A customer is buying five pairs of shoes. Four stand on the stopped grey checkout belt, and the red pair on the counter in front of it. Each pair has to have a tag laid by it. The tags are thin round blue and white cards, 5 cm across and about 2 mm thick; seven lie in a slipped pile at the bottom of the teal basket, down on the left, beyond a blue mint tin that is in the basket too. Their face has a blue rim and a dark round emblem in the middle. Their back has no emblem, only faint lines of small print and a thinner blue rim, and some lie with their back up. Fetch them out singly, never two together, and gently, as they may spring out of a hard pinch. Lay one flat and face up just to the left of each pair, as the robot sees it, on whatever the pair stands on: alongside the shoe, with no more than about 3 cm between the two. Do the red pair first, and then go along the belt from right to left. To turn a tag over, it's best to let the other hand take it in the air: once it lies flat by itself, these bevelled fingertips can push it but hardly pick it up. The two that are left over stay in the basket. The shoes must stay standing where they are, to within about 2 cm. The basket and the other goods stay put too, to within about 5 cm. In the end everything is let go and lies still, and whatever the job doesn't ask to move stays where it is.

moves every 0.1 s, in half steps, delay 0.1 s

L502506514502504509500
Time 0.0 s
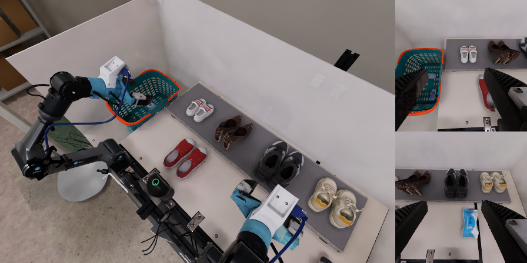C559 R551633280551564557575498434096 L451635377556564553570497428096

L502510527505508515500
L506516543507514523500
L512518548508518527500
L511524559509522532495
L511528567510524536495
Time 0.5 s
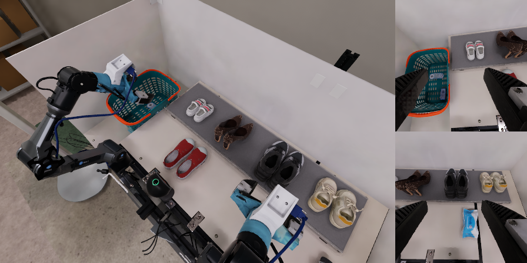C559 R551633280551564557575498434096 L451639385549570552564512424094

L506530574510526539494
L506532577509528537494
L501534581510528536494
L499538581510530536494
L497540579507530536494
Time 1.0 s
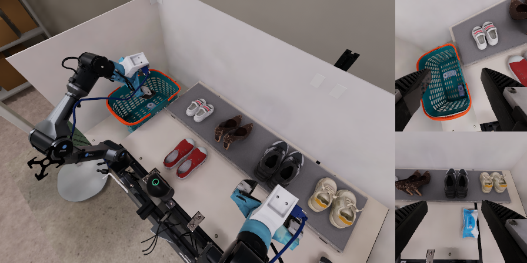C559 R551633280551564557575498434096 L451647398538580546544529415084

L493540577507532536494
L489544576506532534494
L488548574505532533494
L485550571503532531494
L484552570503532531494
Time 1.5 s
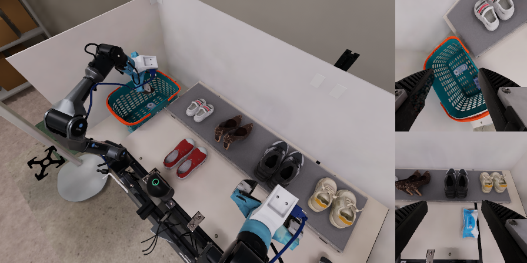C559 R551633280551564557575498434096 L449658412527588540515537408074

L481554567502534530494
L480556565499534530494
L477558562498534528495
L476558561497534527500
L473560558497534524500
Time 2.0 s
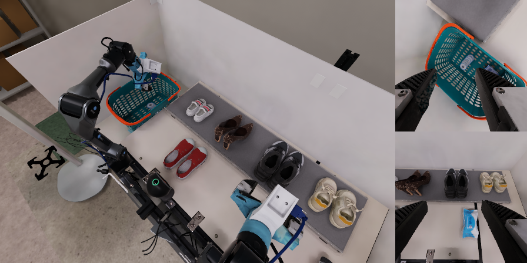C559 R551633280551564557575498434096 L445670424517593532485535408064

L472562553496536522500
L470566550496534522500
L470568548493534522500
L471568546493530519500
L471570543490526516500
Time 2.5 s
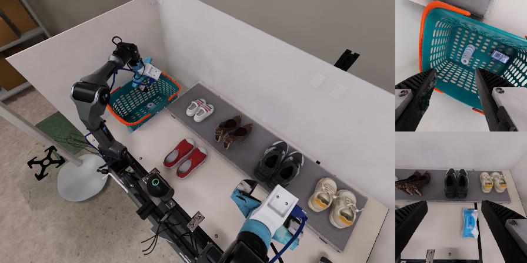C559 R551633280551564557575498434096 L439684433509597524458525413064

L472572541489520512500
L472574538488516510500
L472574535488510508500
L474576534488506508500
L476576534487502506500
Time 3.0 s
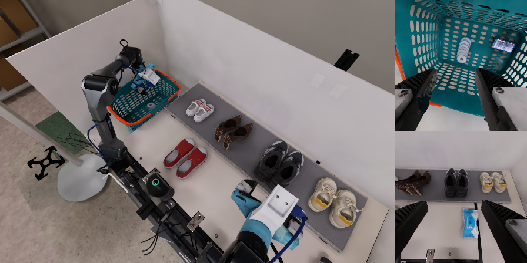C559 R551633280551564557575498434096 L433700440503599513446513417064

L478578532487502506500
L478578532487502503500
L478578530487502503500
L481580530490502504500
L485580529490502504500
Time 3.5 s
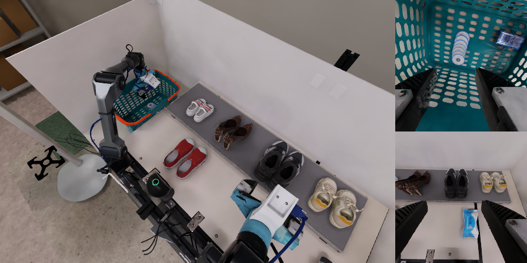C559 R551633280551564557575498434096 L429717446500600504445503416064

L488578526491502502500
L488570523494502502500
L492554518
L493544514
L495538512500500500500
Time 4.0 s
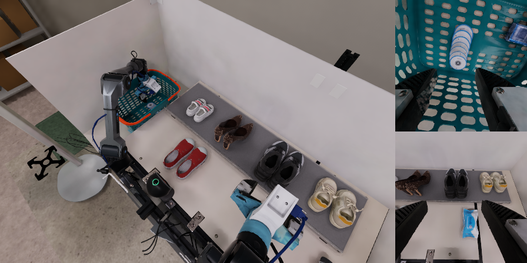C559 R551633280551564557575498434096 L427732450499600498445498417064

L496534511
L495528510497502500500
L497524508
L497520505
L498520501
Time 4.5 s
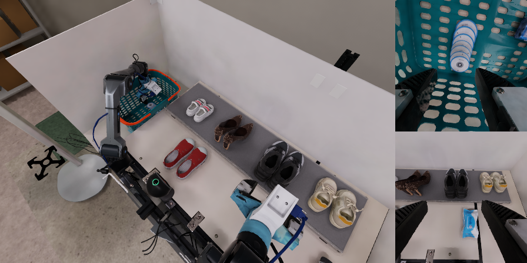C559 R551633280551564557575498434096 L426737451499600498444497417064

L498520501
L500520503
L500516503
L500510503
L498506501
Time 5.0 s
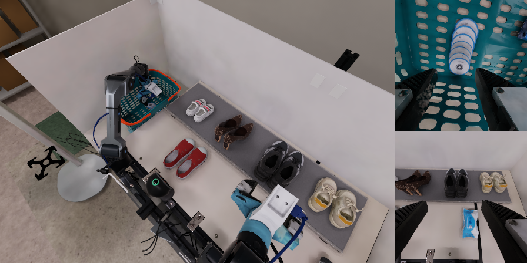C559 R551633280551564557575498434096 L426740451498600497444497417064

L498504501
L498504501
L500504500
hold
hold
hold
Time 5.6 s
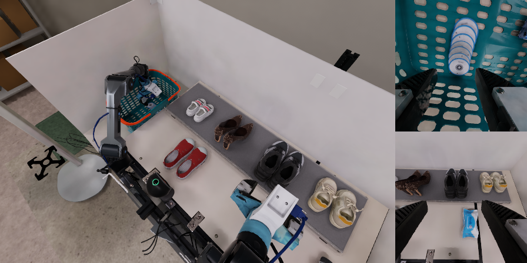C559 R551633280551564557575498434096 L426741451498600497444497417064

hold
L493514504
L485528505
L483536504
L484536503
L490526504
L495520504
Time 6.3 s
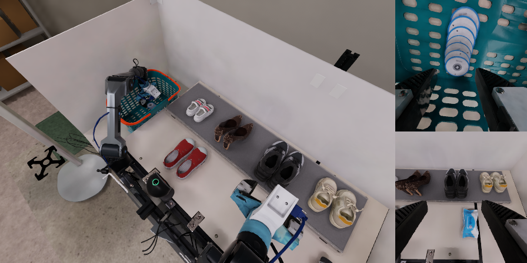C559 R551633280551564557575498434096 L423746452498600497444496417064

L498516504
L500516503
L500512500
L500512500
L502514499
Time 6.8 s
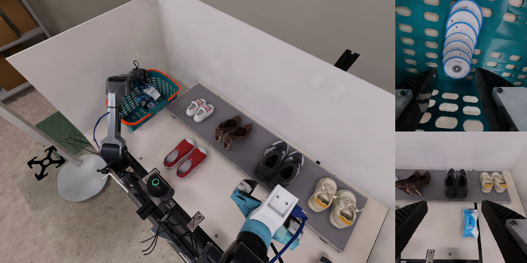C559 R551633280551564557575498434096 L422750452498600497444497417064

L502516499
L502512499
L502508499
hold
hold
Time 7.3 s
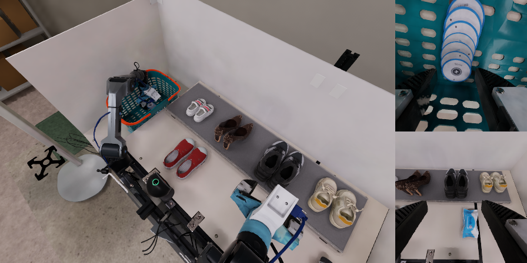C559 R551633280551564557575498434096 L422752452498600497444496417064

hold
L502500499502500499495
L502500499502500499495
L502500499500500500494
L500500494497500500494
L500500494497500500494
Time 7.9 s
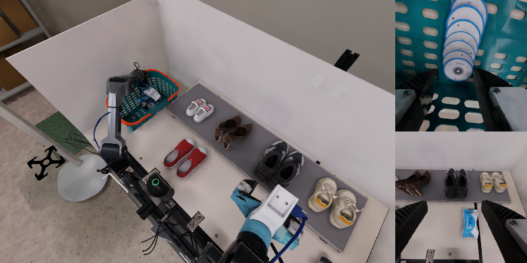C559 R551633280551564557575498434096 L422752453498600498444498417057

L500500494497500500494
L500500494497500500494
L500500494500500500494
hold
hold
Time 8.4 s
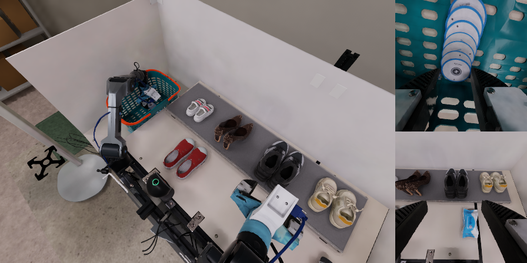C559 R551633280551564557575498434096 L423752452499600498444497417048

hold
hold
L498484504500500500495
L495468507500500500507
L492444509
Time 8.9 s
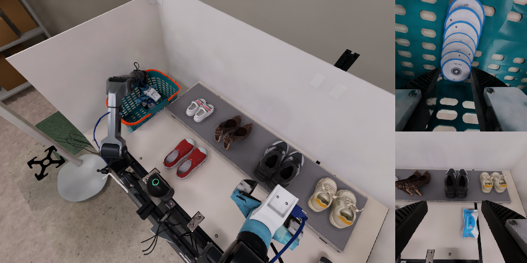C559 R551633280551564557575498434096 L422752452499600497444497417048

L490422516
L492436518
L493460514
L495482510
L495490507
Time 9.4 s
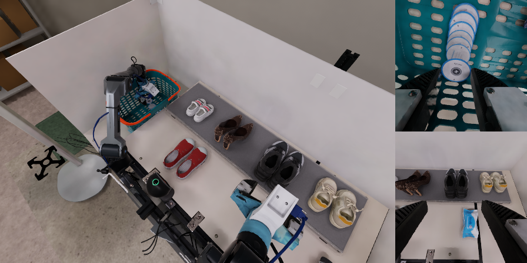C559 R551633280551564557575498434096 L422743453499600497444497417048

L495492507
L497496505
L497496503
L497498503
hold
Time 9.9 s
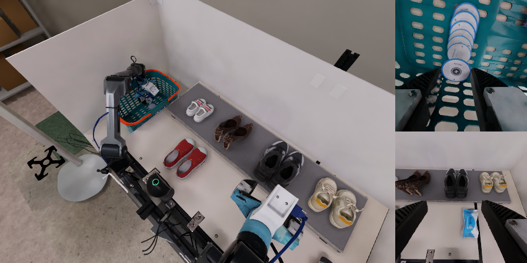C559 R551633280551564557575498434096 L422742454499600497445497417048

L502484496500500500500
L505470490503498500500
L510456484
L513452475
L516444470500498500500
L522438465500498500500
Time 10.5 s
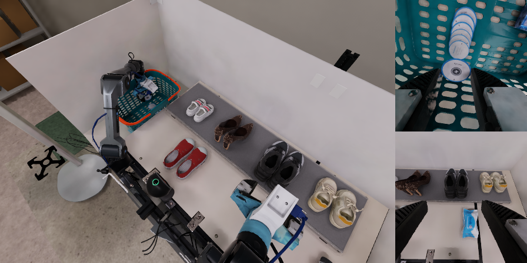C559 R551633280551564557575498434096 L422732452498600500446499416048

L527434461502498499500
L530432458
L533434456502498499500
L534436454503498497500
L537440454506498498500
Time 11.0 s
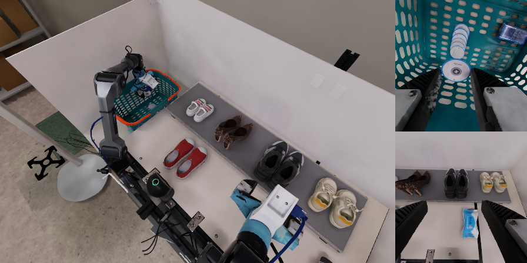C559 R551633280551564557575498434096 L426716446499600504447503415048

L540442455506500498500
L543442452506500498500
L545444451507500496500
L543448449507500496500
L543452449506500498500
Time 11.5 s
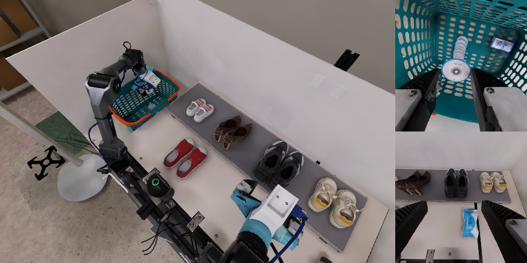C559 R551633280551564557575498434096 L433703439501599511447509416048

L544460444505500496500
L544466438
L543476431500500497500
L543484428500502497500
L544492422
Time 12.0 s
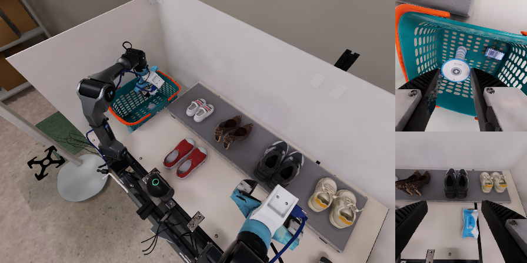C559 R551633280551564557575498434096 L442692426503599515447515417048

L542498421497502497500
L542502421
L541502419495500497500
L541506419
L540508418495498497500
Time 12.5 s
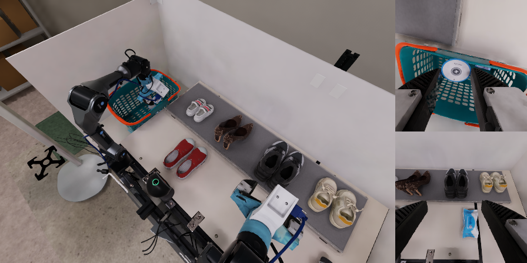C559 R551633280551564557575498434096 L450690410505599514446514417048

L540514418493498498500
L537516418493496498500
L534518417492496499500
L533520416492494499500
L533522416493494501500
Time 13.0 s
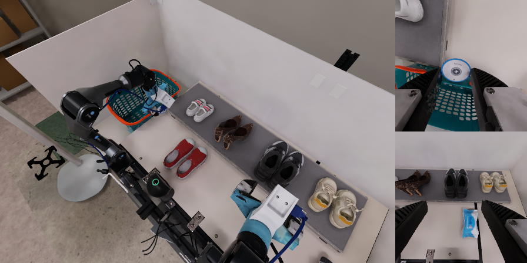C559 R551633280551564557575498434096 L457692394506599510447512416048

L533522416493494501500
L533526419491494502500
L532528424491494502500
L521524448494496502500
L519524455493496504500
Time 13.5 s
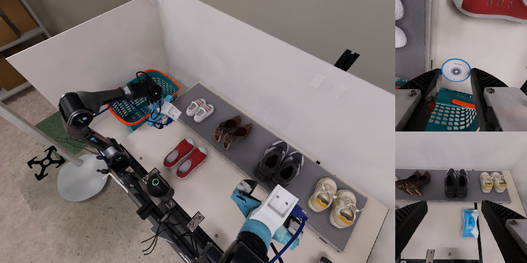C559 R551633280551564557575498434096 L463695380504600506450507414048

L518526460494498505500
L520528459494498505500
L512526468494498505500
L510526475494498505500
L510526478494498505500
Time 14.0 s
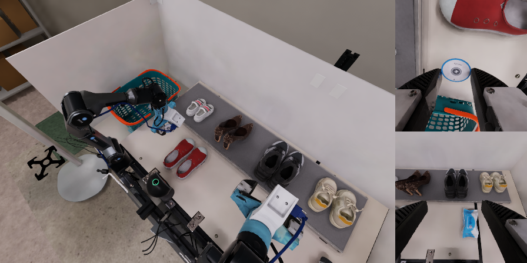C559 R551633280551564557575498434096 L465697373502600503451504413048

L512526477494500505500
L512524477495500504500
L510524478495500504500
L508520482
L507522483495498504500
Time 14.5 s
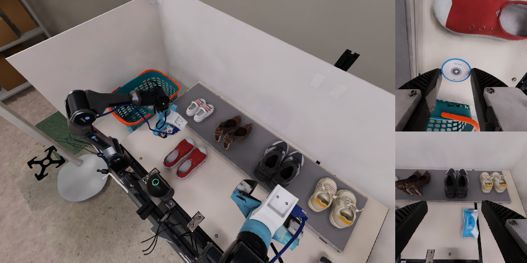C559 R551633280551564557575498434096 L467700370499600502451501413048

L508524482494500505500
L507522483495500504500
L507518486
L506514489
L505512490
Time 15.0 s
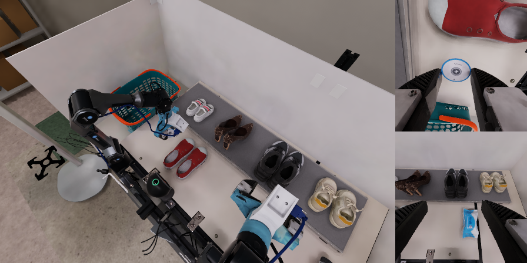C559 R551633280551564557575498434096 L467701369497600501451499413048

L505512490
L505514490
L503512492
L502508493
L500504497
hold
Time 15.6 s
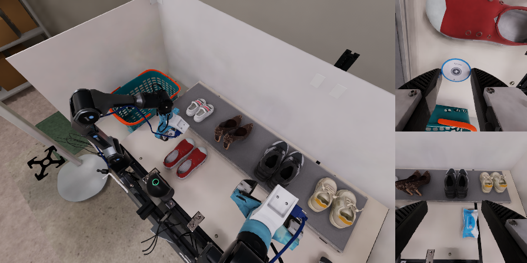C559 R551633280551564557575498434096 L468703368497600500451498413048

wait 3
L503516497
L503530495
L505536493
L506532495
L506526498
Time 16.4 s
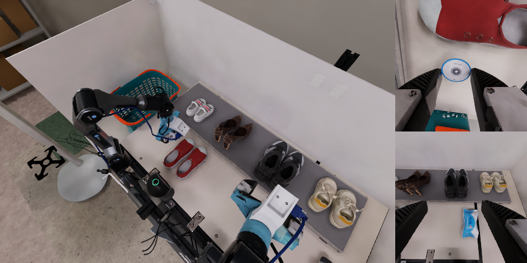C559 R551633280551564557575498434096 L468708367496600499451498413048

L506522498
L503518497
L503512497
L502512499
L502512499
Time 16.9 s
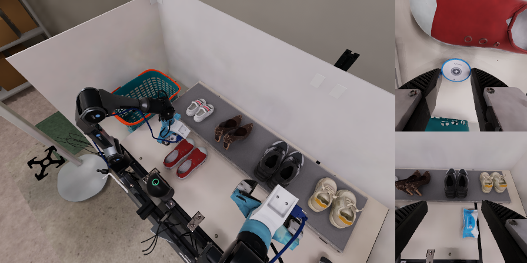C559 R551633280551564557575498434096 L469711367497600499451498413048

L502516499
L502512499
L502506499
hold
hold
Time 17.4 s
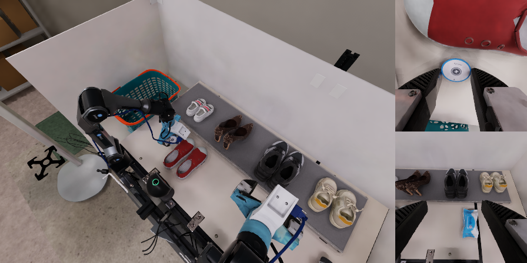C559 R551633280551564557575498434096 L469714367497600499451498413048

hold
L500500500500500500514
L500500500500500500512
L500500500500500500507
hold
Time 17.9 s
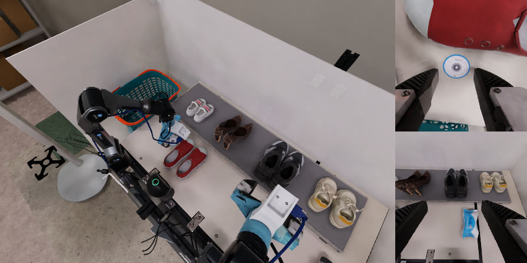C559 R551633280551564557575498434096 L469714367497600500451498413059

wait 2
L500478500
L500456500
L501430502
L504412502
L503434500
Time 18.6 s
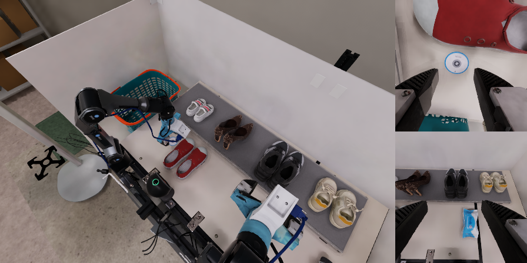C559 R551633280551564557575498434096 L469708367497600499451498413059

L500462500
L498482501
L501488502
L503488503
L503488503
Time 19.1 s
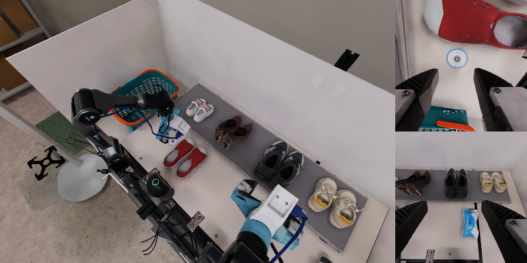C559 R551633280551564557575498434096 L469703367496600499451497413059

L501490502
L501494502
hold
hold
hold
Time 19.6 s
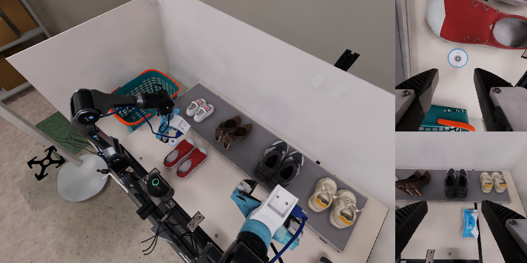C559 R551633280551564557575498434096 L469702367497600499451498413059

hold
L493492514503500497500
L487484525505500493500
L479480540506500492500
L472480551509502492500
L467482560509504492500
L463482567510504494500
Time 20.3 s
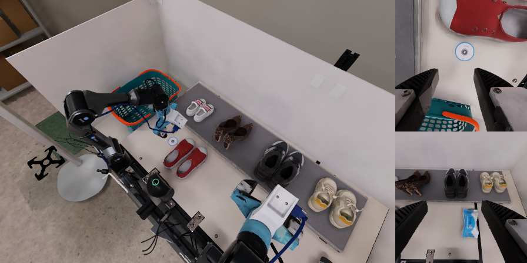C559 R551633280551564557575498434096 L467697373503600503452504413059

L459486575509506498500
L462486578510506499500
L464486584510506499500
L464488584508506501500
L464490584507508502500
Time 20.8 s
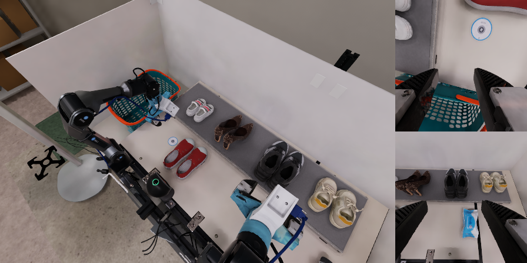C559 R551633280551564557575498434096 L460693387506599508450510414059

L464494584508508503500
L463498582505506503500
L463500582505506503500
L462502581504504505500
L462506581
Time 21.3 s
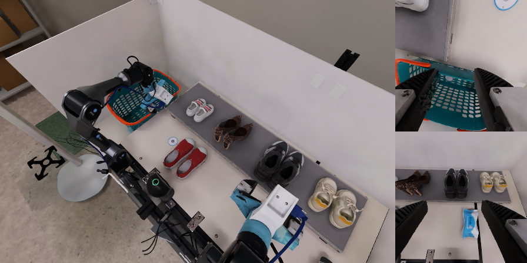C559 R551633280551564557575498434096 L453691404506599513447514416059

L460510579501502504500
L459514578501500504500
L459516575
L459518575500498503500
L460524572498498504500
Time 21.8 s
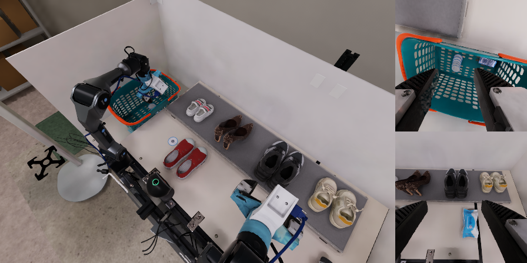C559 R551633280551564557575498434096 L445691421504599515446515417059

L461532568
L460542561493500504500
L459548557493500504500
L458558550490500504500
L459566544490500504500
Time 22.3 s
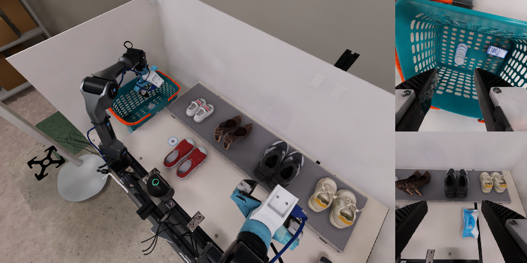C559 R551633280551564557575498434096 L438698434501599513447512416059

L459570541489500502500
L462572541489500502500
L463574540489500502500
L465576539490500504500
L471580536491502502500
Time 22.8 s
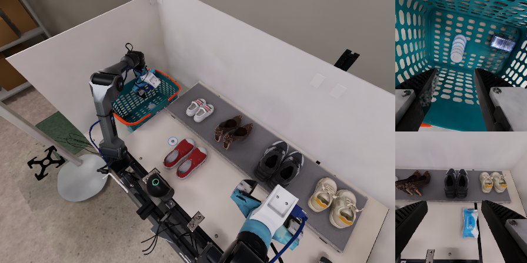C559 R551633280551564557575498434096 L430711442499600504447503415059

L474582534493502501500
L477584531496504501500
L481586530496504501500
L487584525
L489578520
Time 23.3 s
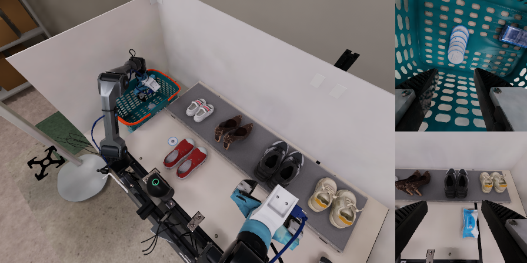C559 R551633280551564557575498434096 L426729448498600499445498416059

L491562514
L491552511500502500500
L491544511
L492540509
L491534508
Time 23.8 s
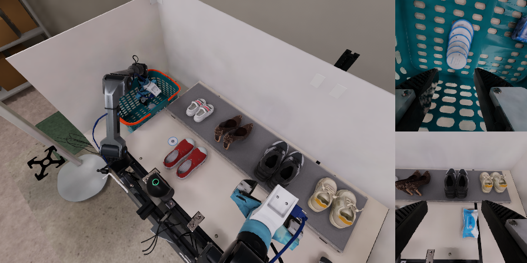C559 R551633280551564557575498434096 L425739449498600498444497417059

L492530507
L494528505
L493526504
L493526504
L494528502
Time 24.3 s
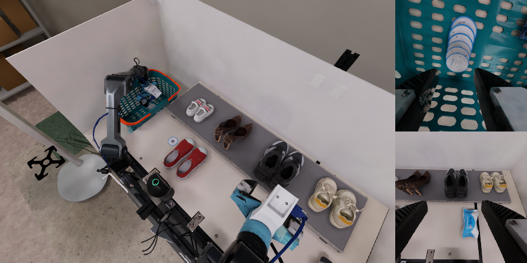C559 R551633280551564557575498434096 L425743450498600498444497417059

L494522502
L493516501
L493512501
L493510501
L493510501
L493510501
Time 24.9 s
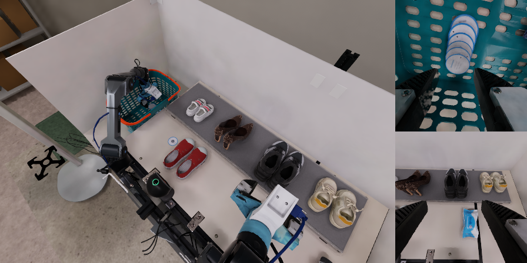C559 R551633280551564557575498434096 L425745450498600498444497417059

L494510500
L497506500
hold
hold
hold
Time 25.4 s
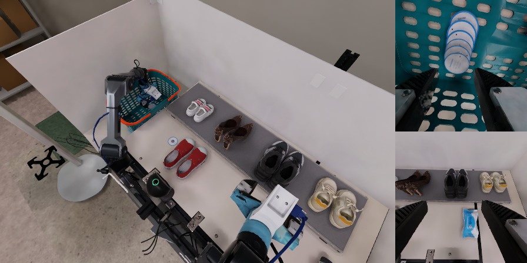C559 R551633280551564557575498434096 L424746450498600498444497417059

L502510499
L502518499
L502522499
L503516497
L502514496
L502514496
L502518496
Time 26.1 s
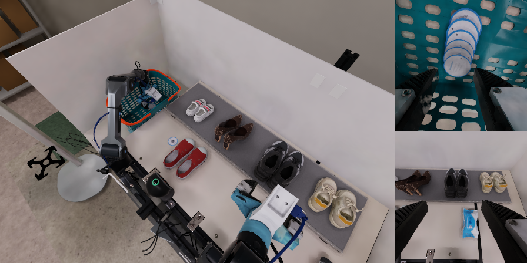C559 R551633280551564557575498434096 L424749451498600499444498417059

L500518494
L500516494
L500510494
L502506496
L502504496
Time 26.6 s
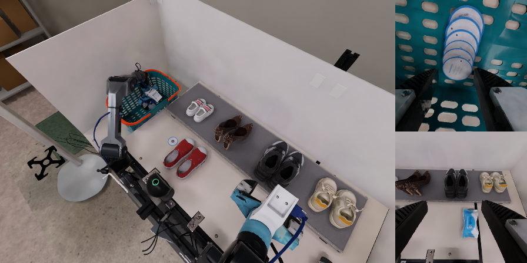C559 R551633280551564557575498434096 L424752451498600499444498417059

L502502496
L502502496
L502502496
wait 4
L500500497
L500500497
L500500497498500501495
L500500497498500501495
L500500497497500500494
L500500497497500500494
L500500497498500501494
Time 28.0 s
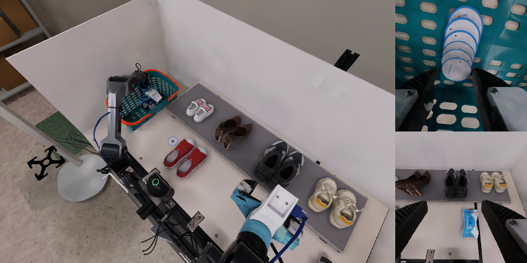C559 R551633280551564557575498434096 L424752450498600498444498417053

L500500497500500500494
hold
hold
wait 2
L498484501500500500495
L495468504500500500507
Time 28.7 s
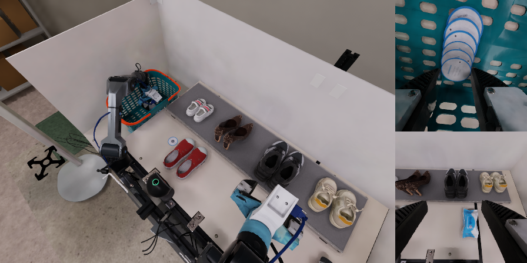C559 R551633280551564557575498434096 L424752450498600498444497417048

L492444507
L491422514
L492436518
L493458519
L496478517
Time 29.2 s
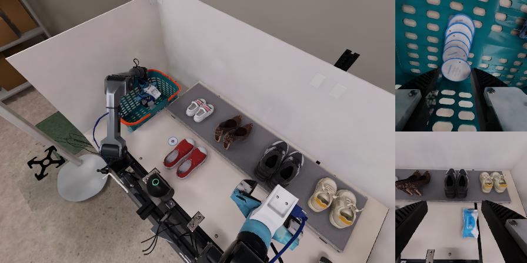C559 R551633280551564557575498434096 L424744449498600496445495417048

L496486514
L498488513
L498490510
L500494506
L500496503
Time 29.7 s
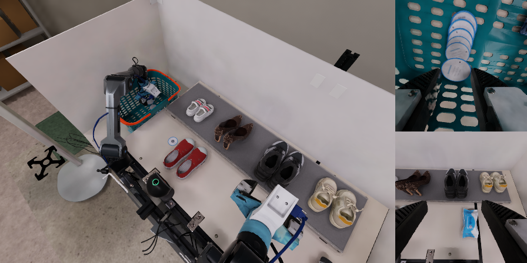C559 R551633280551564557575498434096 L424742451498600498445497417048

hold
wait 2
L503486495
L505470490
L510456484
L512450477500500500500
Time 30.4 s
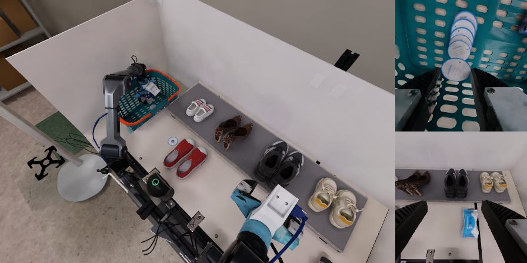C559 R551633280551564557575498434096 L424737452498600500445499417048

L515442468
L521436463500500500500
L525432462500498500500
L527430461502498499500
L530432458504498499500
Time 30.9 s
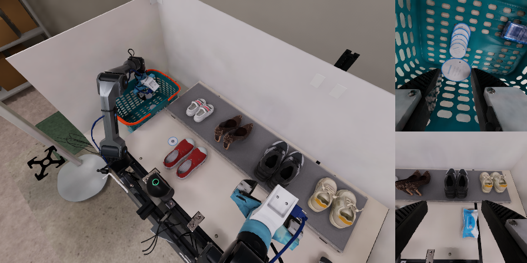C559 R551633280551564557575498434096 L426722447499600502445501417048

L533434456504500499500
L534436457504500499500
L537438454506500498500
L539438453507500496500
L539442453507500496500
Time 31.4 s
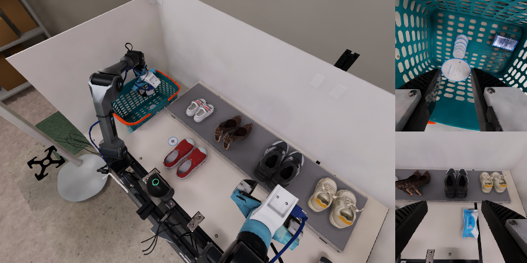C559 R551633280551564557575498434096 L432707441500600508445507417048

L546446452506500495500
L552452450503498492500
L550458451502498490500
L559466449498498486500
L569472445497500481500
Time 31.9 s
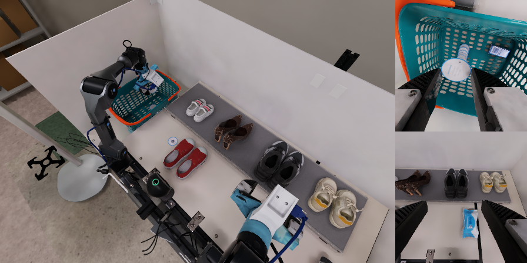C559 R551633280551564557575498434096 L441693432506599515445516418048

L572478445497500481500
L575482443494500478500
L575484443493500477500
L575484443493500477500
L574482439492500478500
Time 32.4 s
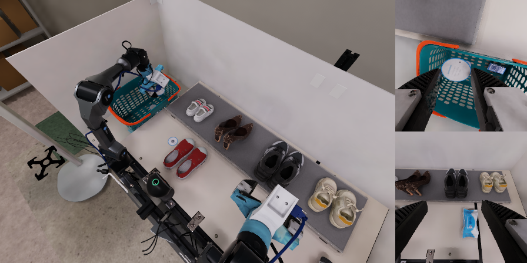C559 R551633280551564557575498434096 L454688423518597514447521418048

L574482436490500477500
L571482435490500477500
L570480434490500477500
L569478432489500475500
L567478434489500475500
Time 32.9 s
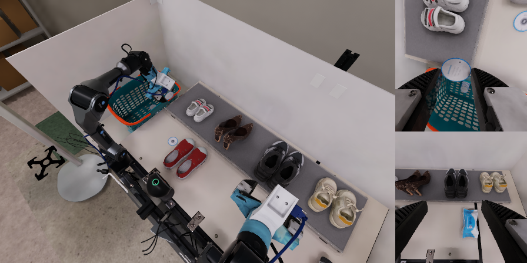C559 R551633280551564557575498434096 L467682411532594509449525418048

R489506512502496506495 L564476434489500475500
R477512525506490510495 L562476431487500476500
R469516532507488515494 L560474432487500476500
R463516540510486518494 L557472432487500476500
R462512541510484518494 L555472429487500476500
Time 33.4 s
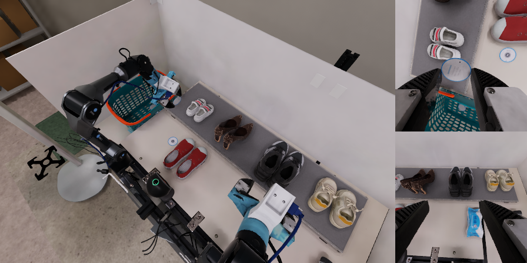C559 R548636283545566561578505438088 L479675396548588501451528417048

R463512543510484518494 L553472430486500478500
R461514544511484519494 L550470427485500476500
R460516545513484521494 L546468425483500478500
R460514545511484522494 L544468425483500478500
R459512544511484522495 L541468425483500478500
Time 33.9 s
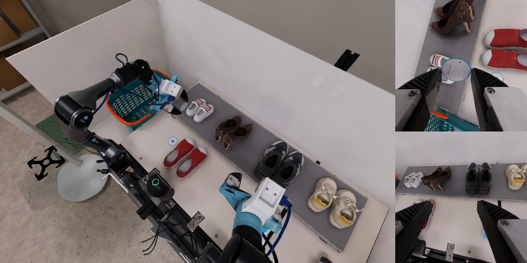C559 R539639290528566570582521447078 L488668381560579493453528416048

R457510542511484522500 L539466423480500477500
R457508542511486522500 L537466423480500477500
R455506542513486524500 L534464423479502479500
R452504542514486525500 L530464421479502479500
R452504539514486528500 L525464422479502479500
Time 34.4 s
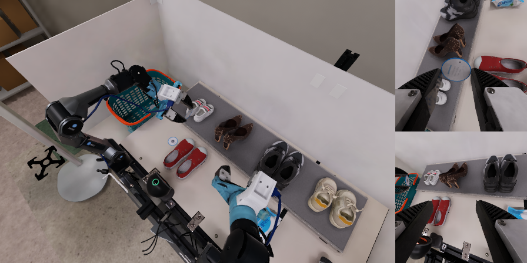C559 R531640297513564576583535456076 L493661367570570484454526415048

R452502539514486528500 L520462422477502480500
R451498538514486528500 L517460422476502481500
R454496535514486528500 L515460423476502481500
R454494535514488528500 L512460423473504481500
R452492534515488529500 L508458421473504481500
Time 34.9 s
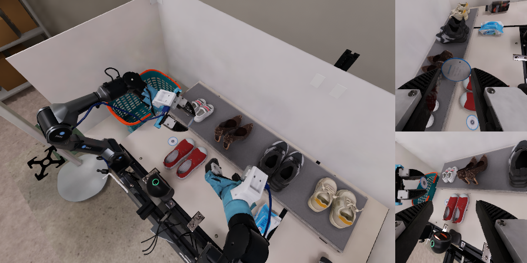C559 R521641304493556582576556468076 L496651349578555471454521414048

R455492531513490531500 L505458424471504482500
R457488530513490531500 L500458423471504482500
R458486528513490531500 L495458425470506484500
R460486527513490531500 L494458426470506484500
R461484526512492532500 L491456428468506485500
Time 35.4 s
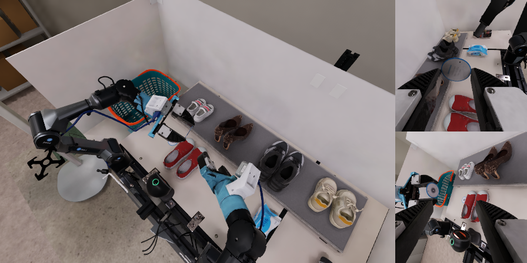C559 R513639308479547586566572477076 L495643334582541460451514414048

R463482524513492534500 L486454430467506486500
R469482522512494532500 L486458435468506488500
R469478522512494535500 L485464444471506488500
R472478522512494535500 L488470452474504491500
R476480518511496531500 L491476463478502493500
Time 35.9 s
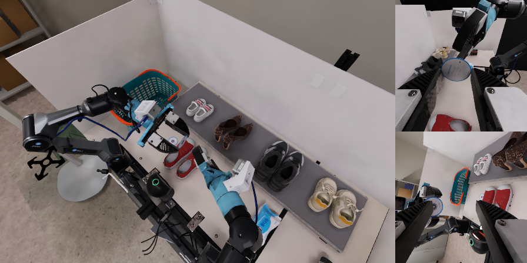C559 R506636312466533588548586486076 L491633320582524449446506416048

R479478518512496535500 L499486480485500498500
R482476519510498536500 L503496495490498501500
R485480516509498532500 L506504500491498502500
R489480515509500529500 L507504502493498504500
R492482512508500527500 L507504502494498502500
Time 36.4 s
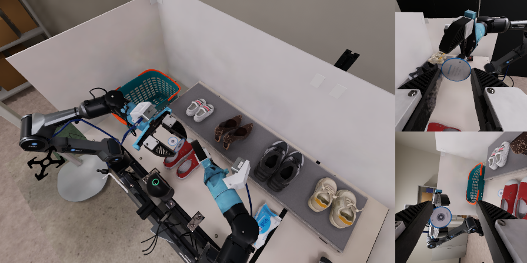C559 R503632315459518589527596493076 L490630316582519446445503417048

R493484514506500529500 L505504503494498502500
R496484514506500529500 L505504503494498502500
R496482514508500530500 L504504502
R498484513506500529500 L504504502
R498488510504500520500 L503504500
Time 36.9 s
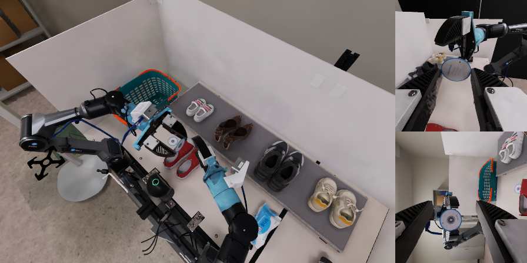C559 R502629317458505591506600498076 L490630316583518446446500416048

R498494507502500509500
R497498503
hold
hold
hold
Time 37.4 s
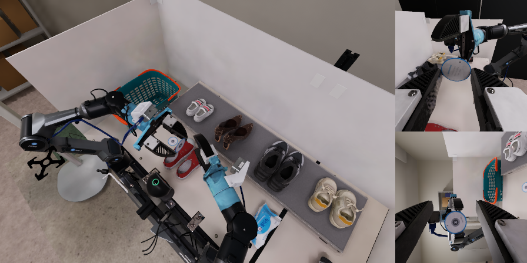C559 R502629318459503591502600498076 L490631316583518446446500416048

hold
R480500499501492502500
R464500495501484502500
R457500493500482500495
R457500493500482500495
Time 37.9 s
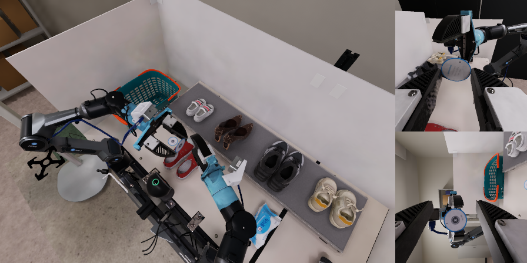C559 R499629318455502589502600499075 L490631316583518446445500416048

R461498492500484500494
R473496494500490500500
R479494494500492500495
R480494496500492500500
R482494497501492502500
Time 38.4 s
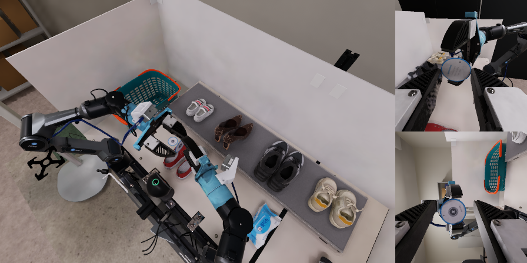C559 R493629317448503585502600498066 L490631316583518446446500416048

R482494497503492500500
R482492497502492499500
R483492496502494499500
R489492496
R494494500
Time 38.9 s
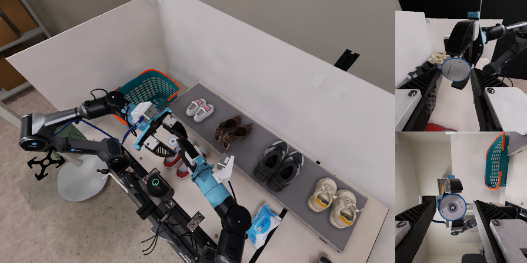C559 R489629316443502582502600498066 L490631316583518446446500416048

R500494500
R500494500
R500492500
R500494500
R500494500
hold
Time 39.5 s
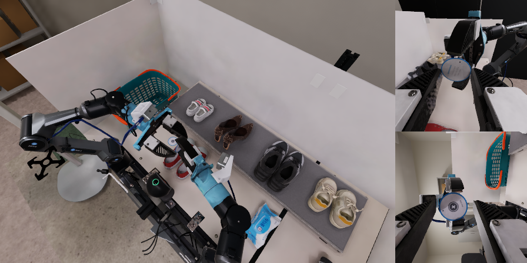C559 R489629316443502582502600498066 L490631316583518446446500416048

hold
hold
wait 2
R500500500500500500495
R500500500500500500495
R500500500500500500494
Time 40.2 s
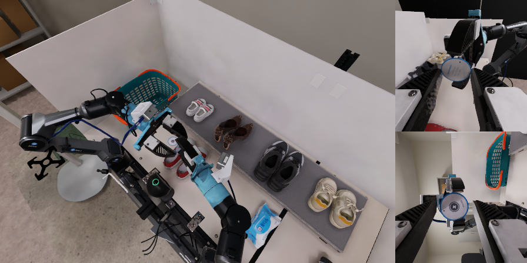C559 R489629316443502582502600498061 L490631316583518446446500416048

R500500500500500500494
R500500500500500500494
R500500500500500500494
R500500500500500500494
R500500500500500500494
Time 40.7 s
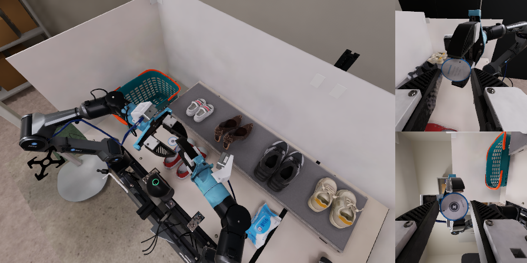C559 R489629316443502582502600498052 L490631316583518446446500416048

R500500500500500500495
hold
hold
hold
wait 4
R500500500500500500495 L500500500500500500515
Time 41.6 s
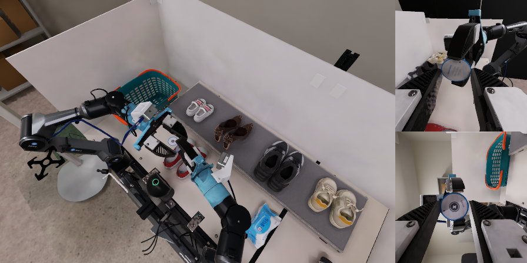C559 R489629316443502582502600498049 L490631316583518446446500416048

R500500500500500500507 L500500500500500500515
L500500500500500500510
hold
hold
hold
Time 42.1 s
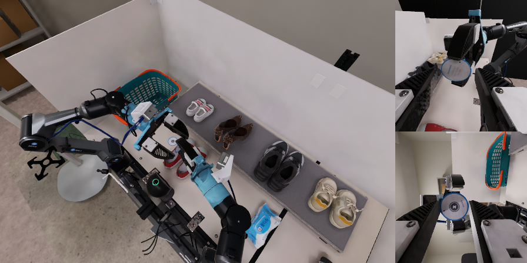C559 R489629316443502582502600498049 L490631316583518447446500416063

hold
R512500505500504500500 L503500513500494500500
R525500510500510500500 L507498526500488500500
R539502514500518500500 L514500541501482502500
R548502519499522498500 L516502552501478502500
R558512524493524498500 L520508562507474502500
R565520526489526499500 L521514569512474505500
R566530524482524497500 L522522577516476510500
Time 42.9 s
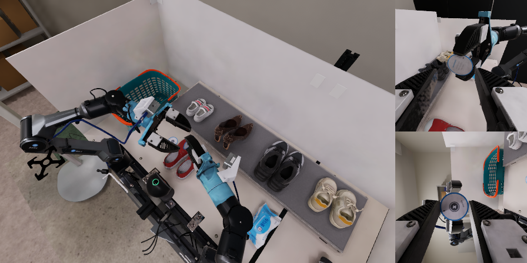C559 R496630319453505588502600496049 L493631324588519457456500410063

R566538524476522497500 L521526579520480511500
R567548522470518497500 L520532578525484513500
R567558522465516496500 L517540578529488518500
R567562513463516497500 L514544578530492519500
R565564507462514499500 L510546579531494521500
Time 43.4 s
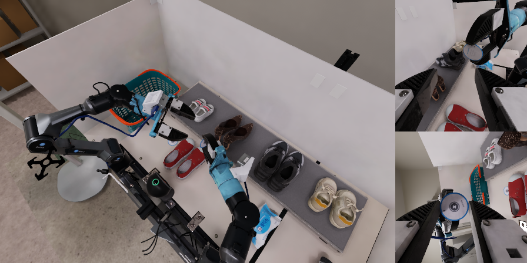C559 R510638324467522592503597477049 L498638339591532472468507406063

R565564502462514499500 L503546577531496521500
R565560496462514499500 L499544575530496522500
R560552493467514499500 L495544576528498523500
R555546490472514501500 L492546579528498523500
R549540489474512501500 L489544579527498522500
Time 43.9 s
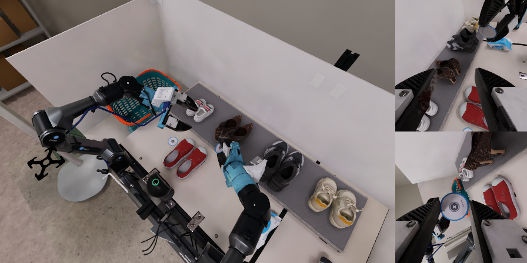C559 R523650324476545586500588453049 L499648355585549482469519407063

R549538486477514501500 L483544578525498523500
R551536485477514501500 L479544579524498524500
R549536484477514501500 L478542578521498524500
R550534481477514501500 L472542577521500524500
R551534479477516501500 L468542579519500525500
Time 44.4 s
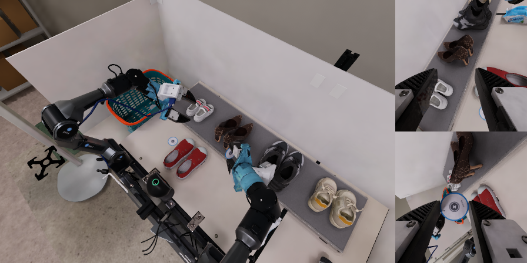C559 R532657322483559579495580440049 L496658370577564492468527409063

R550532478477516501500 L466540577519500525500
R550532478480516501500 L462540575518500524500
R551530477480516501500 L459538575517500525500
R550530475480516501500 L458538574517500525500
R550528472480518501500 L452536573515500527500
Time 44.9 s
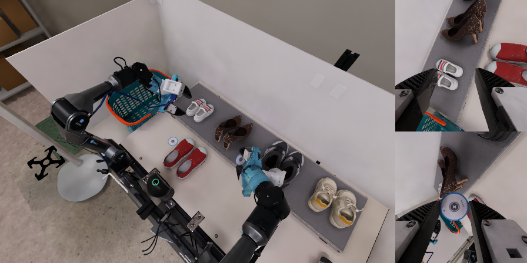C559 R543663318492570571487570429049 L489668387564577501464531412063

R550528469479518500500 L448536574515502527500
R550526469480518501500 L448536572514502525500
R551526467480518501500 L444536570512502526500
R552526465480520501500 L440534568511502528500
R549524465482520500500 L439532567511502528500
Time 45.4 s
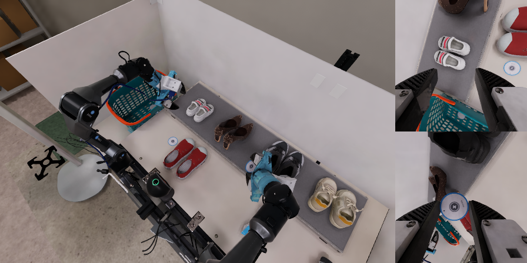C559 R552667313500578562479561423049 L481675399552585506459531414063

R549522462482520500500 L436532566511502528500
R549522462482520500500 L432532565511502528500
R548520461482518500500 L430530563510502526500
R548520458482520500500 L428528560508502527500
R548520458482520500500 L425528560506502529500
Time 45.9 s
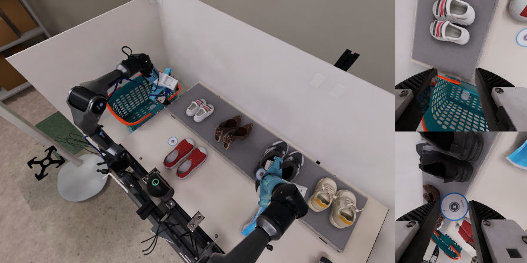C559 R561671306508585552470552420049 L470682411537592511454529416063

R547518456482520500500 L425526557505502527500
R547518456482520500500 L421526555505502527500
R547516454482522500500 L417524554505502527500
R546516452483522499500 L418524552504502529500
R545514451483522499500 L417526551502502527500
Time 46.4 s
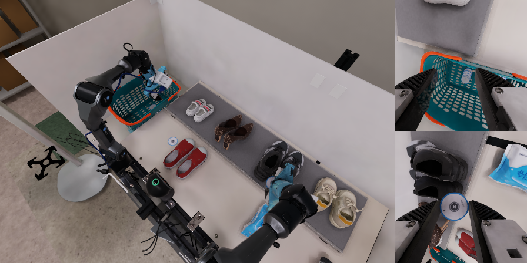C559 R571674299514590541459543419049 L457689422521597514450523417063

R546512449483522499500 L417528548501502526500
R545512451483520499500 L420528545500502524500
R552514447482524497500 L425536544498502523500
R558516444480526499500 L429544546496502520500
R558516444480526499500 L436544542493502517500
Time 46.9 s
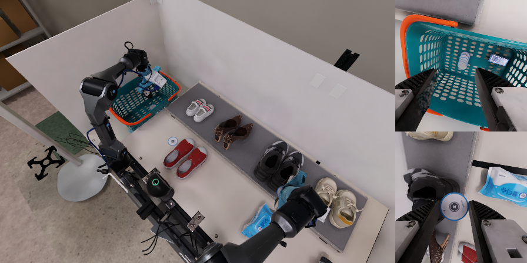C559 R580676291521594528449535422049 L444697431507599513447515417063

R559518462483522499500 L442550543493502514500
R560520480486518499500 L446556542492502509500
R559520491489516499500 L449560542492502509500
R561524513493510501500 L452564542492504507500
R563526530496506501500 L457566542494504508500
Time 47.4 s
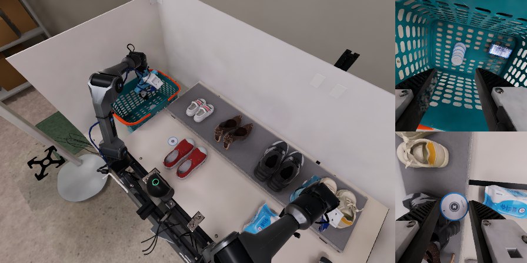C559 R592680287524596516439528425049 L435710438502600504446504416063

R562526541 L460564540495504507500
R563528546 L466566537497504505500
R563526551500502500500 L472570535497506505500
R562526552 L474570534497506505500
R555524548 L477570528498506504500
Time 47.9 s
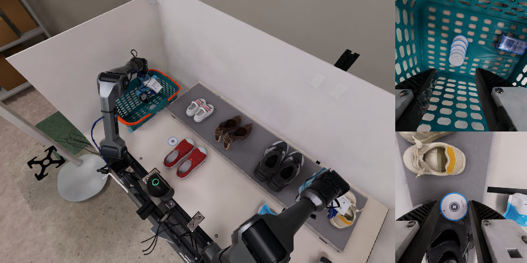C559 R606686298523596514437526427049 L430728445500600498445499417063

R545522540498502501500 L478562524500506503500
R538518531 L480552520
R527514522 L482542519
R516508510 L485524516
R511506506 L486518515
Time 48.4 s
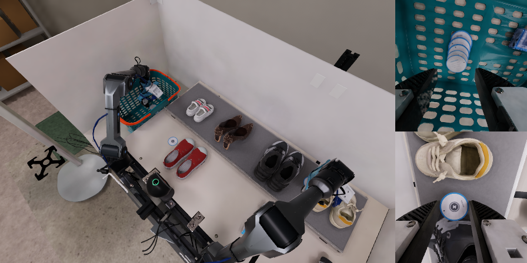C559 R614691305523596515437526427049 L429740446499600497443497418063

R508504503497500503500 L488514513
R508504503 L488514513
R506504500 L486514512
R504504502 L486512512
R504504502 L486512512501502504500
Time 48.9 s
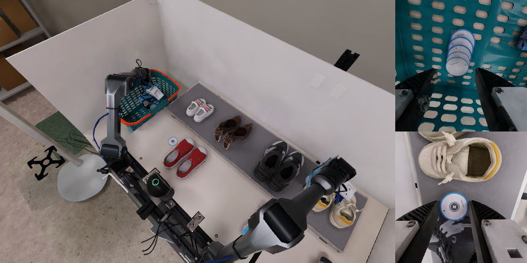C559 R616692307522597514437525427049 L429744447499600497443497418063

R504504502 L486510512
R503502500 L487506509
L485500507
R499500496 L485496510
R498500494 L484496509
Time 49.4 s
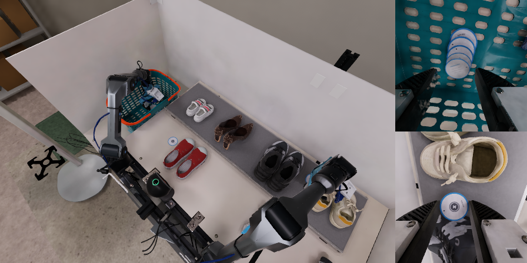C559 R617692308522597514437525427049 L429747447499600497443497418063

R498500494 L485496507
R497500497 L488496505
L491496505
L495496504
L497498503
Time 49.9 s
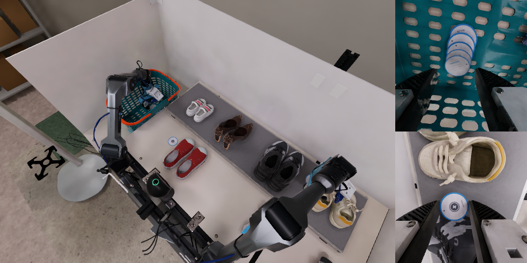C559 R617692308521597513436524427049 L428746448498600498443497418063

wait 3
R499516496498500504500 L500510497
R499532493495500507500 L499518496
R501538492494500508500 L497522497
R501540492495500510500 L497524497
R501532492495500507500 L499522496
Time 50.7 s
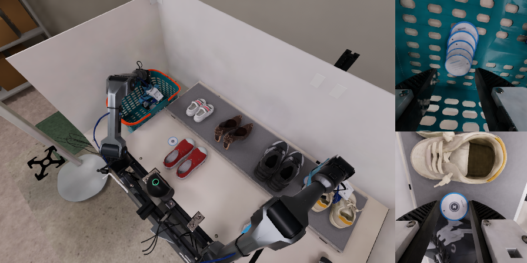C559 R616697307518598511436520426049 L427748449498600498443497418063

R502524493497498505500 L499520496
R503520495 L499518496
R503514495498500504500 L499514496
R503514495 L500512494
R503516495498500504500 L499512496
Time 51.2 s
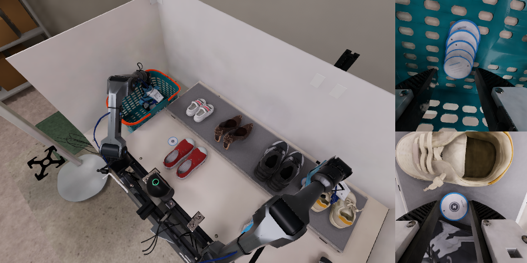C559 R616701307515598509436517425049 L427750449498600498443497418063

R503518495497500505500 L499514496
R503516495 L500512494
R503510495 L500510494
R502504493 L500508494
R503502495 L499506496
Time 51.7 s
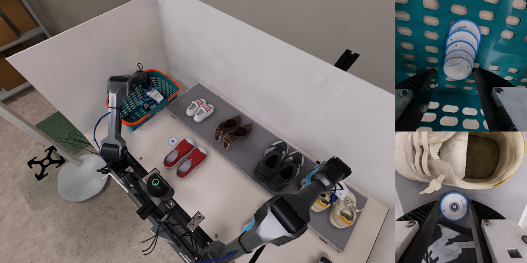C559 R616703307514599508435515425049 L427751449498600498443497418063

R503500495 L500506494
R503502495 L500506494
R502502496 L500506494
L500506494
L500504497
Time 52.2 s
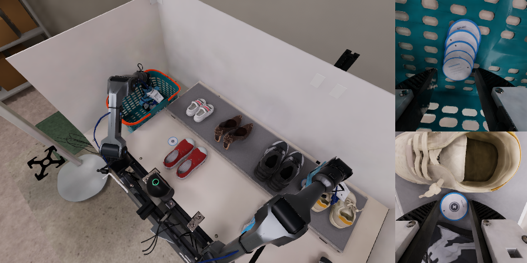C559 R617703306514599508435515425049 L427752448498600498443497418063

hold
hold
hold
hold
R498500501500500500514 L500498500500500500495
R500500500500500500512 L500498500500500500495
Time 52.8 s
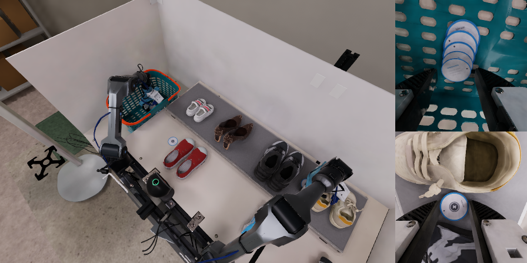C559 R617703306513599508435515425053 L427752448498600498443497418062

R498500501500500500507 L500500500500500500494
L500500500500500500494
L500498500500500500494
L500498500500500500494
L500500500500500500494
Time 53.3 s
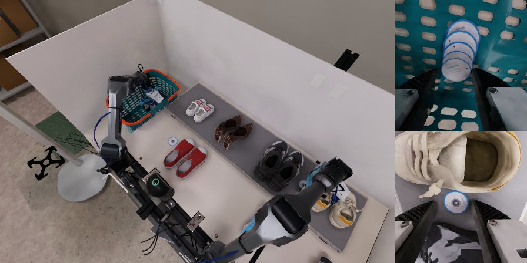C559 R617703306513599508435515425060 L427752448498600498443497418052

L500500500500500500495
hold
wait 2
R500478500503500495500 L497484503500500500495
R500458500508500491500 L495468504500500500507
R503432500509502486500 L492444507
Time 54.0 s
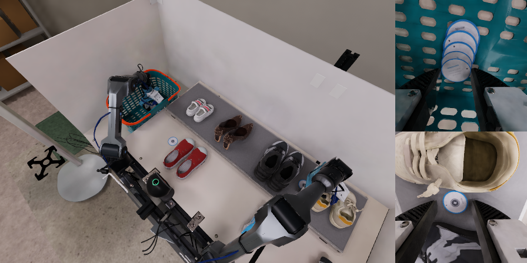C559 R616702306513599508435514425060 L427752448498600497442496418048

R507410505513500481500 L491422514
R508430506511500485500 L493436514
R507458505506500489500 L496460511
R505482503503500495500 L498480507
R505490503 L498490504
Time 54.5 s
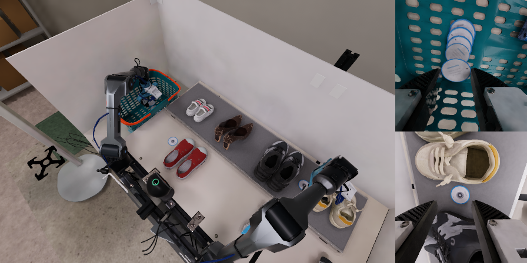C559 R616692306520597512437522426060 L426743449498600497443496418048

R504490502 L498490504
R505490503 L498490504
R505490503 L500492506
R504492502 L501494504
R504492502
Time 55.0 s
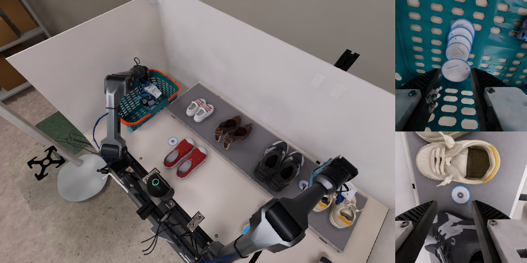C559 R616692306520597512437523426060 L426742449498600497443496418048

R503494500
hold
hold
R489494491 L502486496
R480490480 L503470492
R467486468 L507454486502498499500
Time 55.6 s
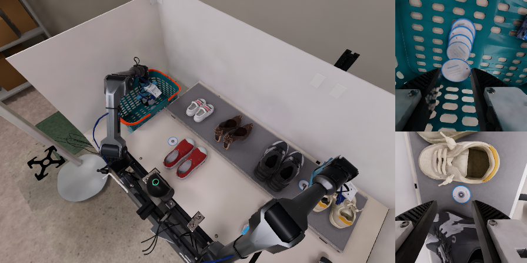C559 R615690305521597513437524426060 L426740450498600498443497418048

R462484462500500497500 L509448479
R454482453 L509440474
R450480448 L512434468497496500500
R446478444 L519430464499496498500
R443478444499500498500 L524428463502496499500
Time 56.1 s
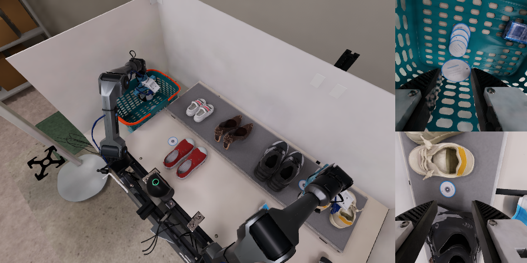C559 R606686297523596514437525426060 L426727448498600500444499417048

R443478444 L528430462503498497500
R443480444500500497500 L531432460504498499500
R444480451 L534436457506498498500
R440482459502496499500 L537438457507498496500
R441486477506490500500 L539438456507500496500
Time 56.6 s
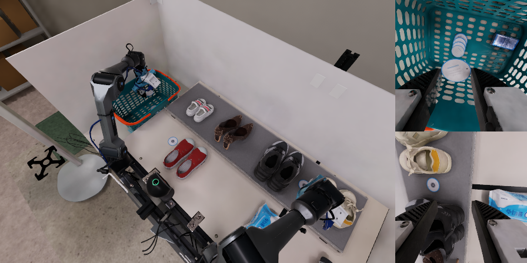C559 R594680287525596514438527427060 L431710442500600506445505417048

R438488490508486503500 L540440455509500495500
R437492513511482506509 L544446453508500493500
R434494528514478507509 L549450452506500492500
R430496542515474508511 L556458451504500489500
R427496553518470508507 L563464451501498486500
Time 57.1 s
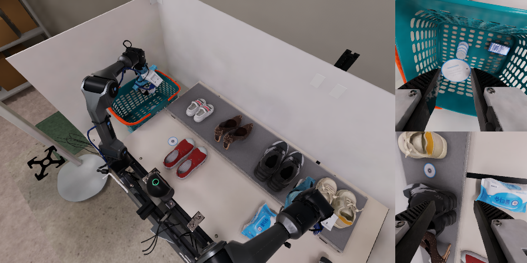C559 R582676287523594524445533423069 L438696434503599514444513418048

R426494559519468510500 L570474447497498481500
R426492559521468509500 L576480444494500478500
R427488556522468507500 L578482443493500477500
R425486554522470507500 L579482442492500475500
R425484554524470506500 L578482440492500475500
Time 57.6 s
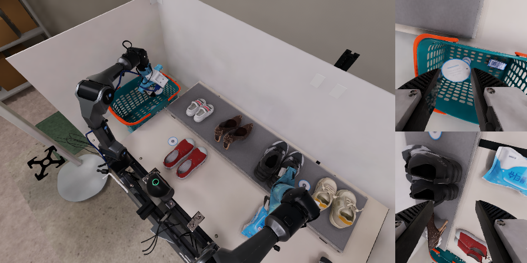C559 R568674298512590541459542419074 L451689425514598515446520418048

R425482554525470505500 L577482439492500475500
R434480546524474503500 L575480434490500474500
R442480540521476503500 L574480433490500474500
R448482535518478503500 L571478435489500475500
R448482532518480503500 L570476434489500475500
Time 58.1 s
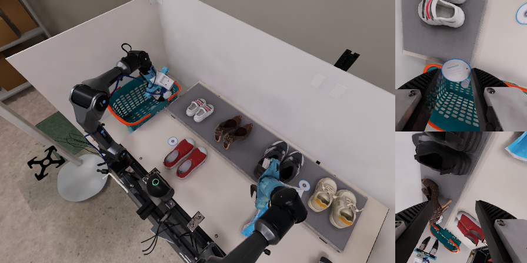C559 R556670307501583556472554421074 L464683413530595510448525418048

R447482530518480503500 L569476432489500475500
R447480530518480503500 L566476432489500475500
R447478530520480501500 L563474432489500475500
R447476527520482501500 L563470432486500475500
R449478526520482501500 L560470432486500475500
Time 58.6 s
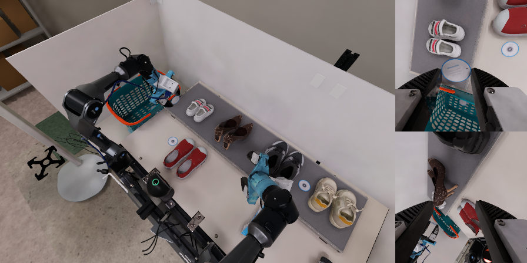C559 R546665312492575566481564425074 L476677400544590504450528418048

R447476525520482501500 L557470429486500475500
R446474523523482502500 L553470424485500476500
R447472522523482502500 L550468427485500476500
R449470521523482502500 L549466425483500475500
R448468519523482502500 L546464425482500476500
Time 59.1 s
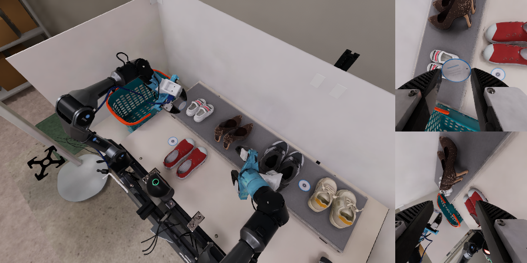C559 R536660317484564575489574434074 L485670385557582496452528417048

R449470518523484502500 L544464425482500476500
R449468515523484502500 L539464423480500477500
R449466515524484500500 L537462423480500477500
R450464512524484500500 L535462424480500477500
R451464511524486500500 L531460423477502477500
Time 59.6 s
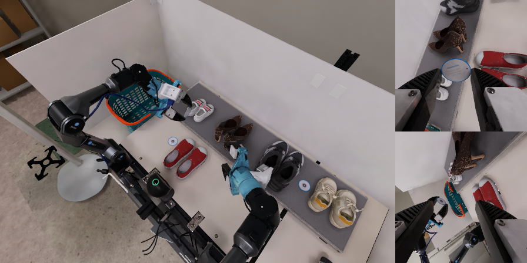C559 R526654320476552582496584445074 L492662370568572486454527415048

R451462508525486502500 L527460421476502478500
R451462508525486502500 L524460421476502478500
R451460505527486500500 L518458420476502478500
R453458504527488500500 L517456422474502480500
R456458501527488500500 L514456424474502480500
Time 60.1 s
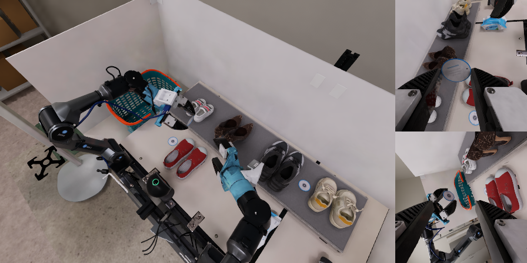C559 R517646321468537587500592461074 L496654353576560475454523414048

R456458498528488502500 L510456423473504481500
R458456497528490502500 L504456422471504482500
R459456496528490502500 L502456424471504482500
R454446490534490502500 L495446415466506479500
R448436486541488504500 L488438404460508479500
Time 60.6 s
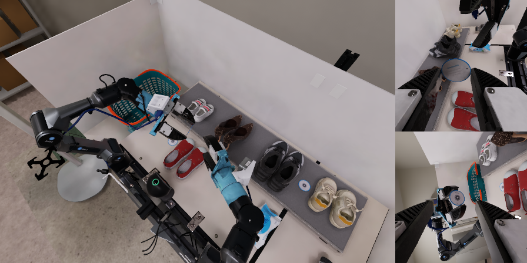C559 R508638320462520590502598479074 L495644337581545463452516414048

R461450489532490504500 L485444415463508482500
R478466493521494503500 L487456437468506485500
R489484496510498502500 L493468458475504490500
R492492499 L497478469479502494500
R494494500503498500500 L499482474483500496500
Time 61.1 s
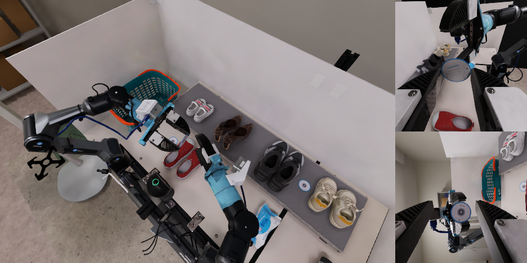C559 R503630319459504591501600496074 L492635322582527450447507416048

R494496500 L501488483486500496500
R494496500 L501490489487498498500
R494496500 L502492490487498498500
R496498501 L501492489487500498500
R496498501 L501490489487500498500
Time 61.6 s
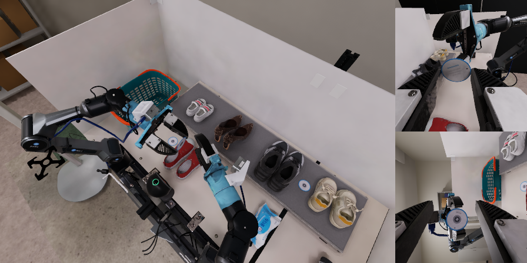C559 R502630319459504591501600496074 L490632318582522448446504416048

L499490487487500498500
L501492489489500499500
L505496496490498501500
L506498500493498501500
L507500502493498501500
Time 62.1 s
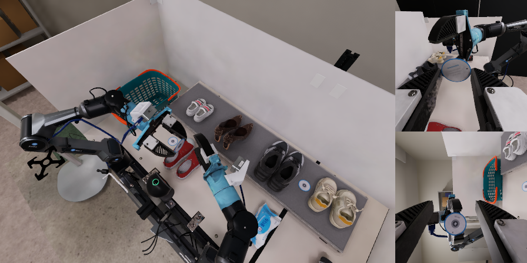C559 R502629319458503591502600497074 L490631316582519446445503417048

L507500502493498501500
L507500502493498501500
L507502502494498502500
L504502502
L503504500
L503504500
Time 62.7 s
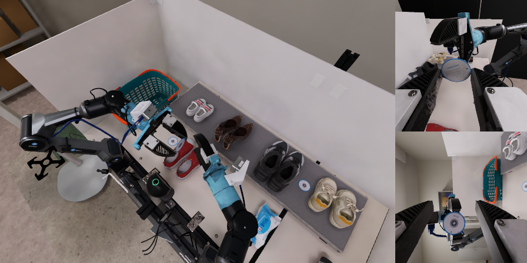C559 R502629319458503591502600497074 L490630316582518446445500416048

hold
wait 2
R483498496501494502500
R467496492501486502500
R471496494500488500500
R469496492502488499495
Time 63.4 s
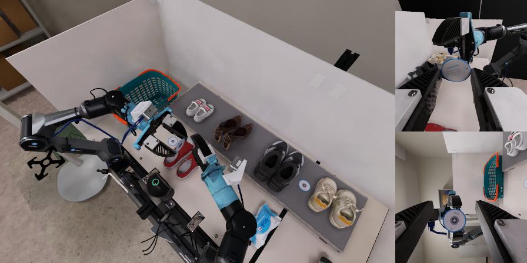C559 R498629318454502589501600498074 L490630316582518446445500416048

R468494494502488499495
R468494494502488499495
R480494496502492499500
R486494499502494499495
R486494499502494499500
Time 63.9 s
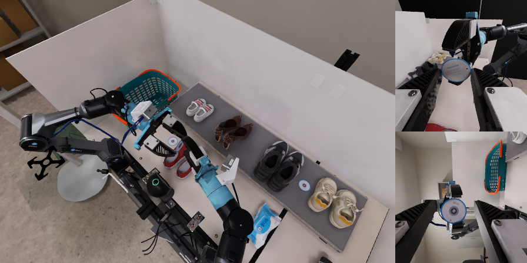C559 R493629316448502585502600498068 L490630316582518446445500416048

R483492499502492499500
R483492499502494499500
R483490499502494499500
R485492498502494499500
R496492501
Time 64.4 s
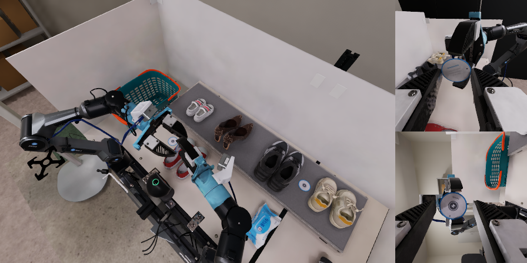C559 R489629316443502582502600498065 L490630316582518446445500416048

R500494503
R501494504
R501494502
R503494503
R503494503
R501496502
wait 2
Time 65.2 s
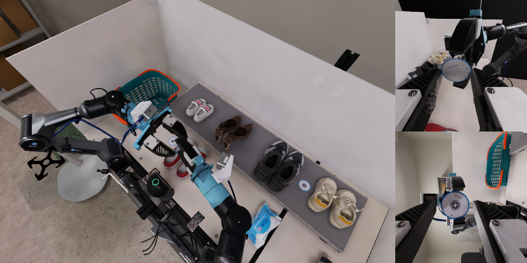C559 R489628316443502582502600499065 L490630316582518446445500416048

hold
R501500502500500500495
R501500502500500500495
R500500500500500500494
R499500498500500500494
R500500500500500500494
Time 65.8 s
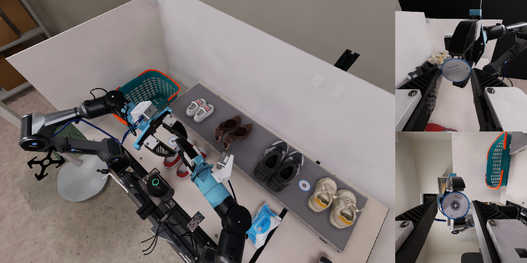C559 R489628316443502582502600499058 L490630316582518446445500416048

R500500500500500500494
R500500500500500500494
R500500500500500500494
hold
hold
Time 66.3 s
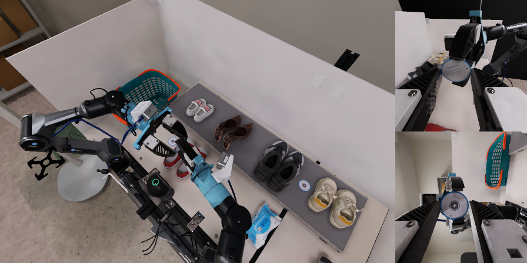C559 R489628316443503582503600499049 L490630316582518446445500416048

hold
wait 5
R500498500500500503495 L500500500502500499515
R500498500501500502495 L500500500502500499515
R500500500500500500495 L500500500500500500510
R500504500499500498507
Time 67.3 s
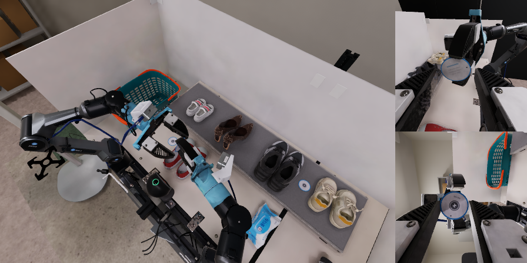C559 R489627316443502582501600499049 L490630316582518446445500416062

hold
hold
hold
R511502504500506500500 L503500513500494500500
R523502509500512500500 L508500525502488499500
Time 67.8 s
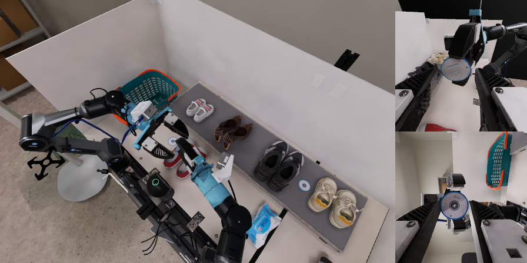C559 R489628316443502582502600499049 L490630316582518446445500416063

R537504515499518498500 L514502541501480502500
R547506520499522498500 L516504552501476502500
R551510525498522494500 L518508564505474503500
R549514526496520490500 L519512568510474505500
R544520526494514481500 L520518572512478508500
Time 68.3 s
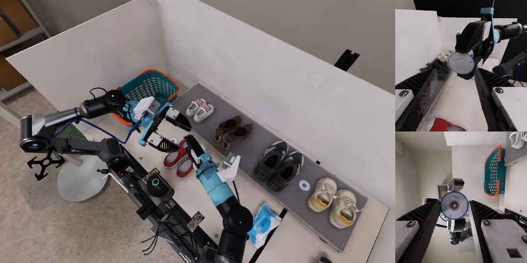C559 R496629319452503588503600498049 L493631324588520457456501410063

R536524527494510471500 L522522577516480510500
R528534529490502464500 L520528578522484513500
R522542528489496460500 L517536575527488516500
R524546527488492455500 L515540575529492518500
R521550524486488454500 L512542575528494520500
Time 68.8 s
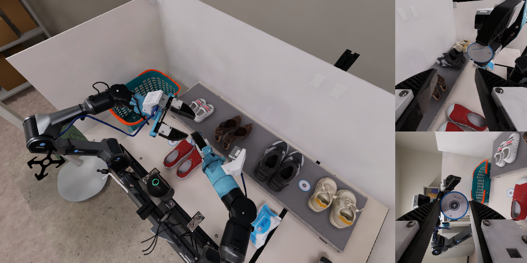C559 R501634325456518588523597491049 L498638340591532472468509406063

R523552520485486452500 L505542575526494520500
R524552519485486452500 L501542574526496520500
R526550515486486456500 L495542576524496522500
R527546513488488462500 L493542577524498522500
R525540510488488468500 L491540574524498522500
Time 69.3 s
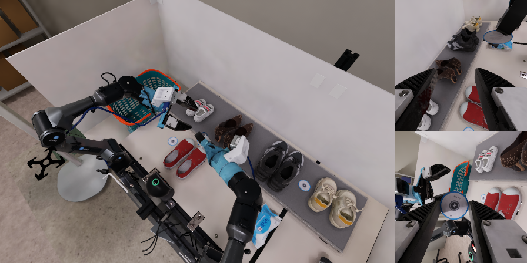C559 R507645329458543580555582485049 L499649357584551484469521407063

R526538509488490468500 L485542574523498523500
R532536509488490468500 L482542577520498523500
R532536509488490468500 L479540577520498523500
R535538507488490468500 L475538575520498523500
R538538507488490468500 L471538576518498524500
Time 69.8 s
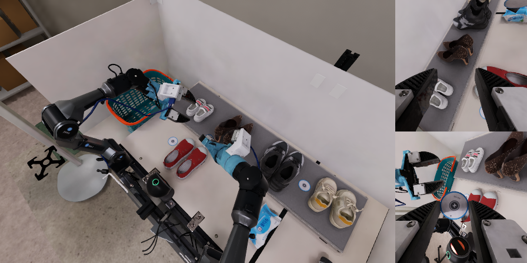C559 R513652332463558573571568482049 L495659372575566493467529410063

R536536505488490471500 L469536574517498522500
R539536506487490469500 L466538574515498524500
R542534506487490469500 L462538573515500524500
R542534506487490469500 L460536572515500524500
R545532506487488469500 L455534571514500525500
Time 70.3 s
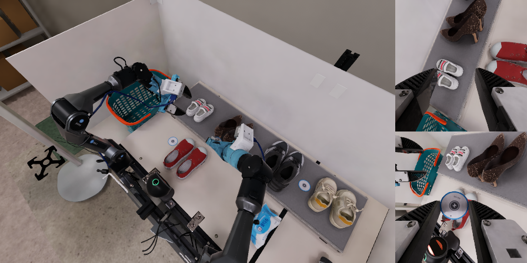C559 R520658333471570565583552482049 L490667385565576501464532412063

R546532505487488469500 L453534570511500525500
R548530503488490471500 L451532569511500525500
R549528502488490471500 L447532567511500525500
R552528502487490469500 L444532567511500525500
R554526504485490471500 L443532565510500523500
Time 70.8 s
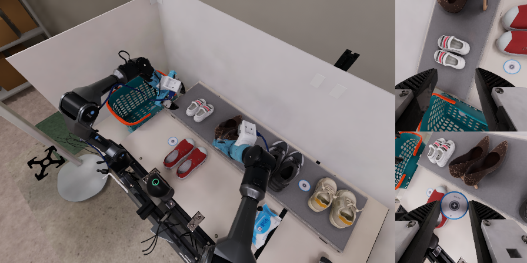C559 R530665334482581555594531484049 L480676400550587508458531415063

R555524502485492471500 L440530565508500525500
R555522502486492472500 L436530564508500525500
R554520501486492472500 L436528561507500526500
R555518502486490472500 L434528558507500526500
R557518501486492472500 L429526556507500526500
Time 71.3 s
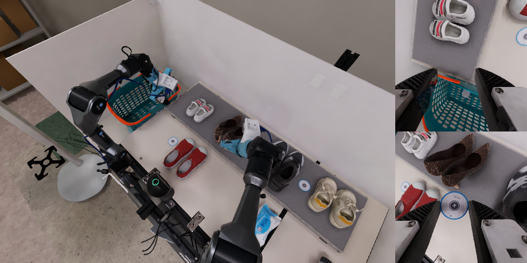C559 R540669335494588547598513487049 L470682411536592511453529416063

R555516502486492472500 L428524555505500524500
R557516501486492472500 L425524554504502526500
R559514501486492472500 L424524553502502527500
R559512501486492472500 L424524550501500526500
R545508500489494478500 L422526547501500526500
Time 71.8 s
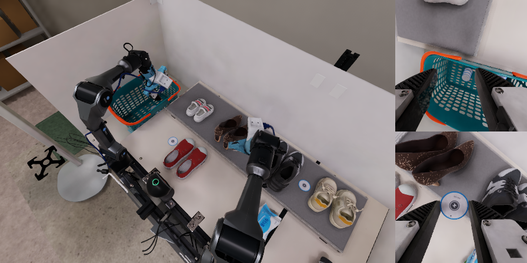C559 R553673336509592537599493492049 L455689423519597514448522417063

R531504499493496485500 L420528548500500524500
R518502500495496491500 L423526546500502521500
R510500499498498494500 L429534543496502520500
R506498500 L435544544494502518500
R504498499 L442544540495500515500
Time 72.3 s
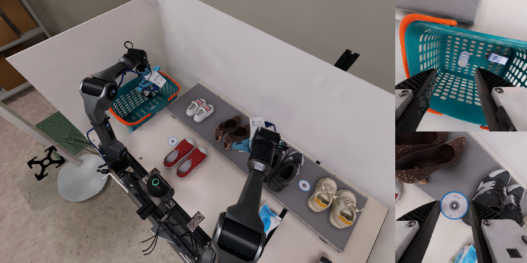C559 R557674335514593534599487495049 L442697432506599512445513418063

L446552539492500512500
L450556540491500508500
L455558542490500506500
L459564538490502506500
L465568539491502505500
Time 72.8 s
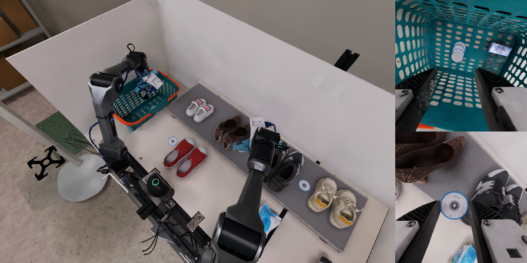C559 R557674335515593534599486495049 L434710438501600504445504417063

L468566536493502504500
L474568534495504504500
L478572530498504504500
L484570527500506503500
L486570523
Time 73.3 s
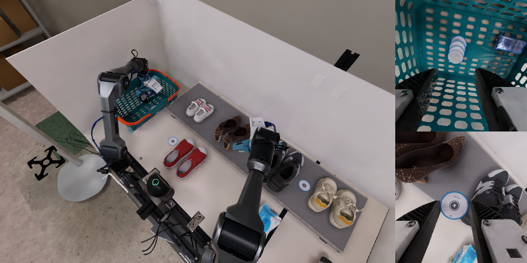C559 R557674335515593533599486495049 L431726443499600498443498418063

L489562520501504502500
L490552519
L490542516501504502500
L492524515
L491518514
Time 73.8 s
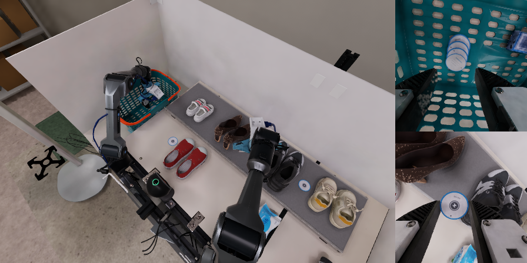C559 R557674335515593533599486495049 L430739445498600496441496419063

L492516512
L491516511
L491514511
L489512509
L491512508
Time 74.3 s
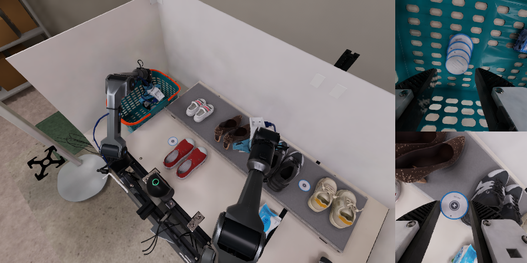C559 R557674335515593533599486495049 L431744445498600497440496420063

L491512508
L491508508
L491502508
L490498506
L491496508
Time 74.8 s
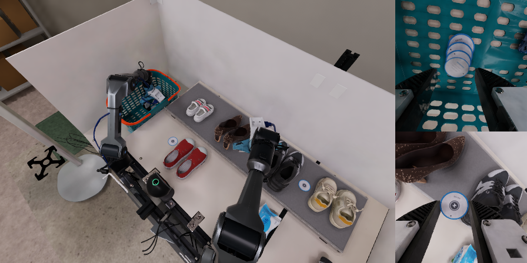C559 R557674335515593533599486495049 L431746446498600497440496420063

L491496508
L492496507
L493496504
L497498503
hold
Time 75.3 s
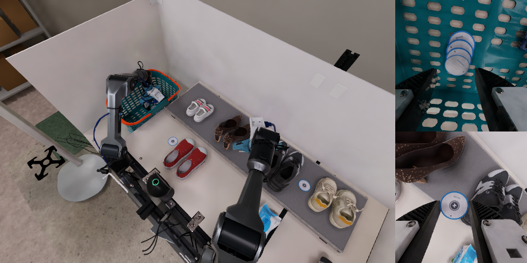C559 R557674335515593533599486495049 L430746446498600497441497420063

hold
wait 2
R509510511496488495500 L499512498
R520518520493476492500 L497524500
R531530529490464488500 L497530500
R536540532485458486500 L497532500
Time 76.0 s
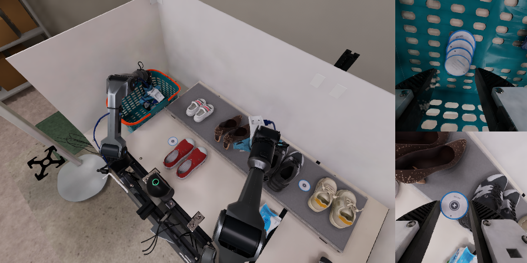C559 R558674338515593534598483503049 L429748446498600497441497420063

R543544534484456488500 L498524501
R544544533484454488500 L498518501
R545546530484454488500 L500512500
R541546528484454488500 L500506500
R535550525482456489500 L500504500
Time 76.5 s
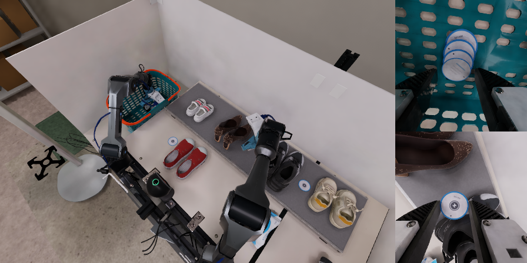C559 R567683347515594530588474539049 L429752446498600497441497420063

R532552522482460492500
R527558513483470496500
R521562506483480499500
R513548497486488502500
R508544493488496505500
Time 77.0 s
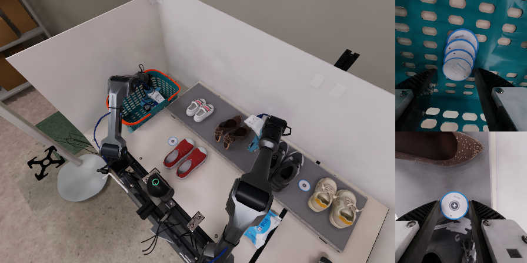C559 R571692351513596525577475559049 L429752447498600498441497420063

R505538490490498504500
R505538490491500505500
R505534490491500505500
R505530490493502504500
R505528490493502504500
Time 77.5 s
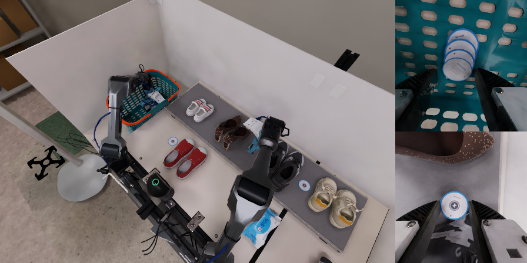C559 R571698351511597521576478561049 L429752447498600498441497420063

R504526489493502504500
R502528490493502504500
R503524492493502504500
R503522492493502504500
R502518490493500504500
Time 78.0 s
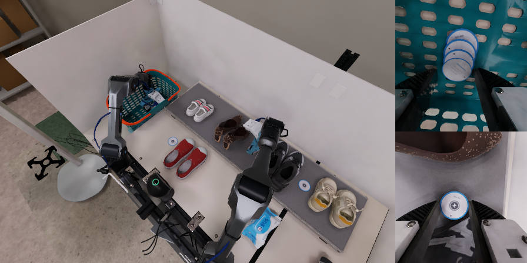C559 R571701352509598519576481562049 L429752447498600498441497420063

R504514489494500502500
R501510489
R502510490
R502510490
R502510490
R502508490
R503506492
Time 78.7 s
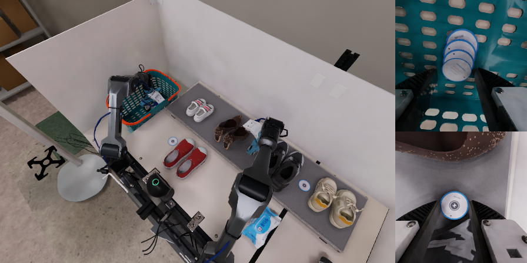C559 R571702351509598517577482562049 L429752447498600498441497420063

R503504495
R500502497
hold
hold
hold
R499502498500500500514 L500500500500502500495
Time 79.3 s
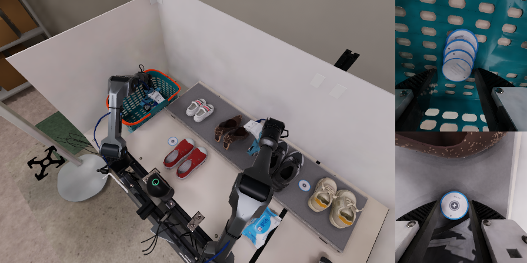C559 R572703350508598516577483562049 L429752447498600498441497420063

R499500498500500500512 L500500500500502500495
R500500500500500500507 L498500501500500500494
R500500500 L498500501500500500494
L500500500500500500494
L500500500500500500494
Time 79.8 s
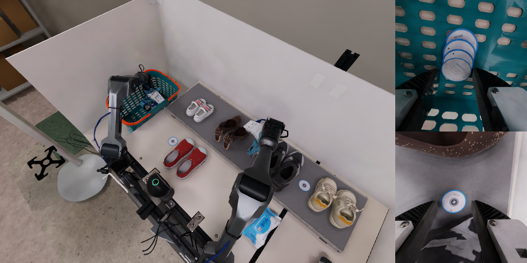C559 R572703350508598516577483562060 L429752447498600498440497420053

L500500500500500500494
L500500500500500500495
hold
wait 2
R500478503506500498500 L498484501500500500495
R500456503512500495500 L497466505500500500507
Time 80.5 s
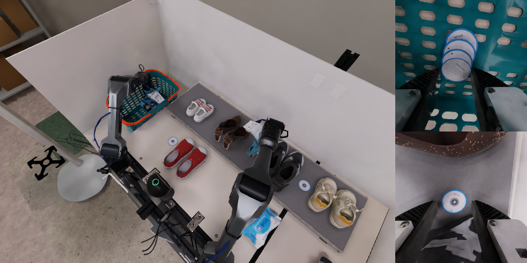C559 R572703350508598516577484562060 L429752447498600498440497420049

R501430504518500493500 L494444508
R504410507519500491500 L492422512
R504432507515500493500 L493434514
R504462505509500495500 L496456511
R503482503 L498478507
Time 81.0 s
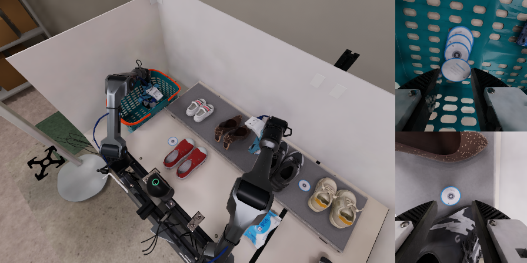C559 R572692350512596524576476560060 L428744447498600497441496420049

R500490503 L501486504
R500490503 L500486506
R500492503 L500488506
R500492503 L502490506
R501494502 L501494504
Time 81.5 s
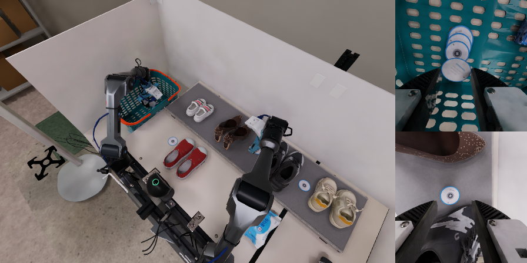C559 R572691350513596524576475560060 L428742448498600497440497420049

R501496502
hold
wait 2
R491490492 L500486497
R481482485503500500500 L502470493500498500500
R472472474506500500500 L502452490502496499500
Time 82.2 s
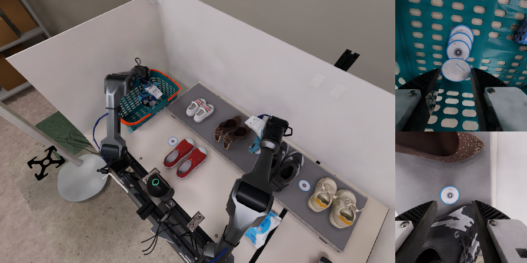C559 R571690349513596525576474560060 L428741448498600498440497420049

R465466469506500500500 L502444485
R456464461506500500500 L503438479500494500500
R448462458506500500500 L503432473498492501500
R442462452506500500500 L508430469500492500500
R443462449506500500500 L514428467
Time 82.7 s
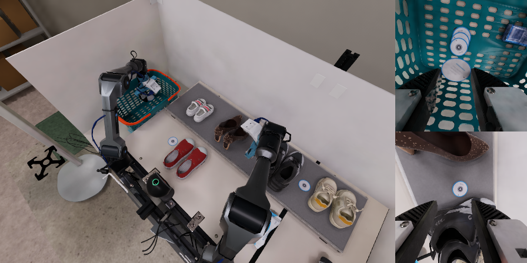C559 R563681340514595529575471559060 L428725447499600501443500418049

R444466448505502503500 L521430463502496499500
R444470448505502503500 L527432461503498497500
R442476452505504509500 L531436457506498498500
R439480457506506513500 L536438456507498496500
R434484467508512522508 L539440456509498495500
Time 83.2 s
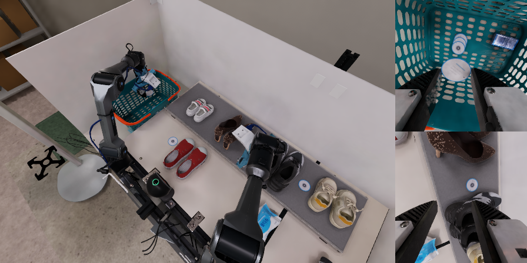C559 R553674329513593534577469556060 L432708441500600507444505417049

R428486472509514529508 L540440455509500495500
R423490479510518536511 L544446453508500493500
R420492485511520540508 L549452452506500492500
R420492490511524543505 L556460451502498487500
R424490495512526545500 L562466449500498484500
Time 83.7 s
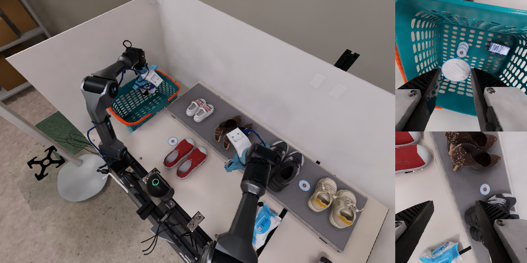C559 R540670325498591541588482544074 L439695433503599515444514418049

R426486498512526548500 L570474447497498481500
R429482501514526546500 L576480444494500478500
R433476502514526546500 L579482442493500477500
R438474501512526548500 L578484440492500475500
R440470502512526548500 L577482439492500475500
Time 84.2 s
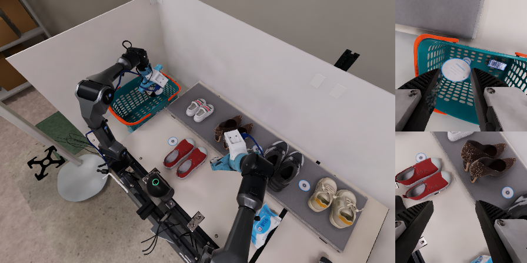C559 R527667324482585550596504528074 L451689425515598515446520418049

R442468503512526548500 L577482439492500475500
R449470502510522545500 L575480434490500474500
R457472503509520540500 L574480433489500475500
R463474503506518534500 L570480434489500475500
R466474503506516534500 L569478432489500475500
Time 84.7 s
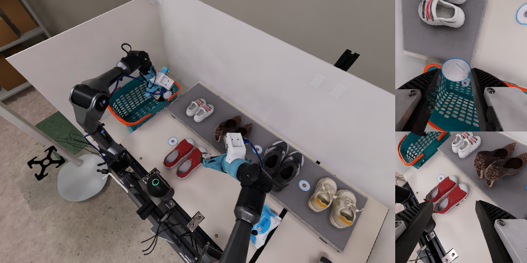C559 R517661323467572561594532513074 L466683412531595509448525418049

R467472502506516534500 L567476431489500475500
R467472502506516534500 L566474432489500475500
R470470502506516534500 L563472432486500475500
R471470504506516534500 L562472431486498475500
R473470502506516534500 L559472430486498475500
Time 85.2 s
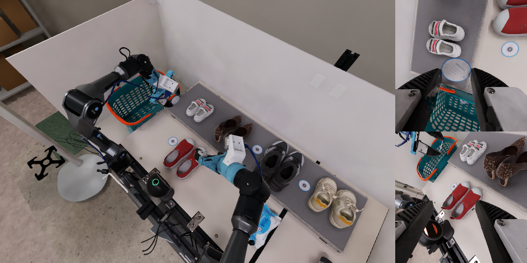C559 R511656323461563567587548505074 L476677400544590504450528418049

R474470501506516534500 L556472427486500475500
R477468501505514536500 L555468426486500475500
R477468501505514536500 L552468428485500476500
R480468501505514536500 L549466425482500476500
R479468500505514536500 L546466425482500476500
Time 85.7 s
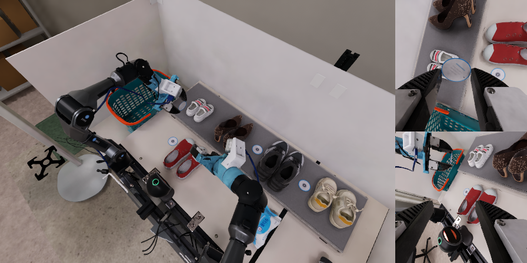C559 R507651323456551574575566499074 L485670385557582496453528417049

R482466500506514534500 L544466425482500476500
R484466500506512534500 L539464423480500477500
R486464499506512537500 L535462422480500477500
R487466498505512536500 L534462423480502477500
R487464498505512536500 L531462423477502477500
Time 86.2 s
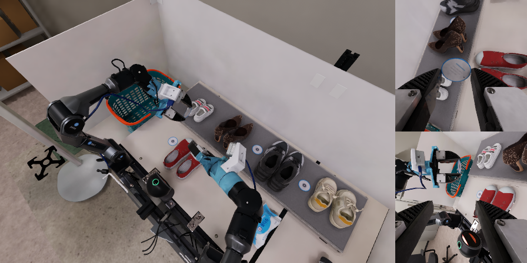C559 R503645322453538580559581495074 L492662370568572486454527415049

R490464498505510536500 L527460421476502478500
R493466498505510536500 L524460424476502478500
R495466497506510537500 L520458422476502478500
R493466495506510537500 L515458420474502480500
R496466495506510537500 L512458423474502480500
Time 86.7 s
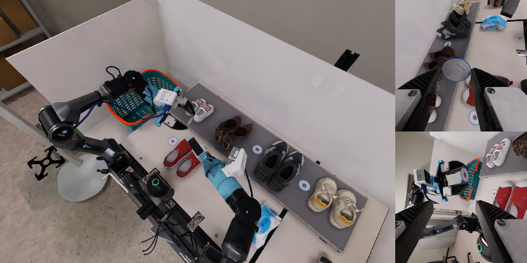C559 R502639321453525584539592494074 L495654353576560475454523414049

R499466496505510536500 L510456423473504481500
R499466496505508536500 L505454424470504481500
R499468496505508533500 L504454425470504481500
R500468494505506533500 L498454425469504482500
R500470494505506533500 L494454426469506482500
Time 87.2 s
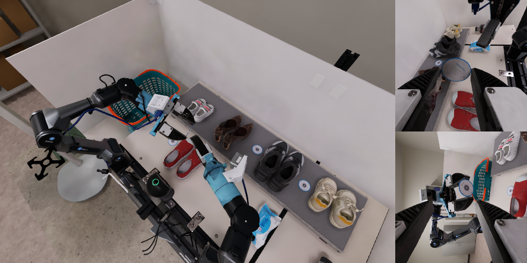C559 R502633319456511589515599495074 L495644336582543461451515414049

R500470494505506533500 L489454430468506485500
R502478496504504523500 L495470454477502491500
R500486500503502513500 L496474461478502493500
R497492500501500507500 L497476466478502493500
R498496501 L494476466478502493500
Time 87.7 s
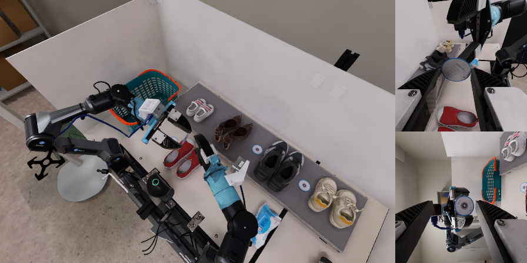C559 R502630319459504591503600497074 L493637325582532453448509415049

R496496501 L495478470481502493500
R494496500 L497482476482500494500
R494498500 L500488484486498496500
L502490487487498498500
L501492489489498499500
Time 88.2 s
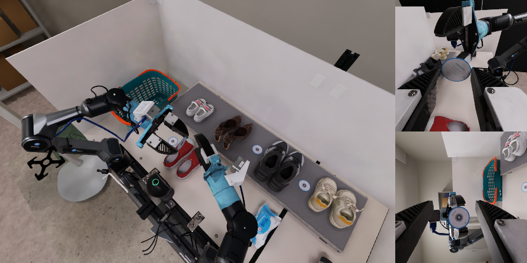C559 R502629319459503591501600498074 L491633319582523449446505416049

L501492489486500499500
L501492489486500499500
L501490486486500499500
L501494489489500499500
L503496495490498501500
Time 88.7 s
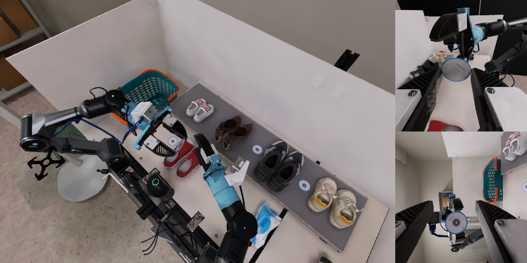C559 R502629319459503591501600498074 L490631316582520446445503417049

L506500500491498502500
L507500502493496501500
L507500502493498501500
L507500502493498501500
L504502502494498502500
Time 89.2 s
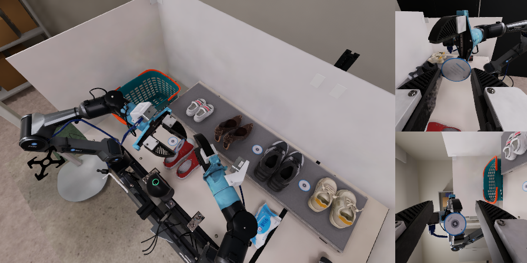C559 R502629318458503591501600498074 L490630316582519446445502417049

L504504502
L504504502
hold
hold
hold
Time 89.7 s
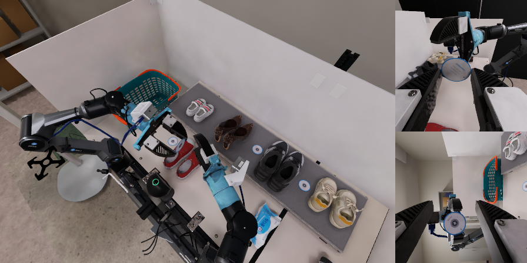C559 R502629318458503591501600498074 L490631316583518447446500416049

R483498496500492500500
R465498493500486500500
R471498494502488499500
R471496494502488499495
R472496495502490499495
R471494494502488499495
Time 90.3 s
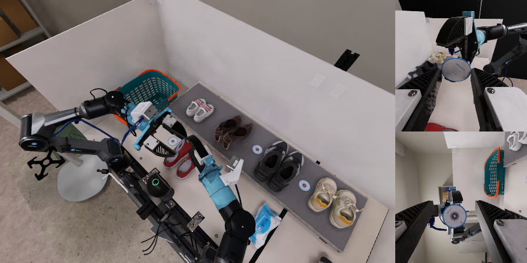C559 R496629317451502587501600498072 L490631316583518447446500416049

R482494497502494499500
R487494501502496499495
R487494501502496499500
R489494502502496499500
R491494502502496499500
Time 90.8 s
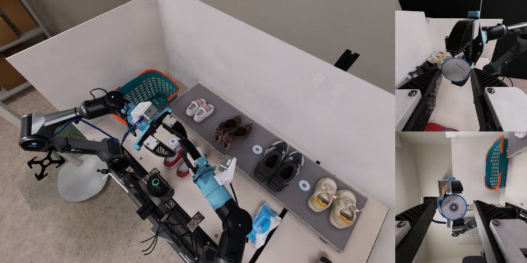C559 R491629315445502584501600498065 L490631316583518447446500416049

R491492502503496497500
R491492502
R494492502
R500492506
R505492506
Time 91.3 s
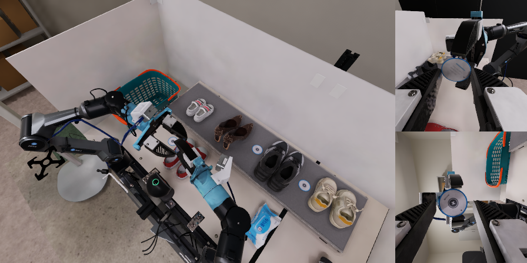C559 R488629315442502581501600498065 L490631316583518447446500416049

R508494506
R508494506
R508494506
R508494506
R505496506
R503498503
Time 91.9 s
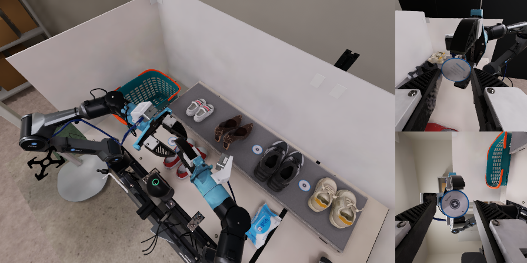C559 R488628315443502582502600499065 L490631316583518447446500416049

hold
hold
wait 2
R499500498500498500495
R500500500498498501495
R499500498498498501494
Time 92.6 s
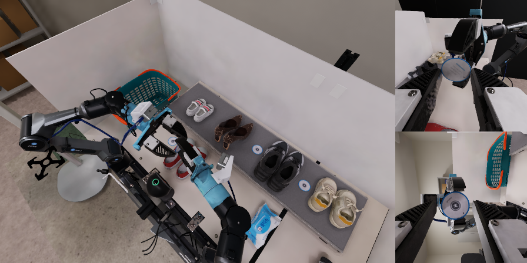C559 R489628316443502582502600499062 L490631316583518447446500416049

R499500498500498500494
R499502498500500500494
R499502498500500500494
R500502500500500500494
R500502500500500500494
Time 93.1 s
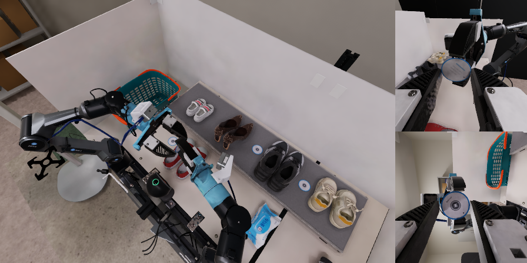C559 R489628316443502582502600499052 L490630316583518447446500416049

R499500498500500500495
hold
hold
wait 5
R501500502500500500495 L500500500500500500515
R501500502500500500507 L500500500500500500515
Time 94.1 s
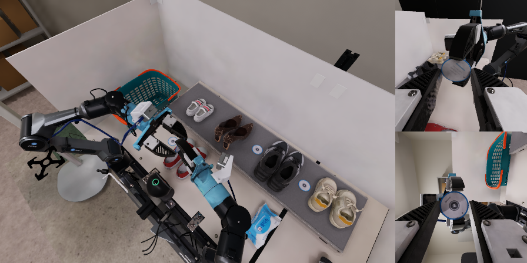C559 R489628316443502582502600499049 L490630316583518447446500416051

L500500500500500500510
hold
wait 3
R512498505500506500500 L503500513500494500500
R523500509500512500500 L508500525500488500500
R537502515499518498500 L514500541500482500500
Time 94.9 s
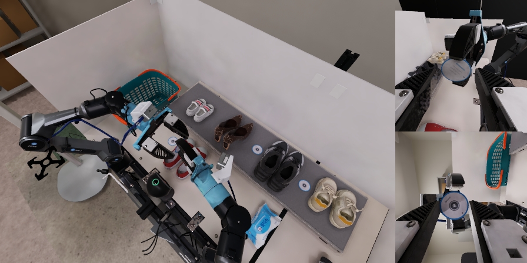C559 R489628316443502582502600499049 L490630316583518447446500416063

R548504522499522498500 L518502554501476502500
R551512525496524493500 L520508565505474503500
R551518525494524487500 L522512571508474503500
R544526526490520479500 L523518575514476507500
R538534525489516472500 L523522578518478508500
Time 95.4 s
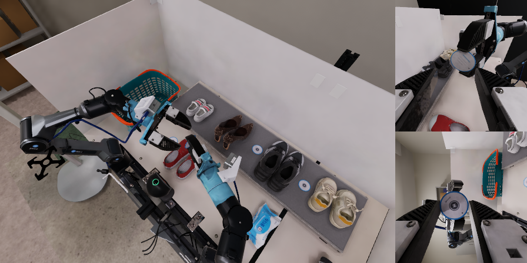C559 R498630320456507589507600496049 L494633328590522461460502408063

R528544526485508465500 L521530579523482512500
R521552527483504459500 L520536581526486515500
R518554527483502453500 L517538581529490518500
R521552527484500451500 L513540579529492518500
R528546529488502450500 L506544577527494519500
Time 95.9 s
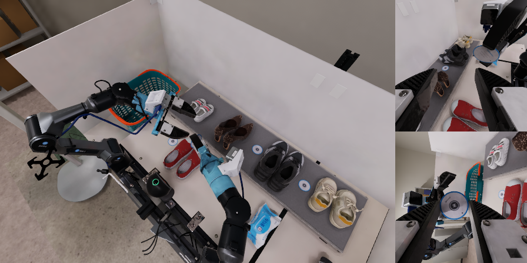C559 R501638325461525588530594487049 L498641343590536474469511406063

R531536529489502448500 L501542574526496520500
R529526528493502453500 L498542576526496520500
R529518528497502457500 L493542577524496522500
R527514525500502463500 L492540579524496522500
R526508527501502465500 L488540577521496521500
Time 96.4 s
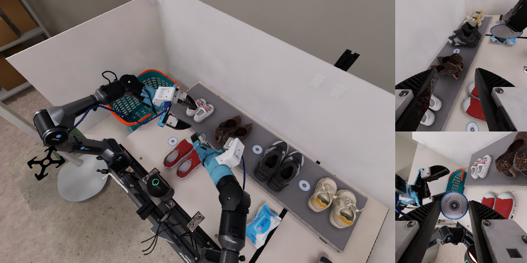C559 R505644329470542586559579482049 L498651358583553485469522408063

R525506529503502463500 L483540578521498521500
R526502530503502463500 L481540575520498523500
R523504533501502465500 L475538575520498523500
R522504537500502466500 L472540577518498524500
R519506540501502467500 L471538576517498522500
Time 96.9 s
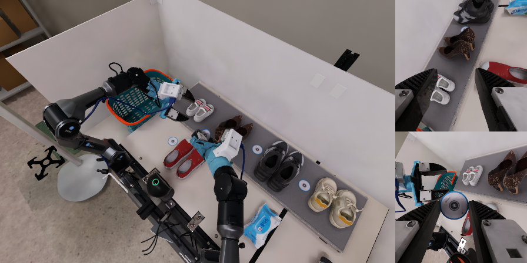C559 R508646335479549584576563482049 L494660373574567494467529410063

R517508544498502467500 L466538574517500522500
R512510548498502467500 L464536574517500522500
R512510548497502469500 L462534573514500522500
R509512550495502470500 L458534571513500524500
R506516553494500471500 L453534570513500524500
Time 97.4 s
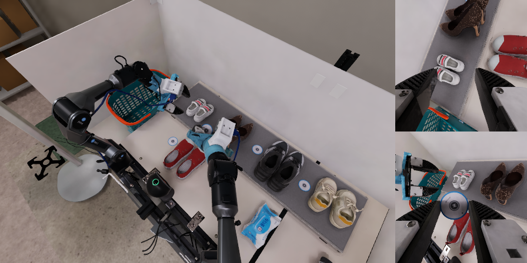C559 R509650343490557581587544480049 L488669388562579502463532413063

R502520551492500473500 L453534568513500524500
R501524550491500471500 L450532567513500524500
R499526551488502471500 L447532567511500525500
R501524550488502471500 L446532566510500523500
R501522550489500469500 L442532564508500525500
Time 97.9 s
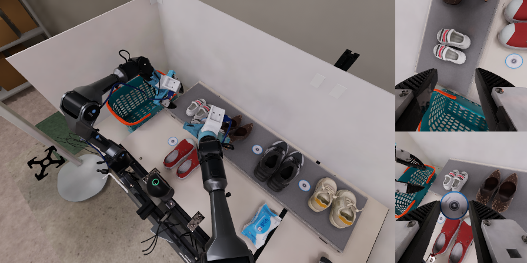C559 R509657354503566575595523477049 L477677403546588509457531415063

R502522551489500469500 L439530564508502525500
R501522550489500472500 L438528562507502523500
R501522550489500472500 L435528559507502523500
R501522550489500472500 L431528558505502524500
R499522548491500471500 L431526555505500524500
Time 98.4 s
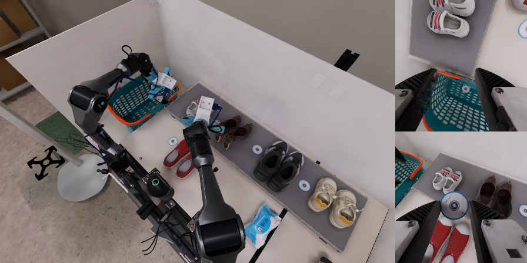C559 R508662364514572569597504476049 L467684414533594512453527416063

R501522550491500471500 L428524555505500524500
R499522551489500469500 L426524552504502526500
R501522552489500469500 L424524550504502526500
R503514537492500475500 L423526548503502524500
R504506523496500483500 L423528548500502524500
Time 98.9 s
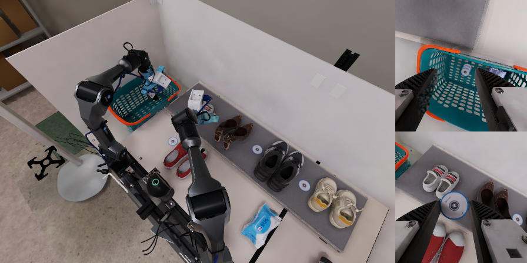C559 R507670375528574561596482477049 L452691425515598515448520417063

R505498515498500489500 L427528545500502521500
R504490510501500492500 L433536542497502518500
R502488506502498493500 L437544544495502515500
R501488504503498495500 L445546543493502514500
R501488504505498496500 L449552542491500511500
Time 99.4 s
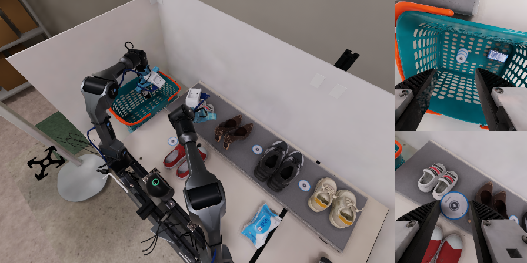C559 R507671376531575559595479478049 L440699433504599511446512417063

R501490504 L453558541491500508500
R501490504 L458560540490502506500
R500492503 L463566537491504505500
R498494501 L468570536491504505500
R498496501 L472566532493504504500
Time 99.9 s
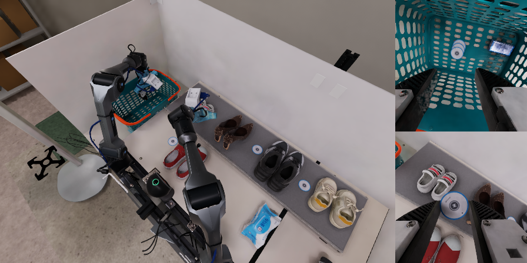C559 R508670377532574560595477478049 L433713439500600502445502417063

L481570527495506504500
L488574523498508501500
R499496498 L493572522498508501500
R500496500 L496570517501508502500
L499562514501506502500
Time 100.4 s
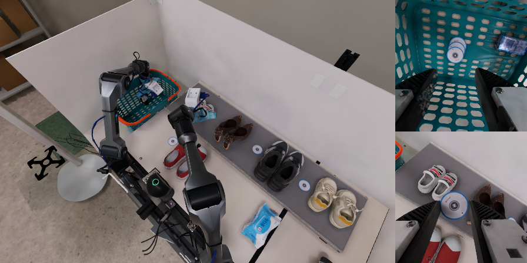C559 R507670377531573560595477479049 L431729443498600497442497419063

L501554513503506500500
L498548507500506500500
L497532505
L497524503
L498520504
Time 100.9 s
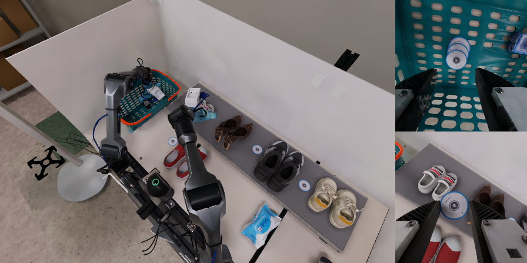C559 R507670377531573560595477478049 L431740444498600497440497420063

L498520504
L498520501
L497518500
L497518500
L499518498500504500500
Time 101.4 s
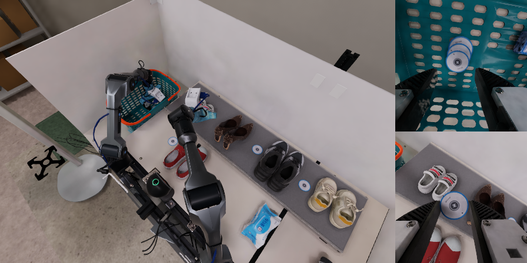C559 R507670377531573560595477478049 L432744445498600498439497420063

L497514497
L497508497
L497504497
hold
hold
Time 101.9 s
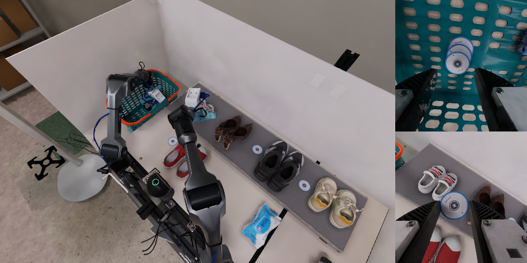C559 R507670377531573560595477478049 L432746445498600498439497421063

hold
hold
hold
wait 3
R511514509492494491500 L500512500
R520528520486488483500 L503524497
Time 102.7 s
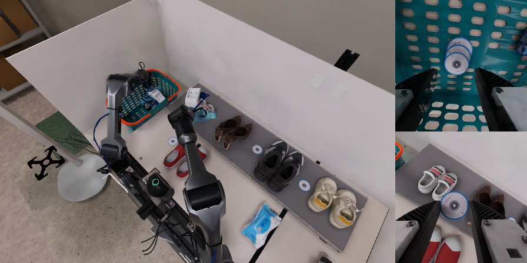C559 R507670377531573561595477479049 L431746444498600498438497422063

R531546529475480474500 L502530496
R542566530468478469500 L502530496
R546574529465476466500 L502522499
R546576529465476466500 L503516500
R546572529467478471500 L503510500
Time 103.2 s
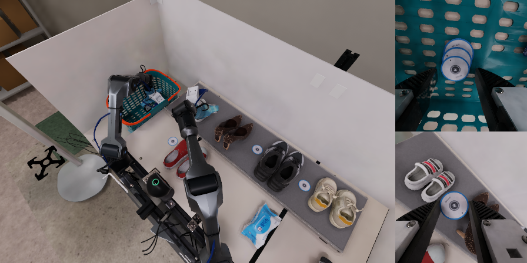C559 R512677384536575555591459497049 L431751444498600498438497422063

R546568529469482474500 L503504500
R548566525474488480500
R547566520480492486500
R535550510486496493500
R532544506490500498500
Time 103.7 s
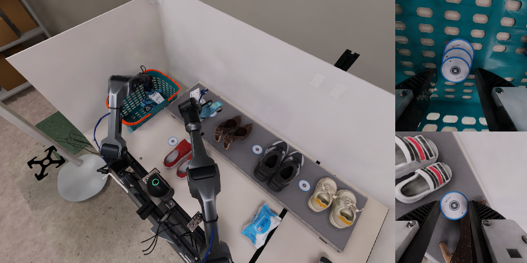C559 R521690391542578547583446516049 L431752444498600498438497422063

R528540508492502499500
R528538510494502500500
R524540506493502501500
R523538502493502501500
R518532503
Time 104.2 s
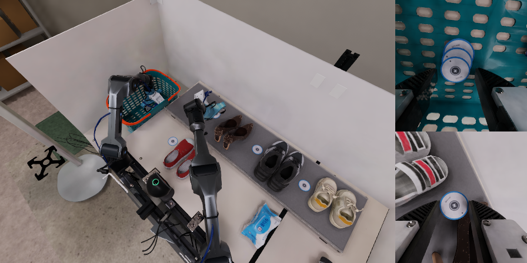C559 R525695393542578545583446516049 L431752444498600498438497422063

R515528502
R511522501
R510524502
R510526502
R511528501
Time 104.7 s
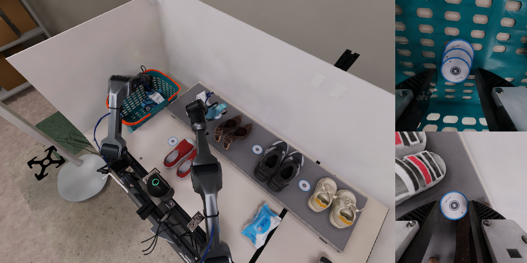C559 R526697394542578545583446516049 L432752444498600498438497422063

R510528499
R509524498
R507522496
R506520498
R506520498
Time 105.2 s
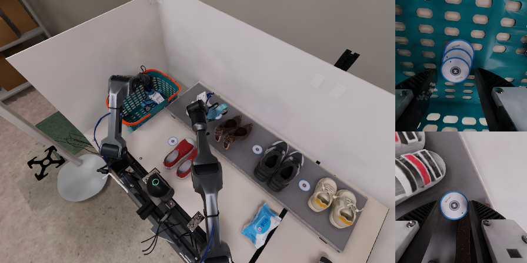C559 R527698394542578545582446517049 L432752444498600498438497422063

R505516496
R503510497
R502504499
R500502500
hold
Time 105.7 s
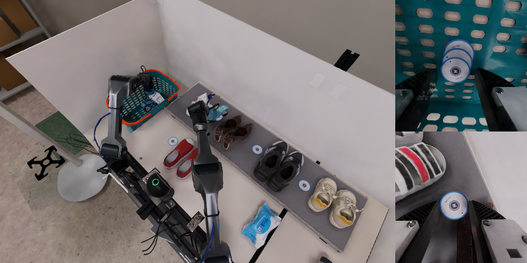C559 R528700393542579544583447517049 L432752444498600498438497422063

hold
R499500498500500500514 L500500500500500500495
R500500500500500500512 L500500500500500500495
R500498500500500500507 L500500500500500500494
L500500500500500500494
L500500500500500500494
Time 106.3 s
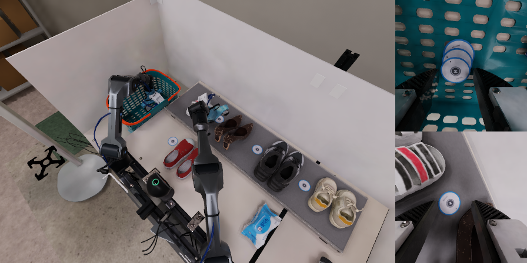C559 R528700394542579544583447517060 L432752444498600498438497422057

L500500500500500500494
L500500500500500500494
L500500500500500500495
hold
hold
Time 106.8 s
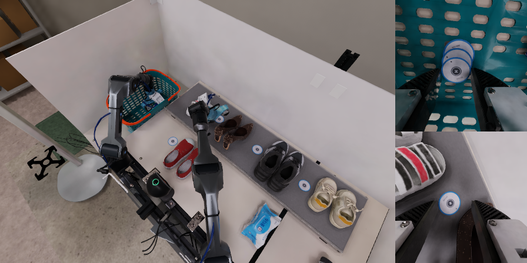C559 R528700394542579544583447517060 L432752444498600498438497422049

hold
R491486492 L497484503500500500495
R481472485 L495468504500500500507
R472454477 L492444507
R459438472 L489422512
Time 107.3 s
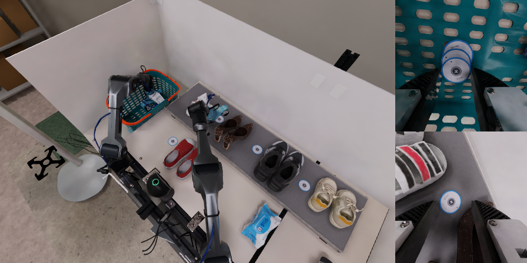C559 R527700392542580543583447517060 L431751443498600497438496422048

R465442478 L489436515
R474456485 L492460512
R485470489 L491480508
R491476489 L491488505
R493474492 L491488505
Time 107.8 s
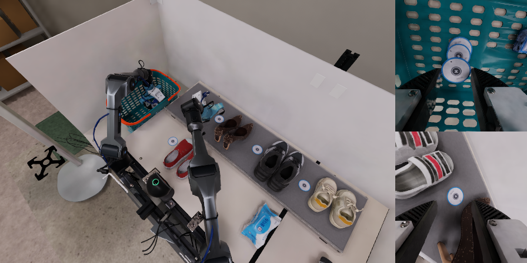C559 R521693389542580543583447518060 L432743445498600497438497422048

R495474497 L491488505
R496476498 L494490505
R497478500 L495492504
R497478500 L497496503
R497480500
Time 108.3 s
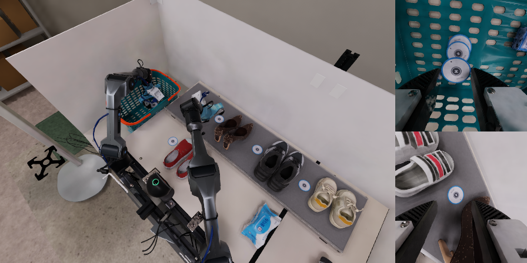C559 R521692389542580542583447518060 L431742445498600498438497422049

R497482500
R500486500
R501494502
hold
hold
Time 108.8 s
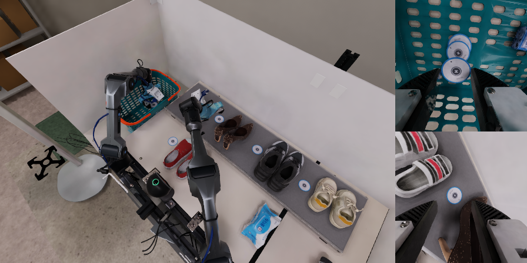C559 R520689389542579544583447517060 L431742445498600498438497422049

R502504499
R502506499
R500506500
R500506500
R500504500
R500504500
R500504500
R492492494503498500500 L499484498500496500500
R481482487506498500500 L497470497
R470464484510496502500 L496452495501492502500
R461446483517496504500 L495444494501488502500
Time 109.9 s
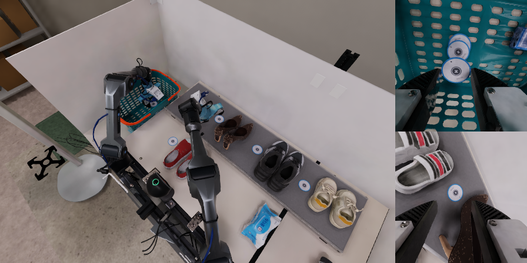C559 R519689386542579543583446517060 L430738445498600498438498421049

R456432477519494507500 L492434491500486500500
R454428471521494509500 L491428487500486500500
R456430464519494513500 L494424484502486499500
R456432459519494515500 L498422483503486500500
R464438452514492519500 L506426476504488499500
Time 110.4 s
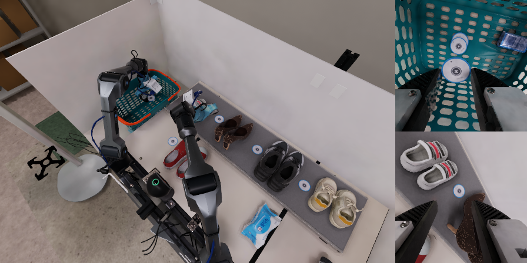C559 R511678380538577552584448515060 L430723445499600501445500417049

R470444447511492522500 L511432470504490499500
R479456442507492526500 L520436462506494498500
R486464435504494526500 L530438458506498498500
R498472430501494528500 L536440456509500498500
R509478426497494530500 L539440456509500498500
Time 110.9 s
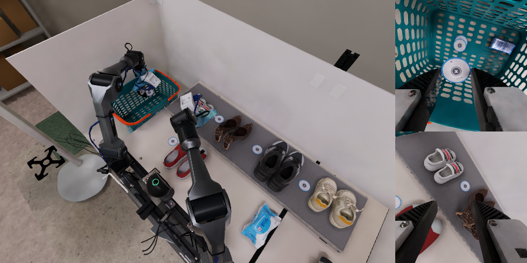C559 R507668367524579557590460516060 L432707440500600507449507414049

R515482432495494528500 L544446459507500496500
R514486437495494525500 L548452464507500496500
R511488448496496522500 L555462466507498496500
R509488455497496521500 L562470467506498495500
R505490472499498514500 L570480474505500496500
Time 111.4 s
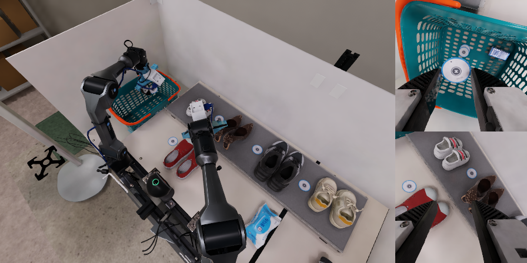C559 R510665353509584554595477520060 L442695434504599515449515415049

R502492485501498507500 L575486477503500495500
R499496493 L581490480503500495500
R500498497 L583488486505498493500
L587490490505498493500
R500496500 L587496493505498493500
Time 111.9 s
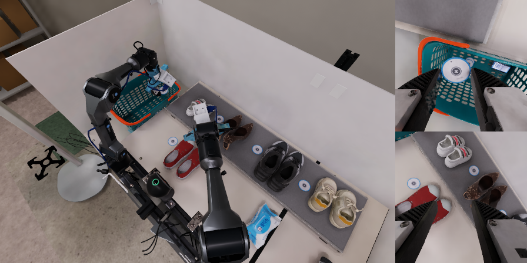C559 R510665350506585553596481521060 L457691429508598518450520416049

R500494500 L587508493
R500496500 L587516493499500496500
L584520496
L577520497496500498500
L560518496
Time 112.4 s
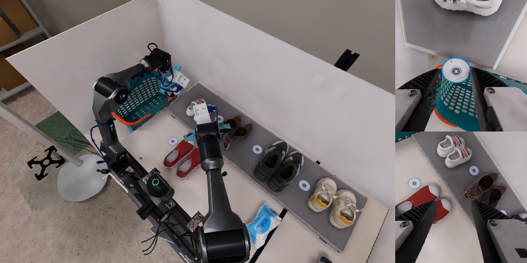C559 R511664350505584553596481521060 L474691428512597519450522416049

L549518495
L541518496
L538516498497500500500
L533516498
L527514498
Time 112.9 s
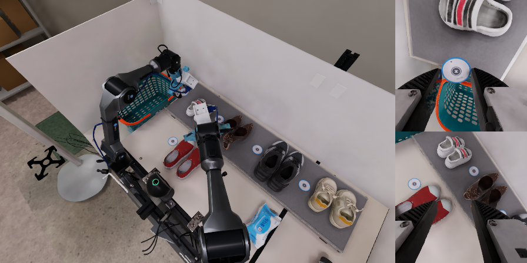C559 R511664350505584554596481521060 L483693428512598518450521416049

L526514496
L524514495
L524514495
L524514495497498500500
L519512497
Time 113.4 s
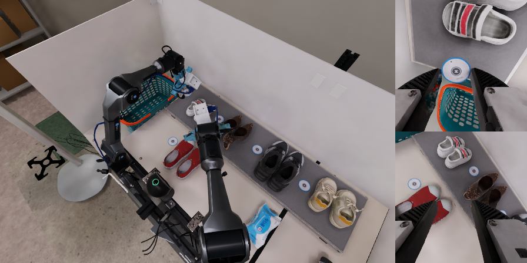C559 R511664350505584554596481521060 L487694427513598517450521416049

L513510497
L510508496
L509508498
L509508498
L507510496
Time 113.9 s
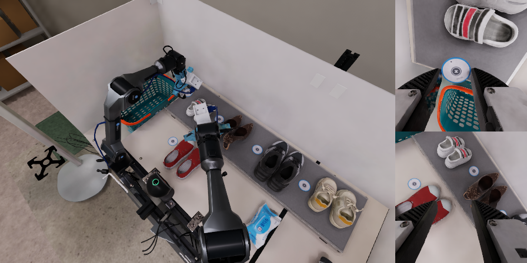C559 R511664350505584554596481521060 L488694428512598517451521415049

L507510496
L506506498
hold
hold
hold
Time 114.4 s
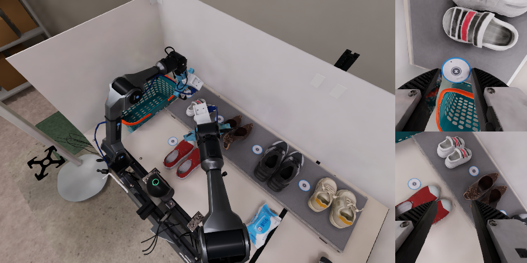C559 R511664350505584554596481521060 L488696427512598516451520415049

hold
L502514499498500501500
L503528497495500504500
L505534496495500504500
L503534497495502504500
L503526497497500503500
L502524499497500503500
L500520497
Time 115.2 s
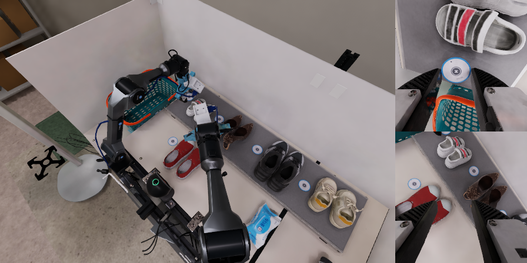C559 R511664350505584554596481521060 L489701426509599513451516415049

L500520497497500503500
L499520498
L499522498
L499516498
L497512497
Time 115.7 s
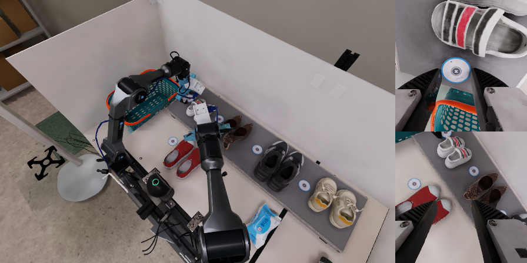C559 R511664350505584554596481521060 L489705426509599512450515414049

L497508497
L497506497
L496506495
L496506495
L497506497
hold
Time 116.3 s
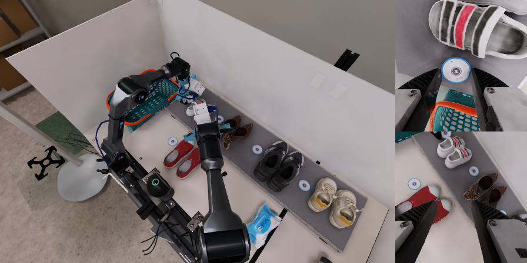C559 R511664350505584554596481521060 L489705426508599512450514414049

hold
hold
L500500500498500501514
L500500500498500501512
L500500500498500501506
hold
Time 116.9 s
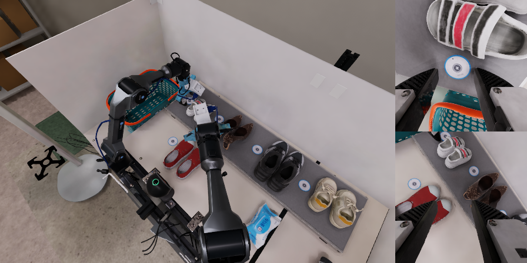C559 R511664350505584554596481521060 L489706426508599511450514414060

L500496500
hold
L500478500505500496500
L501460502509502492500
L501438502512502490500
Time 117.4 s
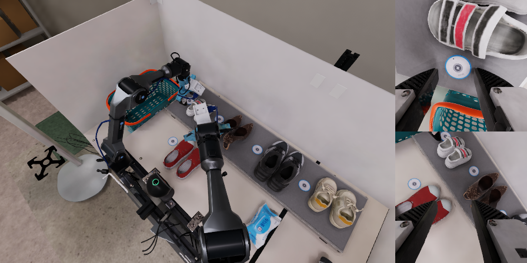C559 R511664350505584554596481521060 L489705426508599512450514414060

L500424500514500488500
L503418500515502487500
L502418499515502487500
L499432498512502490500
L497446497509500492500
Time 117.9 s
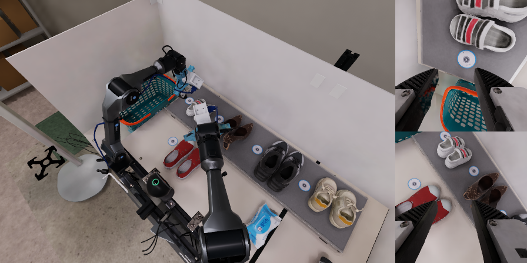C559 R511664350505584554596481521060 L490690427517596521452527416060

L497470497505500496500
L497484497
L499490498
L500492500
L500492500
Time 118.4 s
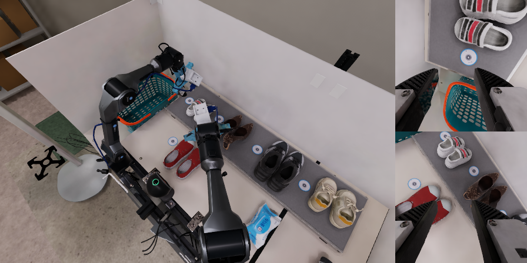C559 R511664350505584554596481521060 L490686427518596523453529417060

L500490500
L500492500
L500494500
hold
hold
hold
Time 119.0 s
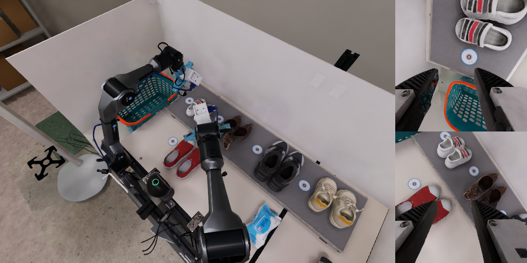C559 R511664350505584554596481521060 L490684427519595524453530417060

hold
hold
hold
hold
hold
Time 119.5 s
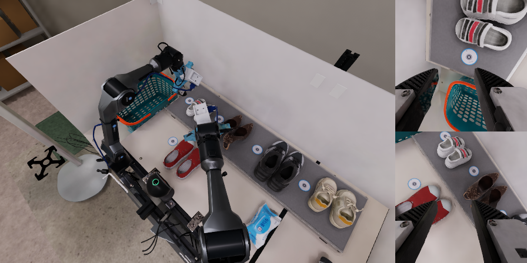C559 R511664350505584554596481521060 L490684427519595524453530417060

hold
hold
hold
hold
hold
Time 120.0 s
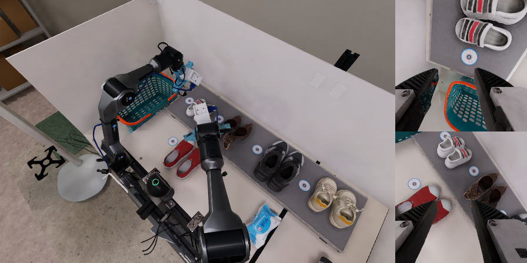C559 R511664350505584554596481521060 L490684427519595524453530417060

done
